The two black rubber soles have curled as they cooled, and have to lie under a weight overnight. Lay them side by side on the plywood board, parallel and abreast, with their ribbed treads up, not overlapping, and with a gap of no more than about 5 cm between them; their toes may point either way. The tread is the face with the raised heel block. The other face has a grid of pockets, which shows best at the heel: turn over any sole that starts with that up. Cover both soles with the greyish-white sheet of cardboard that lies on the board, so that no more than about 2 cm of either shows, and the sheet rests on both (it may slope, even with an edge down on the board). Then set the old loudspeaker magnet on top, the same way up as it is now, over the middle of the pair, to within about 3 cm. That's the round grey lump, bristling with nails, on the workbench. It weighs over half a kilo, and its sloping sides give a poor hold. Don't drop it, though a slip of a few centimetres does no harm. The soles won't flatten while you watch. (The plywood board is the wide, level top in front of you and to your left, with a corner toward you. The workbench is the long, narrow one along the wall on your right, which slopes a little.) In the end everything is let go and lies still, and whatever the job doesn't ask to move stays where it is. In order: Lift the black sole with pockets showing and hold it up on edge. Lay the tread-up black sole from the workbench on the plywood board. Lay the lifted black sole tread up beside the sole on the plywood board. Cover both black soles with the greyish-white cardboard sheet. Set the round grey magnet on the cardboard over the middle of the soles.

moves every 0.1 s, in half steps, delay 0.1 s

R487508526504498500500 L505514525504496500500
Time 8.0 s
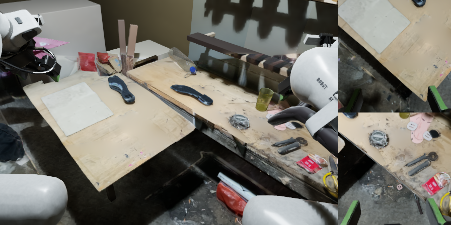C542 R593606384505587549600500490085e565563237 L412605400505587549600500491086e417561251

R473518549509496500500 L508530552507492501500
R460526572513494499500 L513544573510490501500
R447534586514494501500 L518554586510486501500
R441536592515494503500 L519556592509486500500
R440536590515494503500 L517554593511486499500
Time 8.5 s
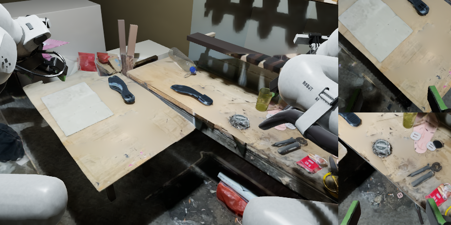C542 R589608393505584554600499493085e566558241 L413610409502584554600501494086e417556257

R443534591515494503500 L516552594511484499500
R443534591514494504500 L516552594511484499500
R444532588515494506500 L515552592511484499500
R443534591515494506500 L516552594511484499500
R443532591516494505500 L514552595513484499500
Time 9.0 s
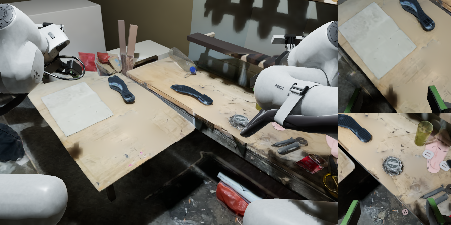C542 R581614408503579562600499497085e570548254 L416620424498580560600502502086e420544274

R443532591515494503500 L515548597513484499500
R444530593515494503500 L515546601512484500500
R445528595515494503500 L516546603511486499500
R448524593514496504500 L515542601511486499500
R459518575509498504500 L513530582510490497500
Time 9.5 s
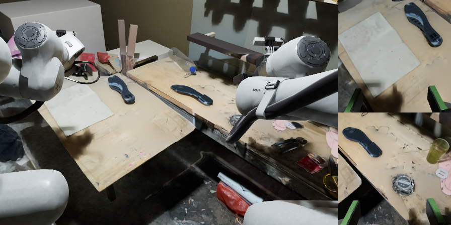C542 R571621424500572570600499502085e572539273 L419631440491575565599503511086e428537297

R463514566509498504500 L513526573510492497500
R467508560509498504500 L513518564510492497500
R467504552509498504500 L511514558510494497500
R471504546509498504500 L512510551507494496500
R474502540507498505500 L511506544507496496500
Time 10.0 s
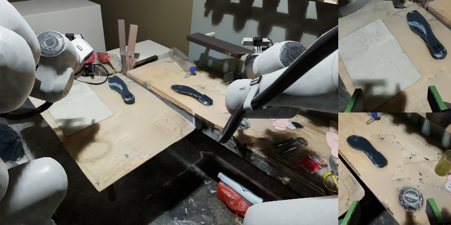C542 R567624433498569573600498504085e571535287 L420636449488573567599502516086e434536312

R478502535507500505500 L510504538507496496500
R481500531506500503500 L509502534507496496500
R483498528506500503500 L509502532505496497500
R483498528506500503500 L509500529505496497500
R484498525506500503500 L509498529505498497500
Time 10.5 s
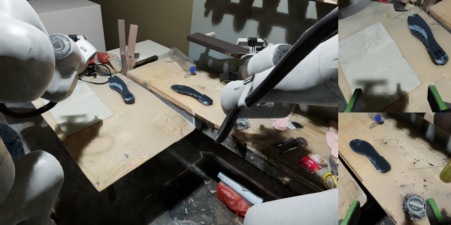C542 R565626437497567574600499505085e571535293 L420639453486572568598502518086e437537318

R487496521505500504500 L508496523505498497500
R486494517 L508494518505498497500
R489492513 L508492514505500497500
R491490509 L507490512
R493490508 L506490510
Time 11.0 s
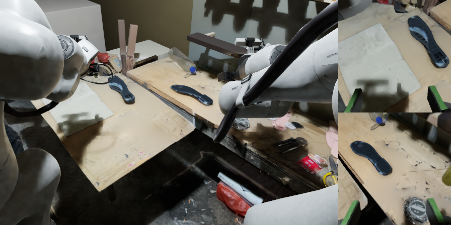C542 R563627439496567574600499506085e571535296 L421639455486571569598502518086e438538321

R495490507 L506492510
R496492505 L507494508
R497496504 L506496506
L505498504
L501498502
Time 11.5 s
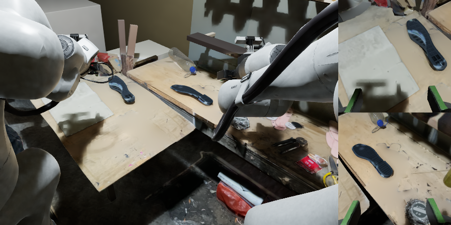C542 R563625439496566575600500505085e571535297 L422638456486570570598501518086e438538321

hold
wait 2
R497522520496500500500 L501508511490502499500
R495544540490500499500 L503516521480504497500
R492564559487500498500 L501524531470504496500
R492558555488500500500 L503522530475506496500
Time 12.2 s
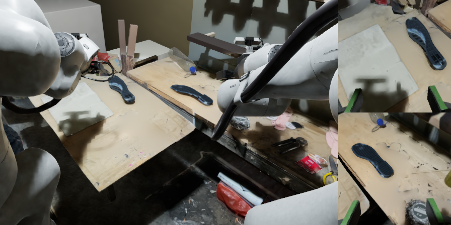C542 R562628442496567574600500505085e571535300 L422639458487573567598501518086e436537323

R493562561487500498500 L509524532472508495500
R493564566487500498500 L509530532469510497500
R491568571486498499500 L508532535464512497500
R494556556487498498500 L508524530472510495500
R496560559485498497500 L513524532473508492500
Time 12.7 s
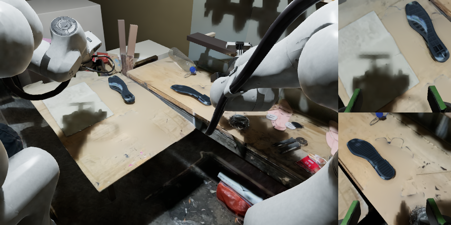C542 R560639452496571570600501505085e570537317 L422643463489583554599503515086e424537329

R496564559485498497500 L516528530470508491500
R496568566482498496500 L522532531466508492500
R495556553485498497500 L524526528470506491500
R495552549486488496500 L531534531465508490500
R497538536489486497500 L526530522471506493500
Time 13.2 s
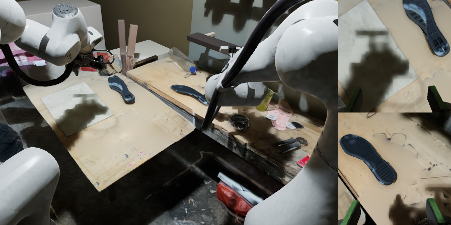C542 R559650462496576565600501506085e569542331 L423646468493591541599502512086e408540338

R499542539487474498500 L532538528464510493500
R503540539488466500500 L542548539472500495500
R503540542488460500500 L555558550479488496500
R504534541491462500500 L563564552487482498500
R500532541492462502500 L572568547492476498500
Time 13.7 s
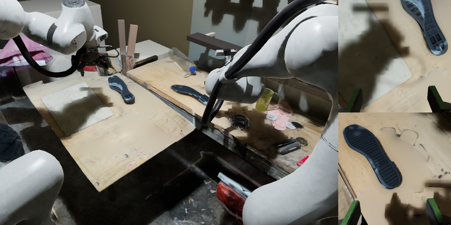C542 R558658469485580558597501523085e579548341 L428653476496596527599500516086e400549352

R494530538492460502500 L577566544496472500500
R491528537494460501500 L578562541497470502500
R495518528496468500500 L558544530497478504500
R497518527496468500500 L559542529497476504500
R497520527495466498500 L560542531498474505500
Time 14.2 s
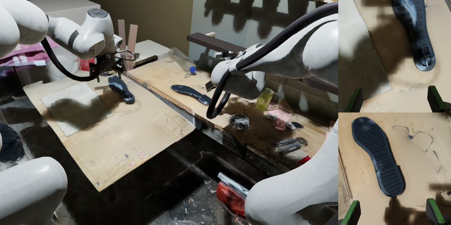C542 R557664474474581552592504539085e590554347 L440663482493596527595498531086e402557364

R498520529495462498500 L564546533498472505500
R502514524496468497500 L558540527498478505500
R504512523497472499500 L555538525498480505500
R504510520497474499500 L545532523498482505500
R503506517496474497500 L538528520498484505500
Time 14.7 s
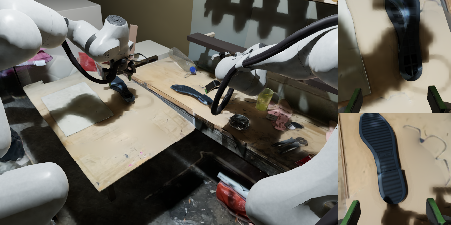C542 R555669478466582545585506553085e597561352 L449670487488596526589498546086e408563371

R506502515498476497500 L535524517498486505500
R507500512498480497500 L530520513498490505500
R508498510499482498500 L526516511498492505500
R508496507499484498500 L523514508498494505500
R510496506498484497500 L522512506498494505500
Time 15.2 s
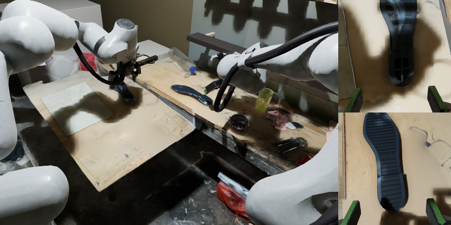C542 R554671480461583540579508561085e600566355 L455674490486596526584498554086e413568376

R512494505498486497500 L522512506498494505500
R512494505498486497500 L523510504497494506500
R513492502500488496500 L519508501496496505500
R512492500500488496500 L516504500496498505500
R512490498500490496500 L511502499
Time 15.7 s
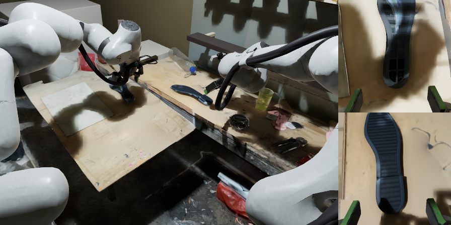C542 R554672482459583539577509563085e601568356 L457676492485596526582498557086e414570378

R511488496500490496500 L509502495
R511488496500492496500 L509500495497502506500
R513488495500492496500 L510500492497502506500
R513490495500494496500 L510500494
R512492498 L507500496
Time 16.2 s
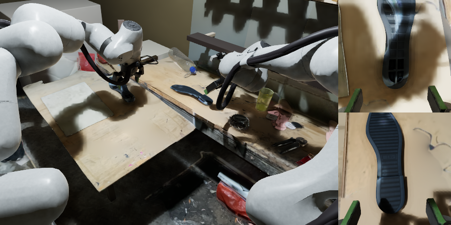C542 R554672481459583537575508566085e602568356 L458676492483595525582500557086e416570378

R510494501
R508494502
R508494502 L496500497
R508494502
R508494502
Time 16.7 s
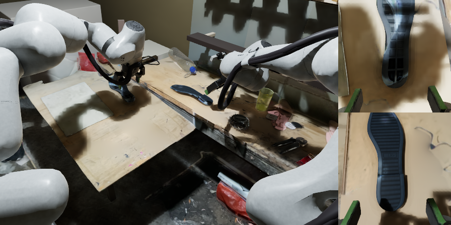C542 R555672481459584536574507567085e602568356 L458676492482595525582501557086e417570378

R508494502
R508494502
R508494502
R508494502
R508494502
R508494502
R508494502 L497524504495504496500
R508494502 L493550508489508492500
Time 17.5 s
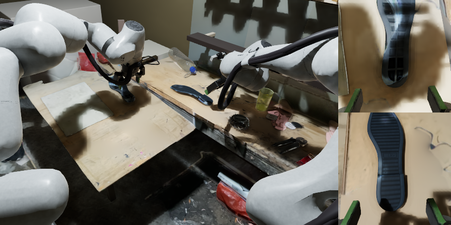C542 R555672481459584536574507567085e602568356 L458676491483595524582501557086e416572379

R496518509495500496500 L490574515485510490500
R481542515491500491500 L490592524483510486500
R469566522486500487500 L491598530483510486500
R454584528482502485500 L495598532483512486500
R500500500500500500500 L500500500500500500500
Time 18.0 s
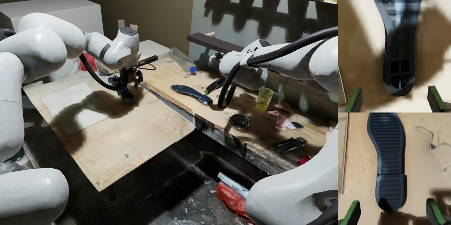C542 R554673481460585535573506568085e602568356 L456690492490598515586501552086e415578383

R500500500 L500500500500500500500
R505494497 L501480497
R510492494 L500486496
R510494494 L499496494
R510494494 L498498492
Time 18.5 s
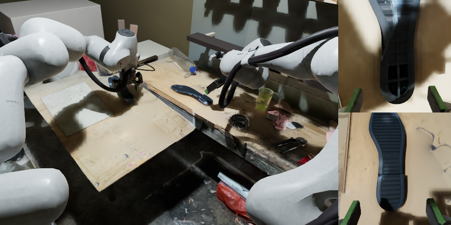C542 R554671481459585535572506569085e602568356 L456690493491599515586500552086e414581384

R510496494 L498498492
R511496496 L498498492
R511496496 L497496495
R511496496 L498496497
R511496496
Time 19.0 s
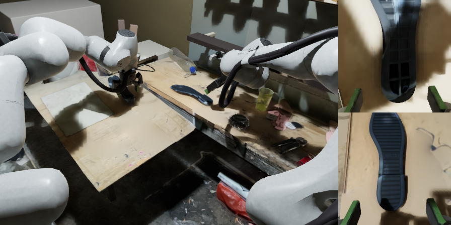C542 R554671481459585535572506569085e602568356 L456690492490598514586501551086e415580384

R511496496
R511496496
R511496496
R511496496 L502502503
R511496496 L502502503
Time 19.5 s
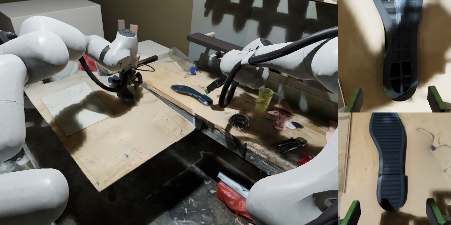C542 R554671481459585535572506569085e602568356 L455690492490598514586502552086e415579383

R511496496 L502502503
R511496496
R511496496
R511496496
R506500490500504496500 L500522512496502497500
R501502486502506495500 L500542521494504497500
R497508483502508492500 L498550522495504496500
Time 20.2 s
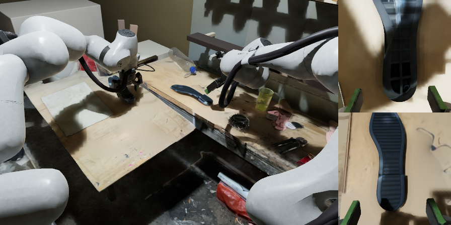C542 R554671481460585535572506569085e602568356 L455691492490598514585501552086e415580384

R492514482504508491500 L502554524495506496500
R488524482504510491500 L502550524498506497500
R480532484502510492500 L503544526499506498500
R476538486502510492500 L504530523499506498500
R477538488503508494500 L504518523499506498500
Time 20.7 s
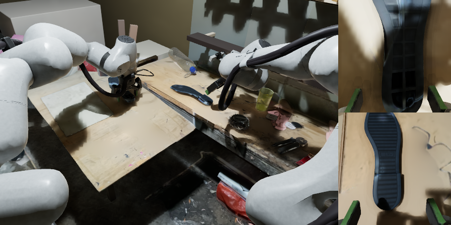C542 R555673481463585538574502567085e600567356 L455699492491599513585501553086e415584386

R479540491502508495500 L504510520499506498500
R480540493502508495500 L502506520499506498500
R480534493501508497500 L501506518499506498460
R477526492502506499500 L502506515499506498460
R477520492 L502508512499504498460
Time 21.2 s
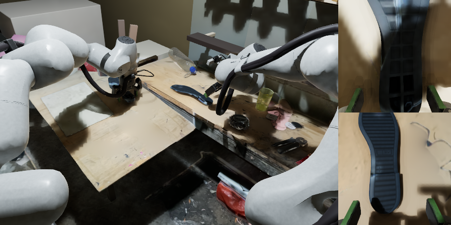C542 R555676482466586539575499566085e598568358 L455699494491599513586501551075e416586387

R479520491 L502506508499502498460
R479520491 L502504503498502501460
R478520489 L500502500498500501460
R481518490 L501502497498500501460
R486514492 L501502497500500500460
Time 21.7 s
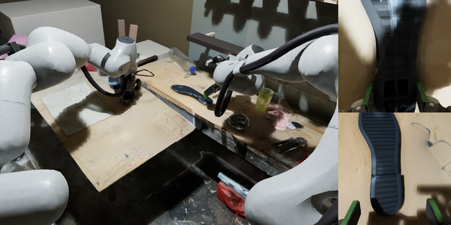C542 R553678481467585540576499565085e597568358 L455699495492599513587501550055e416588387

R494508494 L501502497500500500460
hold
hold
R503496501
hold
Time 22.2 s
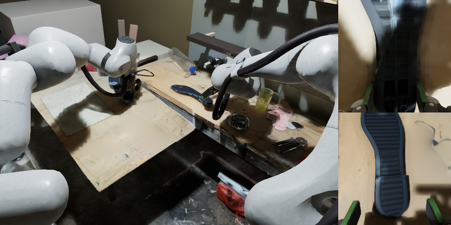C542 R552679481467585540577499564085e596568359 L455699495492599513587501550055e416588387

L501474497
L501452497
L501434497
L496436497
L491428496
L490430494
L489434492
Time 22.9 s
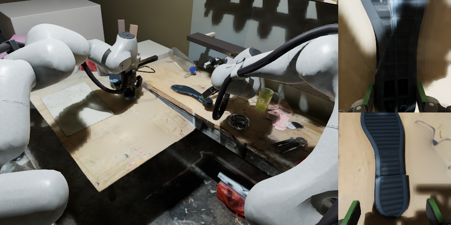C542 R552679481467585540577499564085e596568359 L456694496492599513587500550055e416586386

L490438490
L490444490
L490448490
L489450488
L489452488
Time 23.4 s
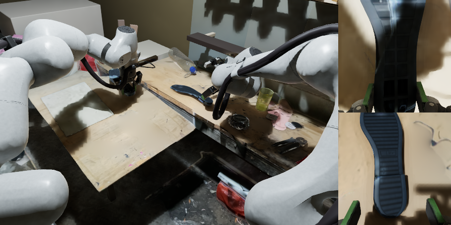C542 R553679481467585541577499564085e596568359 L457688496492599513586500550055e416583385

L489452488
L489458488
L489462488
L489466488
L489470488
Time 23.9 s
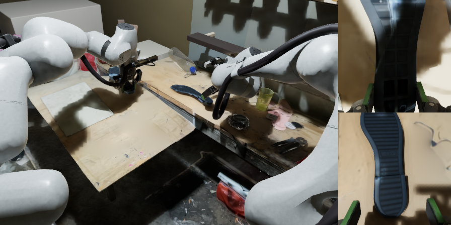C542 R552678481467585541577499564085e596568359 L456686497492599513586500550055e416582385

L490474487
L493482488
L496492489
L500500491
L500504496
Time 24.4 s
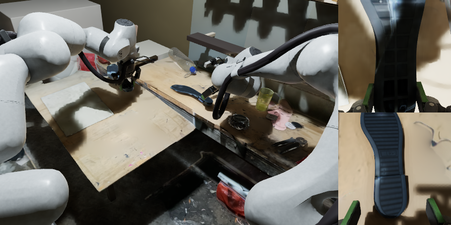C542 R552679481467585540577499564085e596568359 L455682495491599513587501550055e416579383

L500504500
L502502503
L501500506
L501500506
L501500506
L503500505
L503500505
L503500505
L503500505
L503500505
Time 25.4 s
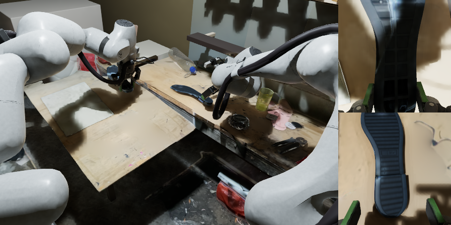C542 R552679481467585540576499564085e596568359 L455682494491599513587501550055e415578383

L502502503
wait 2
R490518510 L508488493506502485490
R481534520 L516474484510506472490
R475546525 L519462469513510461490
R472554532 L513454454514514456490
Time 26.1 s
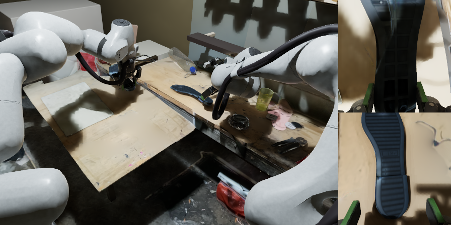C542 R551680481467586539576500565085e596569360 L459680496504598518586488549055e411576381

R475552532 L512450443514516456490
R478548530 L513452438515516457490
R487534526 L519454435515518457490
R494522522 L524454436517518456490
R499514519 L526454440517518456490
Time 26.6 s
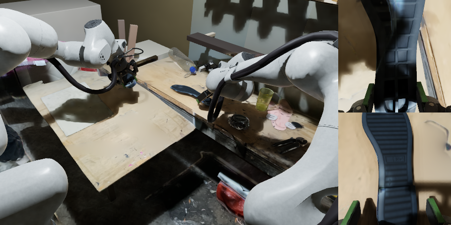C542 R547687483466586538575501566085e594574364 L462670490534590526581458540055e395571374

R500510516 L528452443519516455490
R499510514504502500460 L531452449519516453490
R498508508504502500460 L537452455520516450490
R498506505503502501460 L537450459521516447490
R501502502500500500460 L539446463523516446490
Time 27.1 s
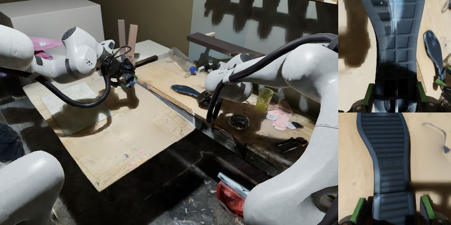C542 R547688485467585540576499565066e593576365 L465663481556577530571436530055e380573367

R502498499500500500460 L541442466522516444490
R502498499500500500460 L540438469524516444490
R491482489500500500460 L541434471524514441490
R484466479500500500460 L539430471524514441490
R475450468 L538426470525512438490
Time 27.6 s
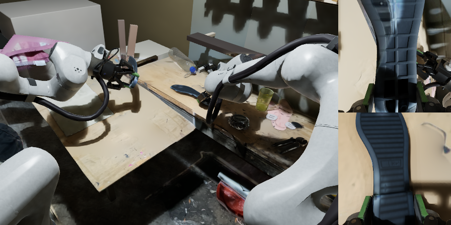C542 R547688486467585540576499564057e593575365 L470656473580552530550415516055e361592361

R471436459 L536424471525512438490
R469436444 L533424473524512441490
R474446437499502498490 L528426476523510446490
R481458433 L522432478519510453490
R490470441 L515444485516508466490e489576483
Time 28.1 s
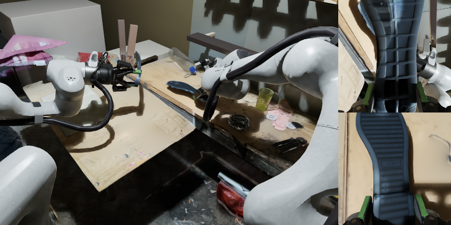C542 R541680482466585541576499564057e591570362 L476648468593523529523403505055e352614357

R493474447 L510450485514508472490e492550486
R495476450 L507454484512508477490
R494476453498504501490 L506456483513508482490
R495476455 L506458483513508482490
R494474456 L505460484513506482490e495520491
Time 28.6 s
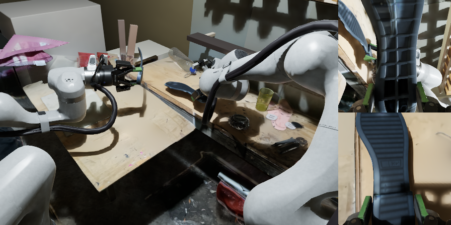C542 R539679478467585542577498564057e589566360 L477644467596510528511401500055e351623356

R494474456 L505462484512506480490e495516491
R495474457 L505464484511506483490
R499478462 L501468486509506488490
R502482467 L499470489510506492490
R504484470 L498472492508504493490
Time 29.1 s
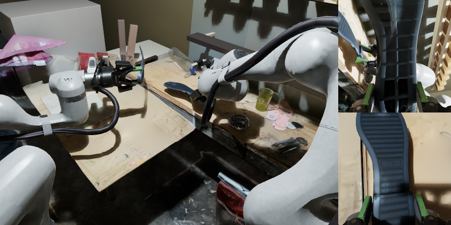C542 R537677476467585542577498564057e589564358 L479642465596503527503400498055e351625355

R502484471 L496474493508504493490
R503484473 L499476494508504493490
R503486476 L498476492509504495490e497500495
R503490480 L497480495507504496490e498498497
R500494488 L498486497
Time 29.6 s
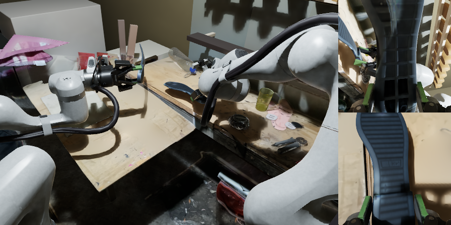C542 R538676473467585541578500562057e589562356 L478640465597500526501400496055e351626355

R500500496 L499494498
hold
R498504505
R499502507 L501504502
R499502507 L501504502
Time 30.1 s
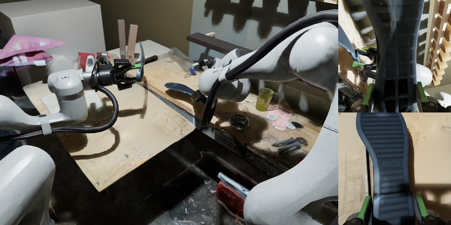C542 R538675471468585541578499563057e588561355 L478638464597499525500400494055e351625354

R499502507 L501504502
R497502506 L501504502
R497502506 L501504502
R497502506 L501504502
R497502506 L501504502
R474504487501502502490 L501504502
R450506468 L501504502
R431510449503504501490 L501504502
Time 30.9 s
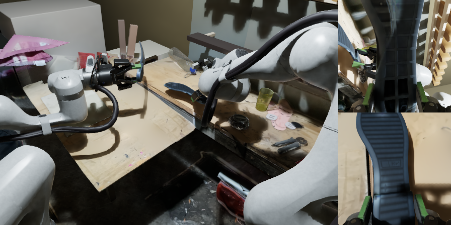C542 R536675471467585542577499563057e587561355 L478638464597499525500400494055e351625354

R441508451 L501504502
R445506441502506499490 L501504502
R451500436501508497490
R449498428500510496490
R464494440499510494490
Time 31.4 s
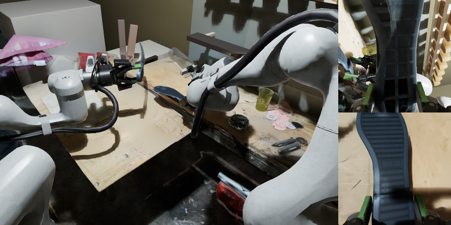C542 R522678463465583544577499564057e581560356 L478639464597499525500400494055e351625354

R461492437500510496490
R457490435500510496490
R450492427500510496490
R463492438500510496490
R458490436501510497490
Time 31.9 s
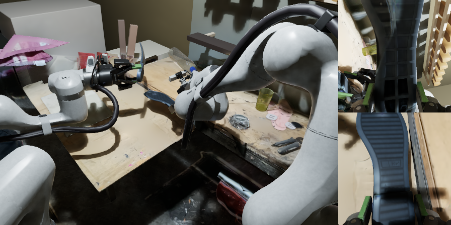C542 R511680454467583545578498562057e571556353 L478639464597499525500400494055e351625355

R457488435501510497490
R449492428501510497490
R460490440501508497490
R456490437501508497490
R453490437502508499490
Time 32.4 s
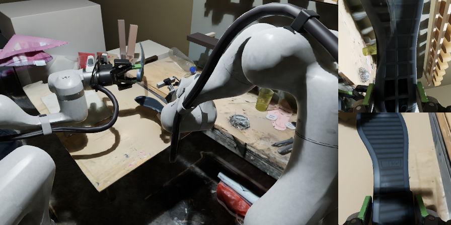C542 R500681445469583547580496560057e559554349 L478639464597499525501400494055e351625355

R447492429502510499490
R458490441500508500490
R453490437500508500490
R453490437500508500490
R446492432500510500490
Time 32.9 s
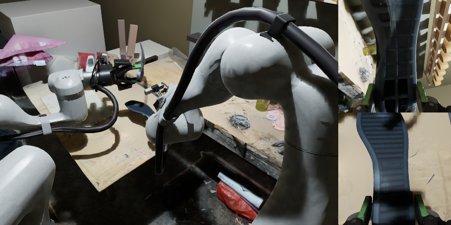C542 R490682436471582549581494558057e547553343 L478639464597499525501400494055e351625355

R456490442500508500490
R451492440501506502490
R450492439501506502490
R445496434501508502490
R458496445501506502490
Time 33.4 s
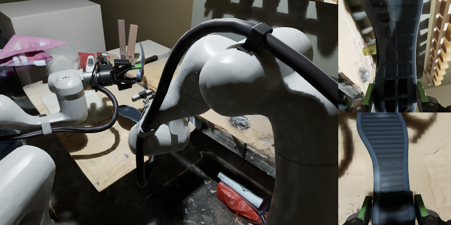C542 R479682426472582550583494556057e537553336 L478639464597499524501400494055e351625355

R453504444501506502490
R451512445501508502490
R445522441503508501490
R452518455503506501490
R452526463
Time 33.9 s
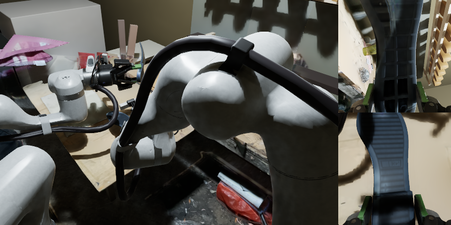C542 R470683416473581552584493554057e528554329 L478639464597499525501400494055e351625355

R452534472
R455546477
R453558478
R464556488
R475550496
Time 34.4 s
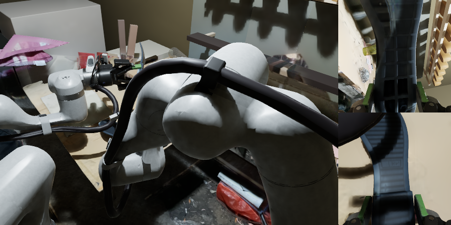C542 R463691408474581552584492554057e520559326 L478639464597499524501400494055e351625355

R483540503
R486534503
R486522503
R486514503
R484506504
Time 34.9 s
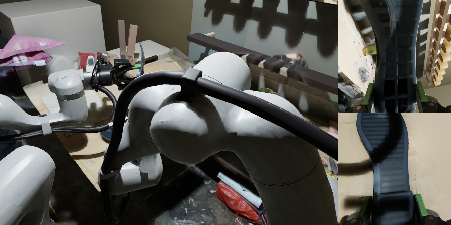C542 R462697408475581553584491553057e516564328 L478639464597499524501400494055e351625355

R485502502
R487502501497502504517
R487504501497502504517
R488504500497500504516
R492506498498500501511
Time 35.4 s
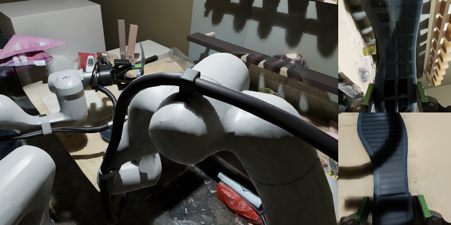C542 R461696409474580553585493552072e516564328 L478639464597499524501400494055e351625355

R498506497e495502496
R501506497
R501504497
hold
hold
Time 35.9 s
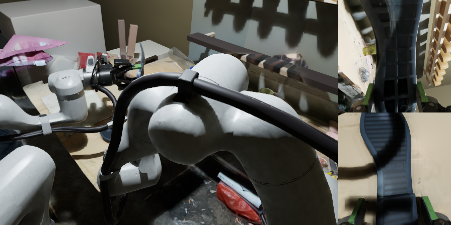C542 R460697409474581553585493552074e515565328 L478639464597499524501400494054e351625355

hold
hold
hold
R512458498
R523412496
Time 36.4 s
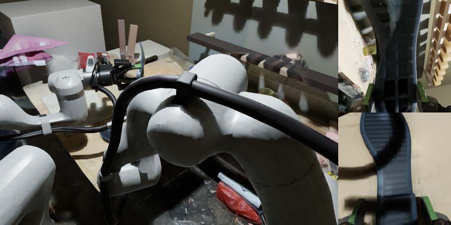C542 R461697409474580553585492553074e517563328 L478639464597499524501400494054e351625355

R534394508493502516500
R544388514487502530500
R561404528481502540500e679420588
R577412549481504547500e697438608
R572424547486506540500e666456584
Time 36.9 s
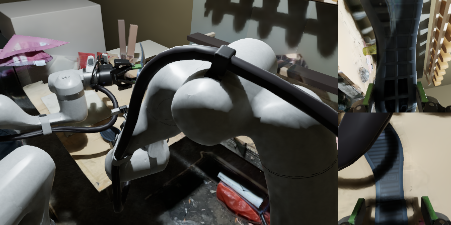C542 R464685414464580548585507551074e531556334 L478639464597499524501400494054e351625355

R568424549489506543500e666472577
R557426546489506547500
R539438529494506538500
R536438535493506541506
R530440543490506544506
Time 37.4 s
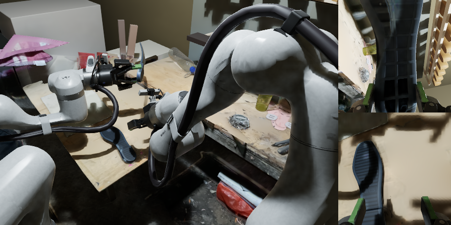C542 R475676424450575544584528547074e556554348 L478639464597499524501400494054e351625355

R519448538494504538500
R527444556494506542500
R523438567491508546500
R511442558493506541500
R520438569492506543500
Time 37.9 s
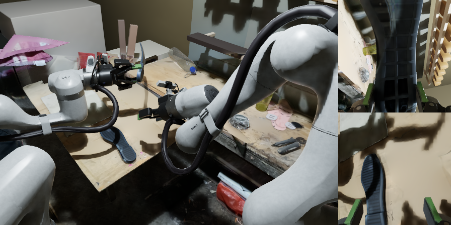C542 R483669431436565540576550541080e582561356 L478639464597499524501400494054e351625355

R524436576491506546500
R516438566495506540500
R523430579495508544500
R526426584493508550500e663674506
R516430571495506541500e632652500
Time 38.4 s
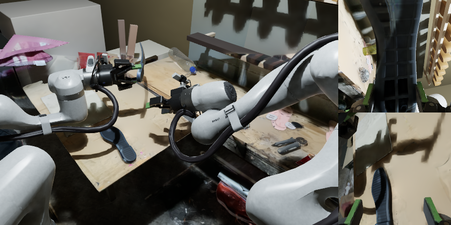C542 R488665439426556538567566534080e604576360 L478639464597499524501400494054e351625355

R519420583497506548505
R521416591497508552505
R517408600494510558500
R518404607493512561500
R515404606494512563500e526702485
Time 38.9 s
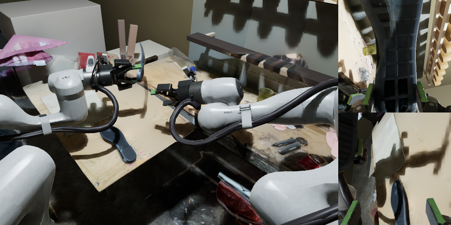C542 R490656451415538536548585523085e623607359 L478639464597499524501400494054e351625355

R514406604494512563500
R509408603494512563500
R508408601493512561500
R503410604493514561500
R498408604492514559500
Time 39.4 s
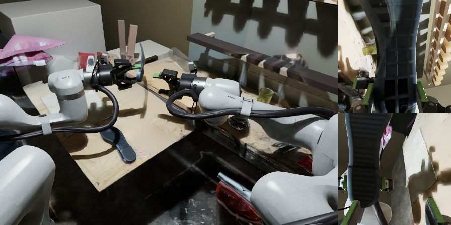C542 R488648462408514537520597513085e623631359 L478639464597499524501400494054e351625355

R505418587496514543500e467490527
R512428571500514530500e478484522
R519440556503512519500
R525454545506510510500
R532464537507510505500
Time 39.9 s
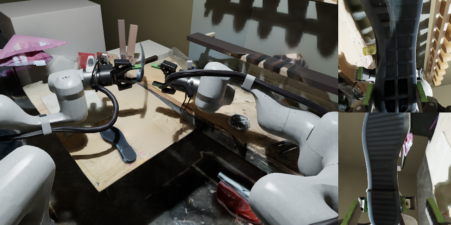C542 R484641469408498539500600507085e618633363 L478639464597499524501400494054e351625355

R535468533506510503500
R536466532506508503500
R535466531506508503500
R531472526505508502500
R522482515504504500500
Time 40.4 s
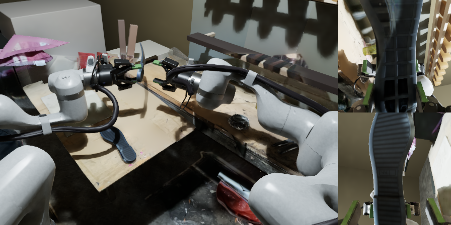C542 R487638473409495541498600509085e617632363 L478639464597499524501400494054e351625355

R512494505
R504500500
R500502496
R498502497
R498502497
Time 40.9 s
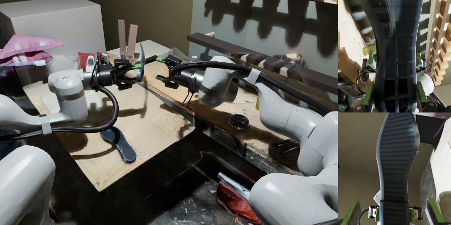C542 R489637474410494542498599510085e618632363 L478639464597499524501400494054e351625355

R498502497
R498502497
R498502497
R498502497
R498502497
R498502497
R473502508
R452502517
R442502523
R441500533
R449498540
R461496540500506500500
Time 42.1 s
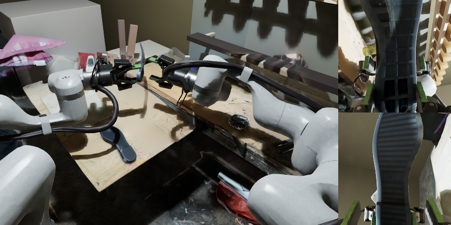C542 R479637474408495539499599511085e613631367 L478639464597499524501400494054e351625355

R471498539500506500500
R484500534500508500500e469484519
R488502532500508500500e475482516
R489502529500506500500
R486500528
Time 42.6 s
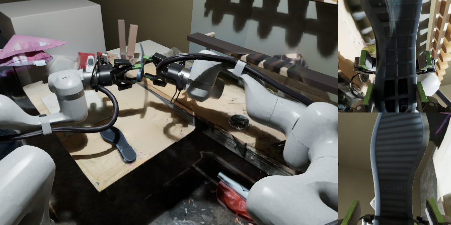C542 R475636477409494540498599511085e607629370 L478639464597499524501400494054e351625355

R482502526
R480504525
R485506522
R491506521e481492511
R497506520e486492508
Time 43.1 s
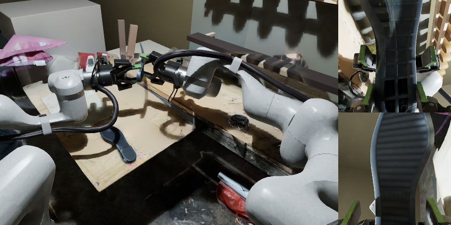C542 R472636479409495540499599511085e605627371 L478639464597499524501400494054e351625355

R501504518
R500504516
R499506514500502500460
R497506511500502500460
R498506508500502500460
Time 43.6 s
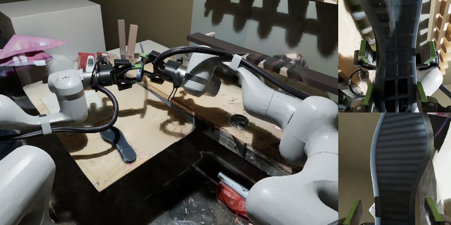C542 R472636480409495542499599511071e604626372 L478639464597499524501400494054e351625355

R497504504500502500460
R501502502500500500460
R503502501500500500460
R503502501500500500460
R503502501500500500460
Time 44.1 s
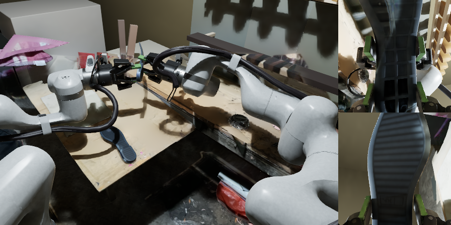C542 R472636481409495542500599511056e603626372 L478639464597499525501400494054e351625354

hold
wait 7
L502502499500500500522
L502500499500500500522
L502500499500500500522
L499500503500498500516
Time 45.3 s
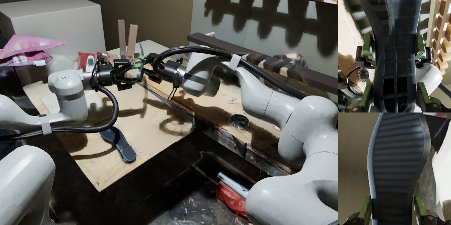C542 R473637482410495542500599511056e603626372 L479639463597499524501400494069e351625354

R496496493 L495502507500498500507
R492494490 L494502510
R492494490 L493502508
R495496491 L493502508
R495496491 L495502507
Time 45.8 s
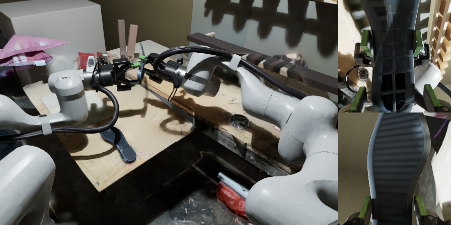C542 R473637482409495542500599511056e603626372 L479639464597499524501400494076e351625354

R496496493 L496500505
R498496497 L497500504
hold
R523502487501500497490 L471498493
R540506473503500494490 L442496486
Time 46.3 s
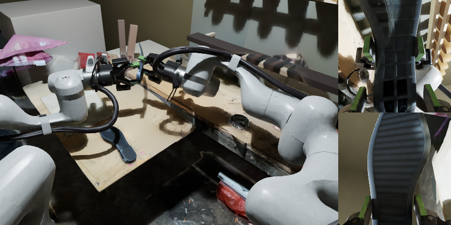C542 R472637481409495541499599511056e605626372 L478639465597499525501400494076e350625353

R558510461505498488490 L417494478e465460444
R555512463503498489490e557464475 L427496472e467450449
R544520455505494481490 L423502467499502507500
R530524447508492473490 L425512464499502514500
R517524447507490471490 L437514464500502516500
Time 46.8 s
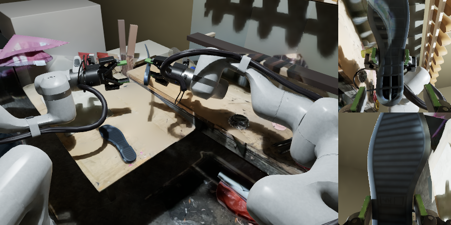C542 R480638476409497541503599515056e611623369 L464637465596497528498400496076e346622347

R509528438510488465490 L448520467496498530500e487378459
R506534433512488459490 L458522470490494540500e498348467
R502540426515486453490 L465528474487490551500
R502544421516486450490 L466534480485486559500
R504546420518486446490 L464536481480482563500
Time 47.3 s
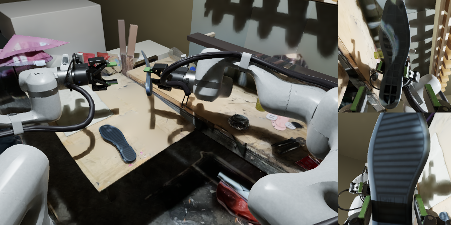C542 R480642465407511534519595523056e615611366 L454639463594510533511401499076e344608341

R504546420520488445490 L463538482479482564500
R503546423520488445490 L458542482479480564500
R501546424520488445490 L455544484478480563500
R499544428522488444490 L453546485478478563500
R493542430522488444490 L450544484478478563500
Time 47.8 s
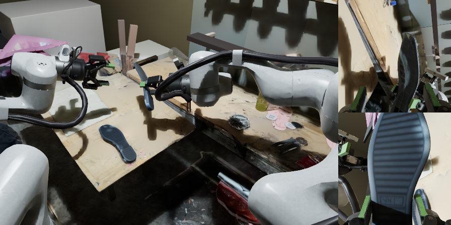C542 R478651449410534527542583536056e612592364 L447643464580543542542410513076e353579339

R486540433524488444490 L449544487478476563500
R478538435524488444490 L449544490479476564500
R470538434525488445490 L450542491479476564500
R463536434526490447490 L448542492480476563500
R472524454520494457490 L453536494483480553500
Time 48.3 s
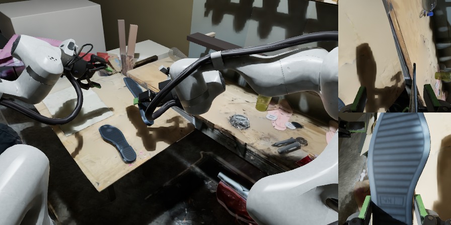C542 R473660435420555524558564551056e600575362 L440649464558569543564429528076e372556338

R468522454517496461490 L450532496484480550500
R463520454517496461490 L448528497486478549500
R468516463516498466490 L453522498488482541500
R456514458517498465490 L453516501489482543500
R450514455517498465490 L453512501488480545500
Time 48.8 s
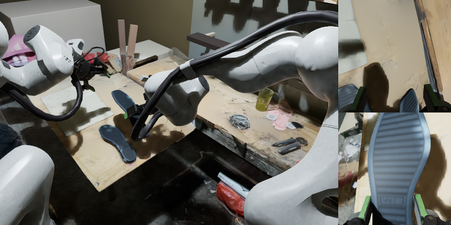C542 R465667425431568523565546560056e581563358 L435654464535584542576448540076e394545340

R455508461517500468490 L456508499490484540500
R447506458518498467490 L458504498488484541500
R440502458519498469490 L455506497487482542500
R445496467518498474490 L458508494488484536500
R438494463516498475490 L459510495487482535500
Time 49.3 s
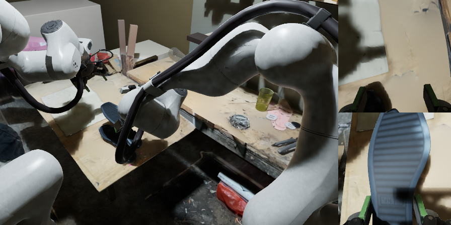C542 R457674416445579526570526567056e558555350 L429657465510591539581469550076e407542342

R451488474514498483490 L467506493490488524500
R450496468511498483490 L465508494489486526500
R449502462508496482490 L465510494489488526500
R458506466504498486490 L471510493489490522500
R455506463504496486490 L477508495491490521500
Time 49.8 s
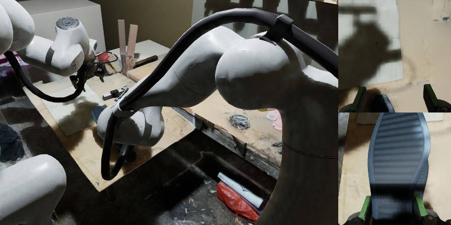C542 R450675412455583532571511570056e540552337 L424658465494593535581484556076e410542343

R460508465502496487490 L477510495492490518500
R466514468502496487490 L475512496492490518500
R466514468503494489490 L477514496493492516500
R469516469501494490490 L479514500493494513500
R471518473501494490490 L481516499493494513500
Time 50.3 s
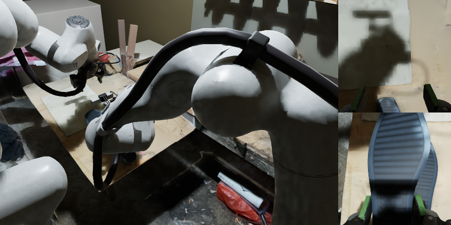C542 R445675408459585534570505571056e531552328 L422658464485593532579492560076e412542344

R473520476501494490490 L482516501493494513500
R471522477501494490490 L484516500493494513500
R470524475501494490490 L485516502494496510500
R473524481502496492490 L487514501495496507500
R478524485501496493490 L487512501495498507500
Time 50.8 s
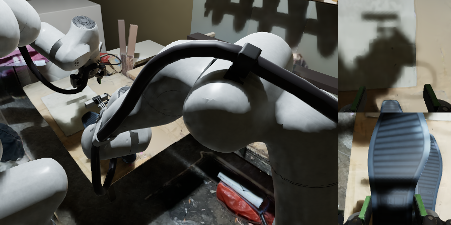C542 R443675405462586535570501572056e528552323 L421659465480593530578497562076e412543345

R480524488500496496490 L487512498496498505500
R484522491 L490512499496498505500
R484522493 L490512499496498505500
R484522493 L493510499
R484520493 L496506500
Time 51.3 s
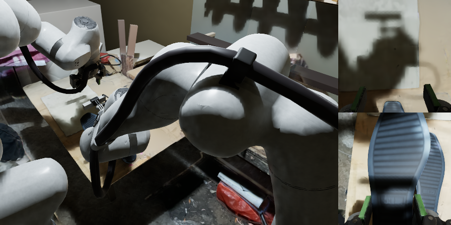C542 R443676405463586535569501572056e526553322 L420660464478593529578500563076e412543346

R487514493 L498504501
R490508494
R495500496
R498496497
R502496499
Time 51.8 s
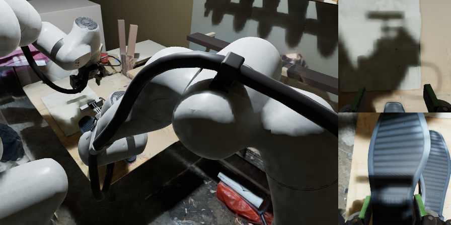C542 R441678404464587534568500573056e524554323 L419661465477593528578500563076e411544347

R502496499
R503496498
R503496498
R503496498
R503496498
R503496498
R503496498
R503496498
R493524488499500498490 L492516523502500503500
R486550478496498497490 L484532545503500505500
R479574470495496496490 L481548565503500505500
R481586478 L482564579503500505500
R484584493 L482572588503500505500
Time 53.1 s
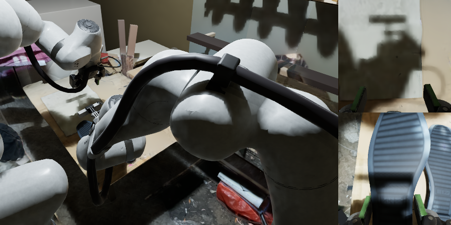C542 R439684399464588530567501575056e522556324 L416664470473591530578502563076e409547353

R486574508 L483572589
R486558517505502502490 L482570592503500505500
R487546518505502502490 L481568593503500505500
R487538518506502503490 L481566593506500506500
R489532517506502503490 L481566593506500506500
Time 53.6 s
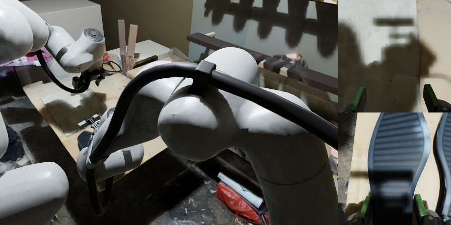C542 R439693398466589530567501574056e519561327 L412676484469589532578505562076e406558366

R491532516504502503490 L481566593506500506500
R493532516 L480566591504500507500e512586571
R493528516 L482572588503500505500e515590569
R492522514505500502490 L482578583504500507500
R492518514506500503490 L489570570
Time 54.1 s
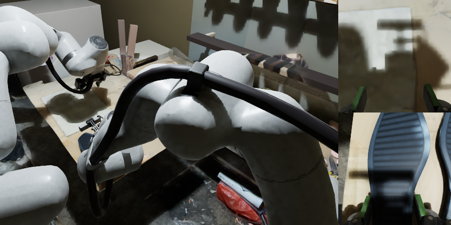C542 R438696398466589530567502574056e518563329 L408686497465587534577507563076e406570376

R492514514506500503490 L492570552
R493514513505500502490 L495570540
R494514515505500502516 L495560528
R495514512504500500516 L497548520
R496510509504500500516 L500538516
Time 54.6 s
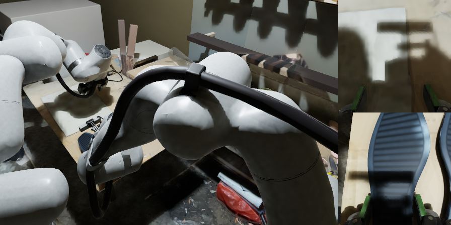C542 R438697399465588531568501574061e517564330 L407698503462586534577509563076e408581384

R497506504503500501510 L501530513
L502520512
L501514511
R507470496 L494510501
R512440493 L486508492
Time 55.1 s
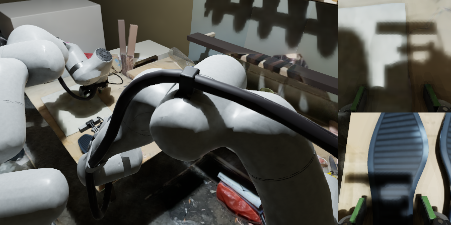C542 R437698400464588533568500574071e516565330 L406701504462586534577509563076e408584385

R516416491 L482508485
R535400492496500497500 L479508475
R556400490492502493500 L479508466
R571406488489504492500 L476508456
R583414493488504491505 L474508448
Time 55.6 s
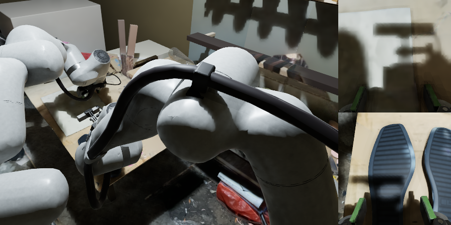C542 R439684405464586535568498573071e521558325 L403701503461585536577508563076e407583384

R588420494486506492505 L472508445
R592428497486506492500 L472508442
R593430499486506492500 L473508439
R595432498487506493500 L472508438
R591434495487506493500 L475508438
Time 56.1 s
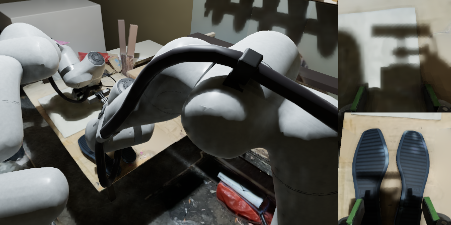C542 R451670411468588534570498571077e530550320 L398701499461585536577508563076e405580382

R590434494487508493506 L474508437
R587434493487508493506 L474508437
R585436492485508494500 L475508438
R586436494485508494500 L475508438
R588436494485508494500 L475508438497500495500
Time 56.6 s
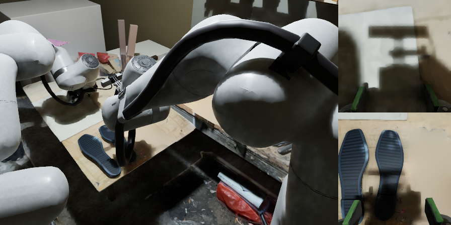C542 R463658417471590532572498570083e541543318 L394701494461585536577508563076e404576380

R587436495487510493500 L477508437497500495500
R567456486488508495500 L472508433497500495500
R548476476489506497500 L469508428497502495500
R532494471489506497500 L477508437497502495500
R525504470491504496500 L487508448496500493500e497474483
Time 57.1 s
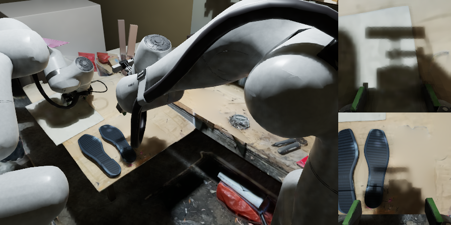C542 R471650420473591531573499568083e549540317 L388701488461584537577508563076e402573378

R524506473494504497500 L491480450495500491500
R522504474494504497500 L491450450496500489500
R520502478495504498500 L491432450495502487500
R515498485 L480432440492504473500
R509496491 L472444429488506458500
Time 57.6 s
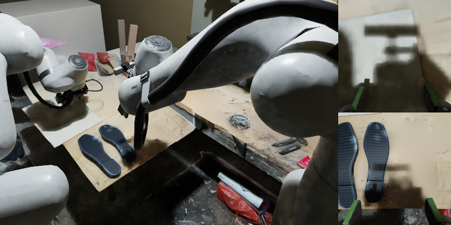C542 R473651417475593529574499567083e551539316 L385694485464586535577506564076e399568373

R504496495 L462460416486508446500
L455470411488510441500
L455476411489512440500
R497502502 L460476415492512440500
R497502504 L465478421499512444500
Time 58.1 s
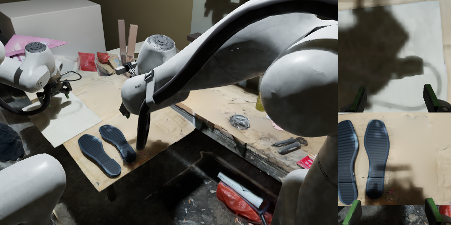C542 R474650416475593528575500567083e553539316 L374688471495596527576487564076e381563359

R497502504 L472482429506514444500
R497502504 L474488437517514445492
R497502504 L475490443526514444492
R497502504 L473490447532514446489e380566379
R498502505 L470488450536512446495e386582373
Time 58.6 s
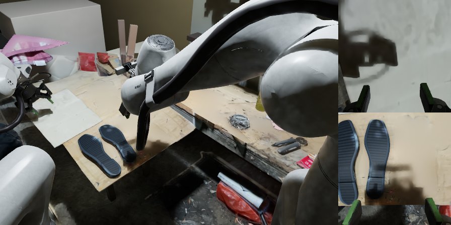C542 R474650416475593528574500567083e553539316 L365687458526592531571461558067e362568340

R498502505 L469486453538512445490
R498502505 L468482454539512446495
R498502505 L482480476532508459500
R497502504 L480474484533506461495
R497502504 L481472490531506465494
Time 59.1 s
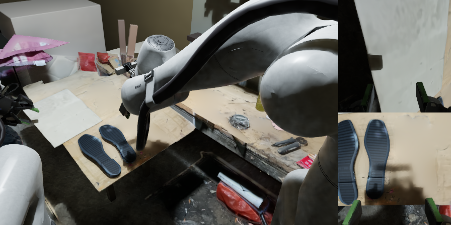C542 R474650416475593528574500567083e553539316 L358688446550576541559435548056e346581320

R497500504 L477470492530508467500
R496498505 L478470498525504475500
R496498505 L479470500524504477495
R497498504 L482470501523502480495
L481470499522504481500
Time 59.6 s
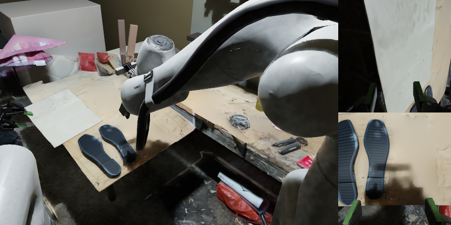C542 R474650416475593528574500567083e552539316 L355688442562564546550423540046e341592311

L480470497523502483500
L478470498521502484500
L478468498521502484500
L478468498521502484500
L480470502518500488500
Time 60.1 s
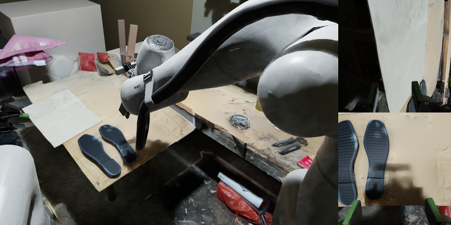C542 R474650416475593528574500567083e552539316 L353688440568556548544417535046e340598308

L485470506517500490500
L489470509515500494500
L491470509513500495500
L491470509511500496500
L490470508512500498500
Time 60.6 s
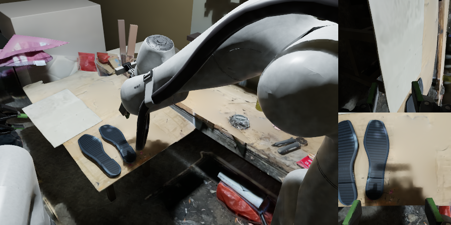C542 R474650416475593528574500567083e552539316 L353687440569553549542415533046e339601306

L490476506511500499500
L492484502506500499500
L497494499
hold
hold
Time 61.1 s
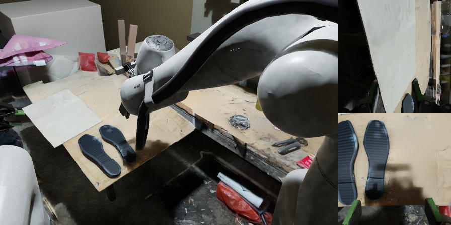C542 R474650416475593528574500567083e552539316 L351684440570550551541413529046e339601305

hold
hold
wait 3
R529504502496500497500 L499514503507500492500
R558508506494500497500 L500526504514500481500
R567510506493500495500 L498532505517500477500
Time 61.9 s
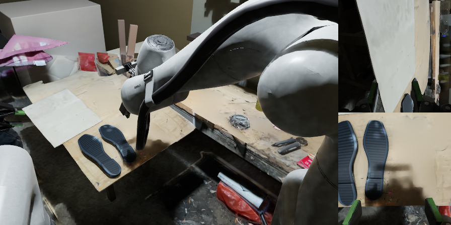C542 R476650418476593529575500566083e553539316 L352684440571547552539412527046e339604305

R582512500490498494500 L495542507520498471500
R592512493487494493500 L494546510523498467500
R581506485488492495500 L494540510521498472500e496584514
R587504484486492496500 L493542513522498470500e499580523
R590502480485492497500 L493544513522500470500
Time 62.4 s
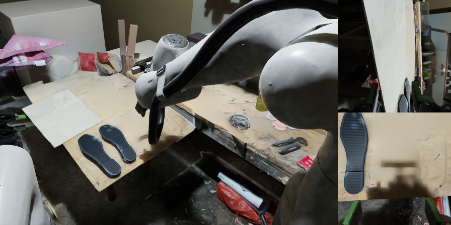C542 R489654422480594527577498564083e555539317 L352690441577529556523404517046e338617305

R580502479486492496500 L494540515519500476500
R585502480485494497500 L498540517520500475500e505560550
R588502481485494497500 L502538520521500472500e507560558
R578502480487492498500 L503536517519502476500
R583502481487492498500 L515534526510502485500
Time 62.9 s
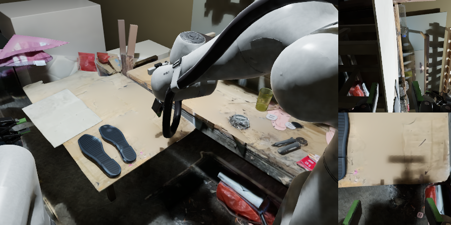C542 R506656424484596521577499564083e560538318 L352696442580504559503400502046e339629310

R587504479486492499500 L526530534505502493500e503506560
R577502478486492499500 L528524530e500484557
R582502482486494499500 L537520530
R584502483486494499500 L541516528496504505500
R573502483488494500500 L534512520495504507500e497452548
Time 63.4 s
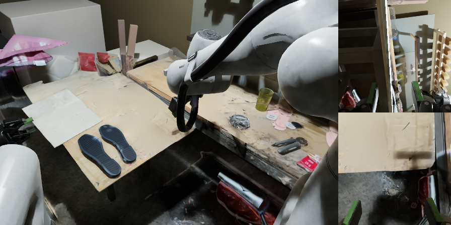C542 R521658425487598516577500564083e563538318 L358698449580495560497400497046e339632318

R578502484487492498500 L519516510493502508500e496446543
R583502484486492499500 L510520501491502509500
R571502484486492499500 L503518494492504511500
R578502489487494498500 L500516491491504509500
R580502492487494498500 L501516490493502508500e498454526
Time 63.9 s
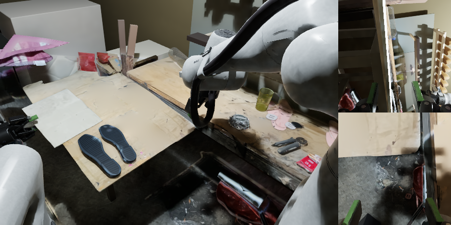C542 R534659426489599511577501564083e565538319 L360698451580495560497400496046e339629322

R570500493487494498500 L504516491492502507500e499454528
R578502496487494498500 L507512492494504506460
R582504500486494496500 L508504493496506505460
R572504501486494496500 L506498494497504504460
R578506505486494496500 L504498495500500500466e501480513
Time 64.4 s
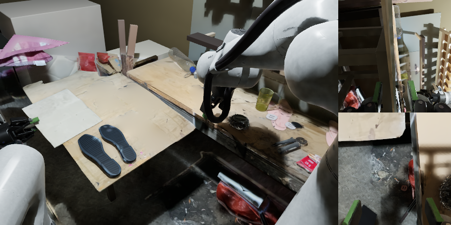C542 R550661426492599506578503563083e567538320 L360699451581501559501400500026e339623326

R582508507486494496500 L504500495501500497474e501484511
R572508506488494495500 L504502495501500497483
R579508507486494496500 L504502500500500500492
R581508506486494496500
R572506506487494498500
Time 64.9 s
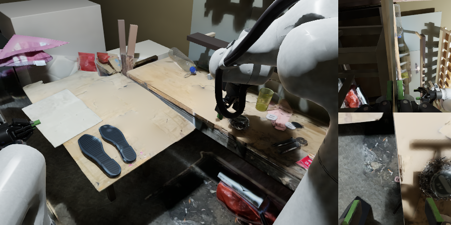C542 R565663428495600501578503563083e566539324 L360700450581500559501400500004e339620328

R575506507487494498500e477514533 L503476501
R572506506487494498500e474516535 L501456502e498456501
R566504507487494498500 L498442501e499446498
R542502506490494499500 L499452498
R532502505490494499500 L500458496
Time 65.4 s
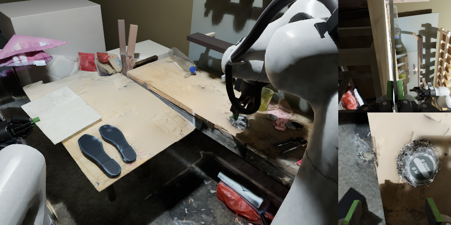C542 R579665429498600496578504563083e564541329 L360694451581500559500400499004e339617328

R527500503490494499500 L502464495
R529500502491496500500 L502468495
R529498502492496502500 L500470496
R528496501492496502500 L498472497
R524496498492496502500 L498474497
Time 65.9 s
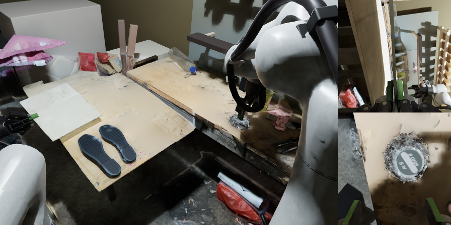C542 R584666430500600494578504563083e562543332 L361689450581501558502400500004e339611327

R520496498494496501500 L496474497
R518496499495496503500 L497472499
R517496497493496504500 L496470500
R512494498493496504500 L497474502
R507494496495496503500 L497478502
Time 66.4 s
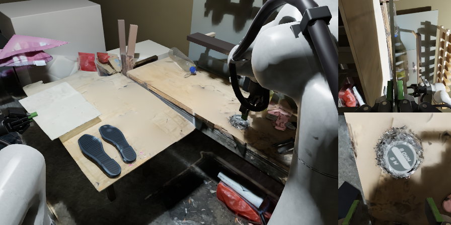C542 R588666431501600493578504563083e562544334 L361687450582502558502400500004e340609327

R501492497495494503500 L497482502
R498492497496494505500 L495484503
R498492497496496505500 L495488503
R497492495496496505500 L495494503
R500494496 L497498504
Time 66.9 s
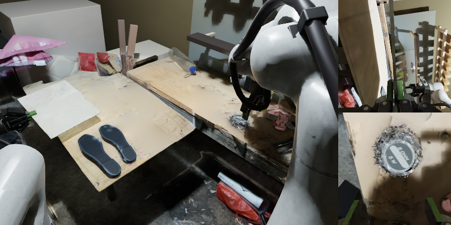C542 R588666431500600492577505563083e562544335 L361684449581500558501400499004e339608326

R501496497 L498502505
L500504504
L500504504
L499504503
L499504503
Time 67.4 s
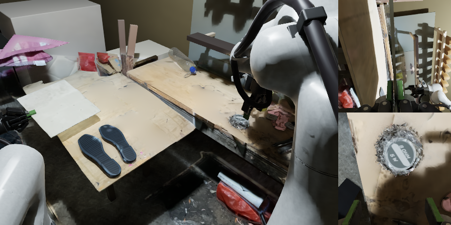C542 R588665430499600491576507564083e562544335 L361684450581501559501400500004e339608325

L501504502
hold
hold
hold
hold
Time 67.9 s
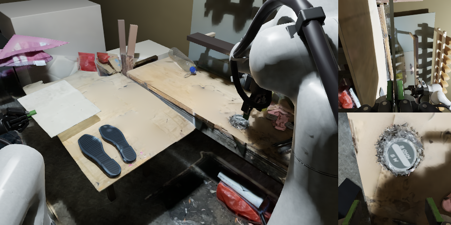C542 R588665430499600490576507564083e561544335 L361684450581500559500400500004e339608325

hold
hold
R498500501500500500493
R498500501500500500493
hold
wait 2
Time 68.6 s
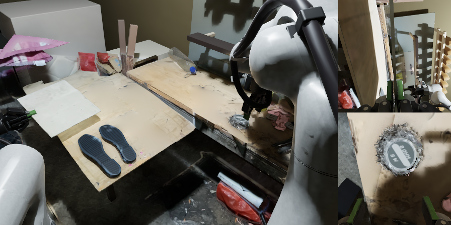C542 R588665430499600490576507564075e561544335 L361684450581500559500400500004e339608325

hold
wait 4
R500500500500500500510
R500500500500500500510
R500500500500500500507
hold
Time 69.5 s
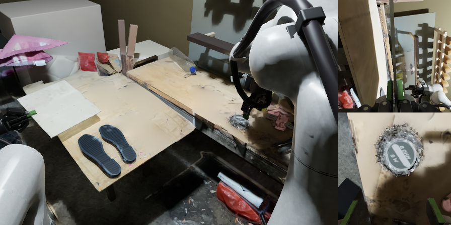C542 R588665430499600490576507564085e561544335 L361685450581500559501400500004e339608325

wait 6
L523500480
L545500461499502498497
L567498443
L579498429499502498497
L582496420
L583492419497498502497
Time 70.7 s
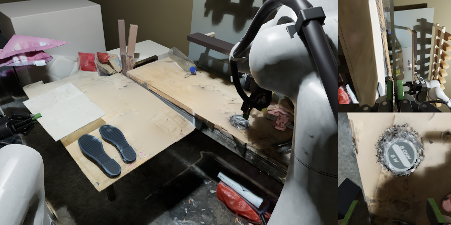C542 R588665430499600490576507564085e561544335 L369686445582498557497400500004e339607322

L585490419
L585488419496498505497
L586488420496498505497e513424461
L584488421495498503497e516424466
L585490423495498503497
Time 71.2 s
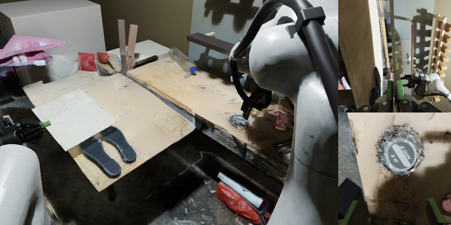C542 R588665430499600490576507564085e561544335 L384685432583496555495400500004e339602313

L583496419494498506497
R492526514 L582498418494498506497
R484550525500502500500 L582498418496496505497
R478574539499504498500 L582496418495496503497
R485582543 L582496418495496503497
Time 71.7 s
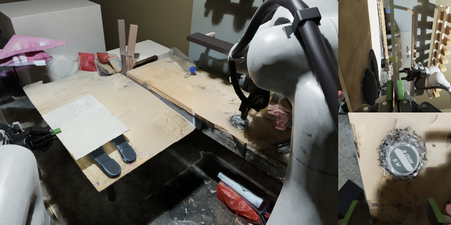C542 R585669432497599489577509563085e560546338 L399684421584496554495400502004e340596308

R491580546 L584498417495496503497
R496572543504498495500 L582498418495496503497
R502554536504498495500 L582502418495498503497e518444483
R504538528 L582504418495498503497e518450488
R505526522 L578508422494498506497
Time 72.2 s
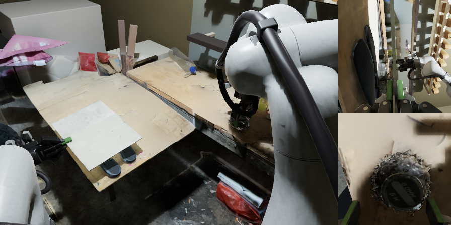C542 R583681436499599488579508561085e554553346 L412685410585495553493400503004e341594304

R502524520504498500500 L564520435494498506497
R501526518504498500500 L548532446496496505497
R501530518504496500500 L530536463496496505497
R500536516504496500500 L519534476497496504497
R500530512504496500500 L516532487
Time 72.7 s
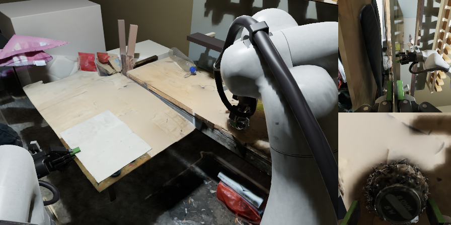C542 R582684438499599489579508561085e553556350 L420690401585498553494400506004e341593304

R499524507 L514530492
R497518504 L513524495
R497516502 L510518497
R497512502 L510510497
R498510501 L509508495
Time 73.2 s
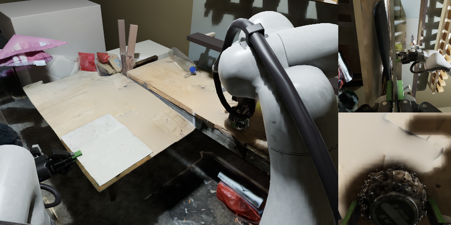C542 R582687440499599489578507562085e553557351 L421693401584498554493400506004e341595304

R499506498502498499460 L510506494502498503519
R499504498502498499460 L510506492502498503519
R500496496502500499460 L510506494501498502517
R500496496 L509504495499498503508
R500496496 L507502496
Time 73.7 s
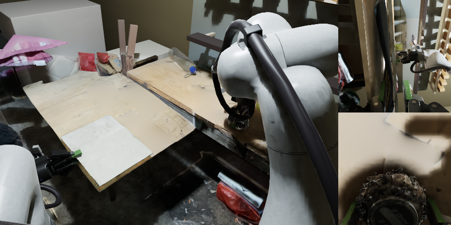C542 R582687440499599490578507562084e552558351 L422694400584498554495400505023e340596305

R500496496
R500496496
R500496496
R500496496 L497498499
R500496496 L497498499
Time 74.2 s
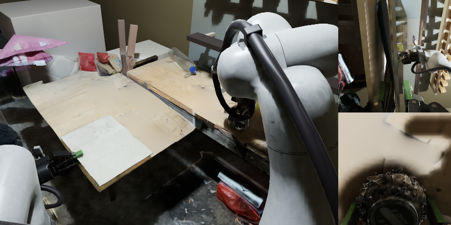C542 R582687440500600490578506562084e552557351 L423694400584498555495400505022e340596305

R500496496 L497498499
R500486496 L474498487
R501476493 L450498475
R501466493 L434486472496502505500
R501456493 L425474473491502509500
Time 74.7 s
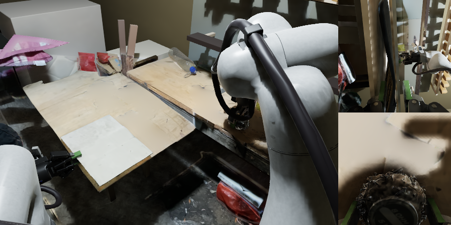C542 R582687440500600491578506563084e552557351 L420694399583500555496400506022e341593304

R502446495 L432454485482504517500
R505438497 L445436496476506523500
R505442497e527472474 L470440499477506517500
R505450497e525476479 L482444496474506519515e576368526
R504460495 L488456495474504519515e579378527
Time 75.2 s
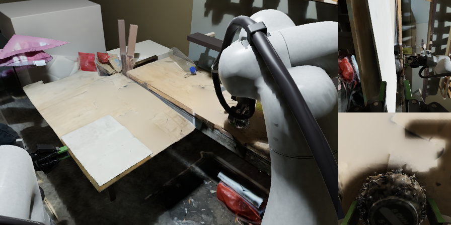C542 R582684439501600492577504564084e553555348 L409686400583514555508401513024e349576304

R503466498 L485460497476502518512
R503468498 L485470494480500513500
R504468500 L485474494481500511523
R503470501 L485478494483498510523
R502476503 L486476499484498509523
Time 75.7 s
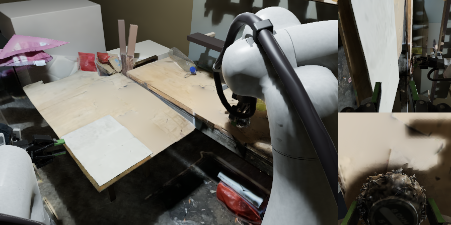C542 R582681438501600491578505563084e554553347 L407681401581527552518404522044e360561308

R501486506 L487478501486498508516
R501496506 L487478501486498508508
R498504505 L485478502487498505500
R499508503 L485478502487498505500
R500508504 L487482501490498503500
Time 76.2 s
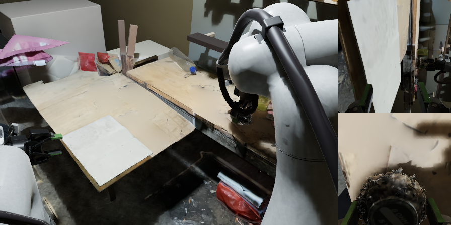C542 R582678438499600491578506562084e556552346 L406678401580533550523406526061e366554310

R502506503 L490486499493498499500
R505506504 L493488499494498497500
R505506504 L494488501495498496500e511492499
R505506504 L494486501497498495500
R504504503 L495486503497498495500
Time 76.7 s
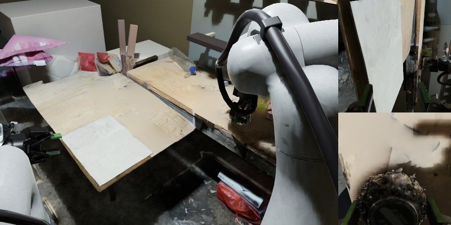C542 R582679438499600491578506562084e555552346 L406678401579537549525408529061e370551311

L495486503
L495490503
L495492503
L497496502
L497498504
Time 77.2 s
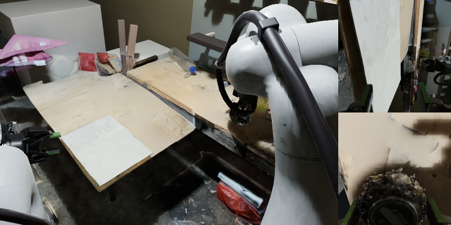C542 R582680439500600490578506562084e555553347 L405676401579536550523407530061e371551311

L497498504
hold
hold
hold
hold
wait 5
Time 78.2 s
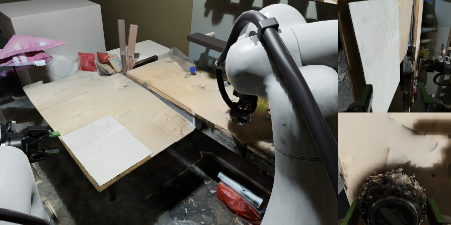C542 R582679439500600491578506562084e555553346 L405676401579536550523407530061e371551311

R476492486
R451484474
R430480464
R416476455
R410476454501498502490
R410478456501496502490
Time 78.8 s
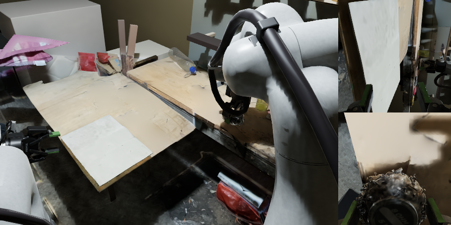C542 R570678436500599490578506562084e552551343 L405676401579536550523407530061e371551311

R414482461501494502490
R415486467502494499490
R413490471502494499490
R412494473502494499490
R409494475504494500490
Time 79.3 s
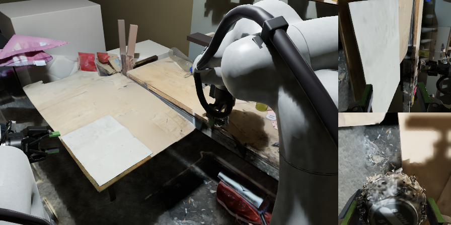C542 R553676431500599489576507565084e550548337 L405676401579536550523407530061e371551311

R410494477504492500490
R413494479504492500490
R413494479504492500490
R412494482504494500490e505490484
R413492484506494499490e504492486
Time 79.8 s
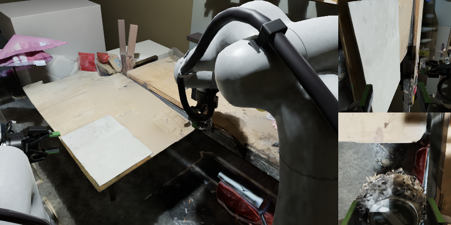C542 R535677427500599488573508568084e546548334 L405676401579536550523407530061e371551311

R411492488506494499490
R411490492506494499490
R413490496506494499490
R409490498506494499490
R409492496506494499490
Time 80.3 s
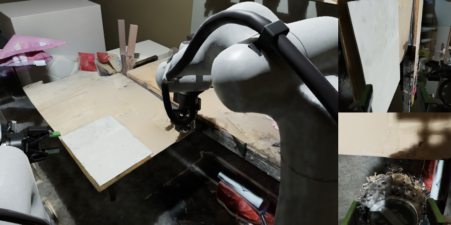C542 R518676423500599489571508570084e544548332 L405676401579536550523407530061e371551311

R411496497505494497490
R409500498505492497490
R408502499504492495490
R410506499504494495490
R409506500502494495490
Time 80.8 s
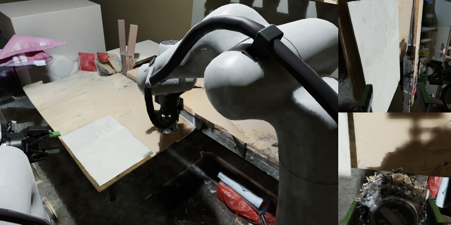C542 R500674419500600491568507573084e539549331 L405676401579536550523407530061e371551311

R408508499502494495490
R409506498502494495490
R408506499500494496490e467528518
R407506497500494496490e467530518
R408506499500494496490
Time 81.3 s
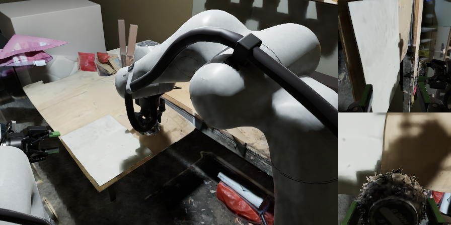C542 R483674416501600491565506576084e533552331 L405676401579536550523407530061e371551311

R409508500500494496490
R409508500502494495490
R410510499502494495490
R408512499502492495490
R405514498502492495490
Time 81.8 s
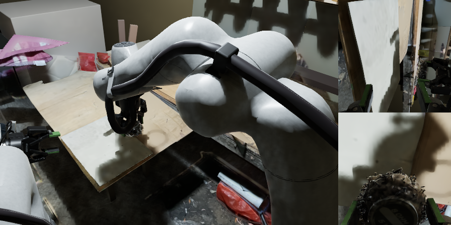C542 R467674414501600491562506578084e528556332 L405676401579536550523407530061e371551310

R406516499502494495490
R409532500502494495490
R411546501502494495490
R431548504
R442562507
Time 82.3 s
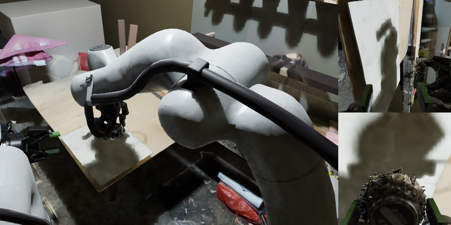C542 R449677411502600492559505581084e520564334 L405676401579536550523407530061e371551310

R451572507
R461574508e473558533
R467572507e479554532
R477560508
R487548514
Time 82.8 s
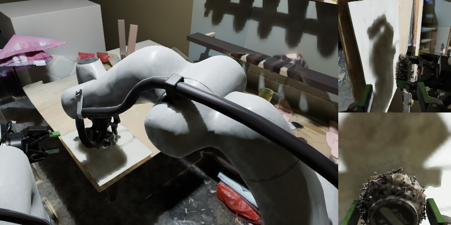C542 R443687410505599491558505581084e515571336 L405676401579536550523407530061e371551310

R491540516
R494536515
R493528513
R493522513
R492518511
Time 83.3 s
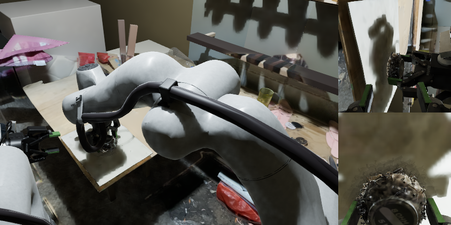C542 R443692410505599491558504581084e513574337 L405676401579536550523407530061e371551310

R492514511
R492514511502502503514
R493514513
R497514511
R498512508
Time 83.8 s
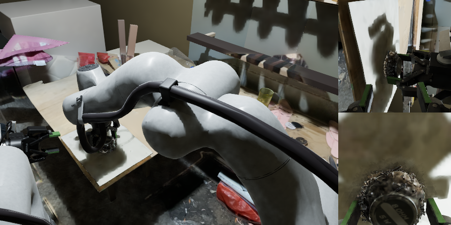C542 R442692411503600492559505581085e514575338 L405676401579536550523407530061e370551310

R503516501
R503518496
R503516496
R503510496
R504506500
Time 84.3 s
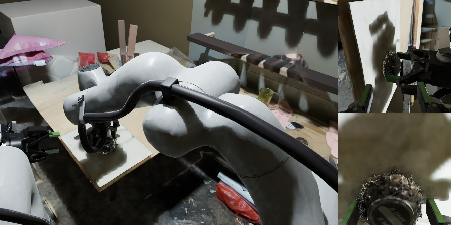C542 R441694411503600492559505581085e514575339 L405676401579536550523407530061e370551310

R504502500
R504502500
R504480503
R503456505
R506424506
R509392504
R519358494
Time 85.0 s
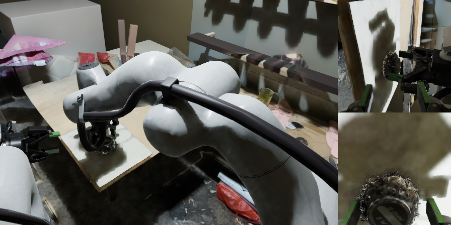C542 R441691413503600493559504581085e514574339 L405676401579536550523407530061e370551310

R527334487
R534322483
R538320479
R533370477
R525422475
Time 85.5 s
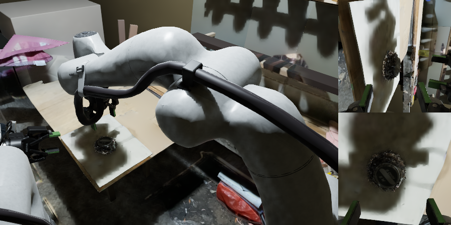C542 R444661415502600494559504581085e521565336 L405676401579536550523407530061e370551310

R519466476495498496500
R515490478495498496500
R515494478495498496500
R512494477495498496500
R512492480
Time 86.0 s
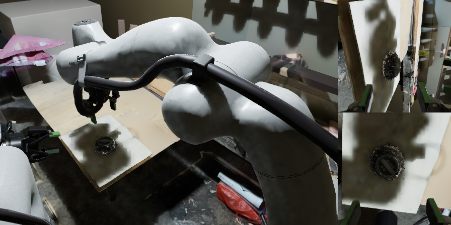C542 R445658414503600493559504581085e523562334 L405676401579536550523407530061e370551310

R508490486
R509490491
R506490494
R505494497
R503496498
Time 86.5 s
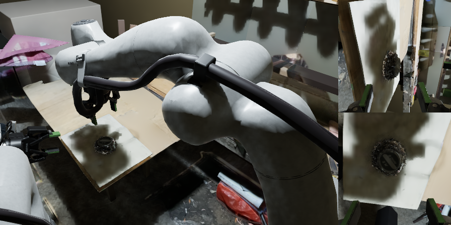C542 R446657412504600492559504581085e523561333 L405676401579536550523407530061e370551310

hold
hold
R498502501
R497502502
R497502502
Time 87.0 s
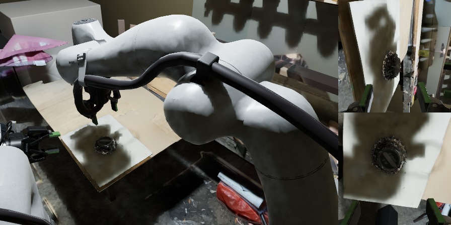C542 R446656412504600492559504581085e524560333 L405676401579536550523407530061e370551310

R497502502
R497502504
R497502504
R497502504
R497502504
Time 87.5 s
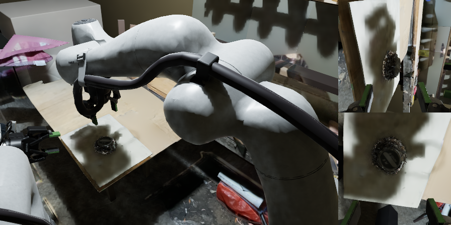C542 R446656412504600492559504581085e523560333 L405676401579536550523407530061e370551310

R497502504
R497502504
R497502504
R497502504
R497502504
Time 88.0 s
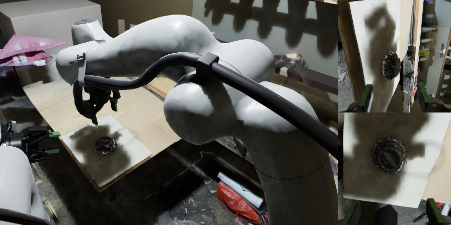C542 R446656412504600492558504581085e523560333 L405676401579536550523407530061e370551310

R497502504
R497502504
R497502504
R497502504
done
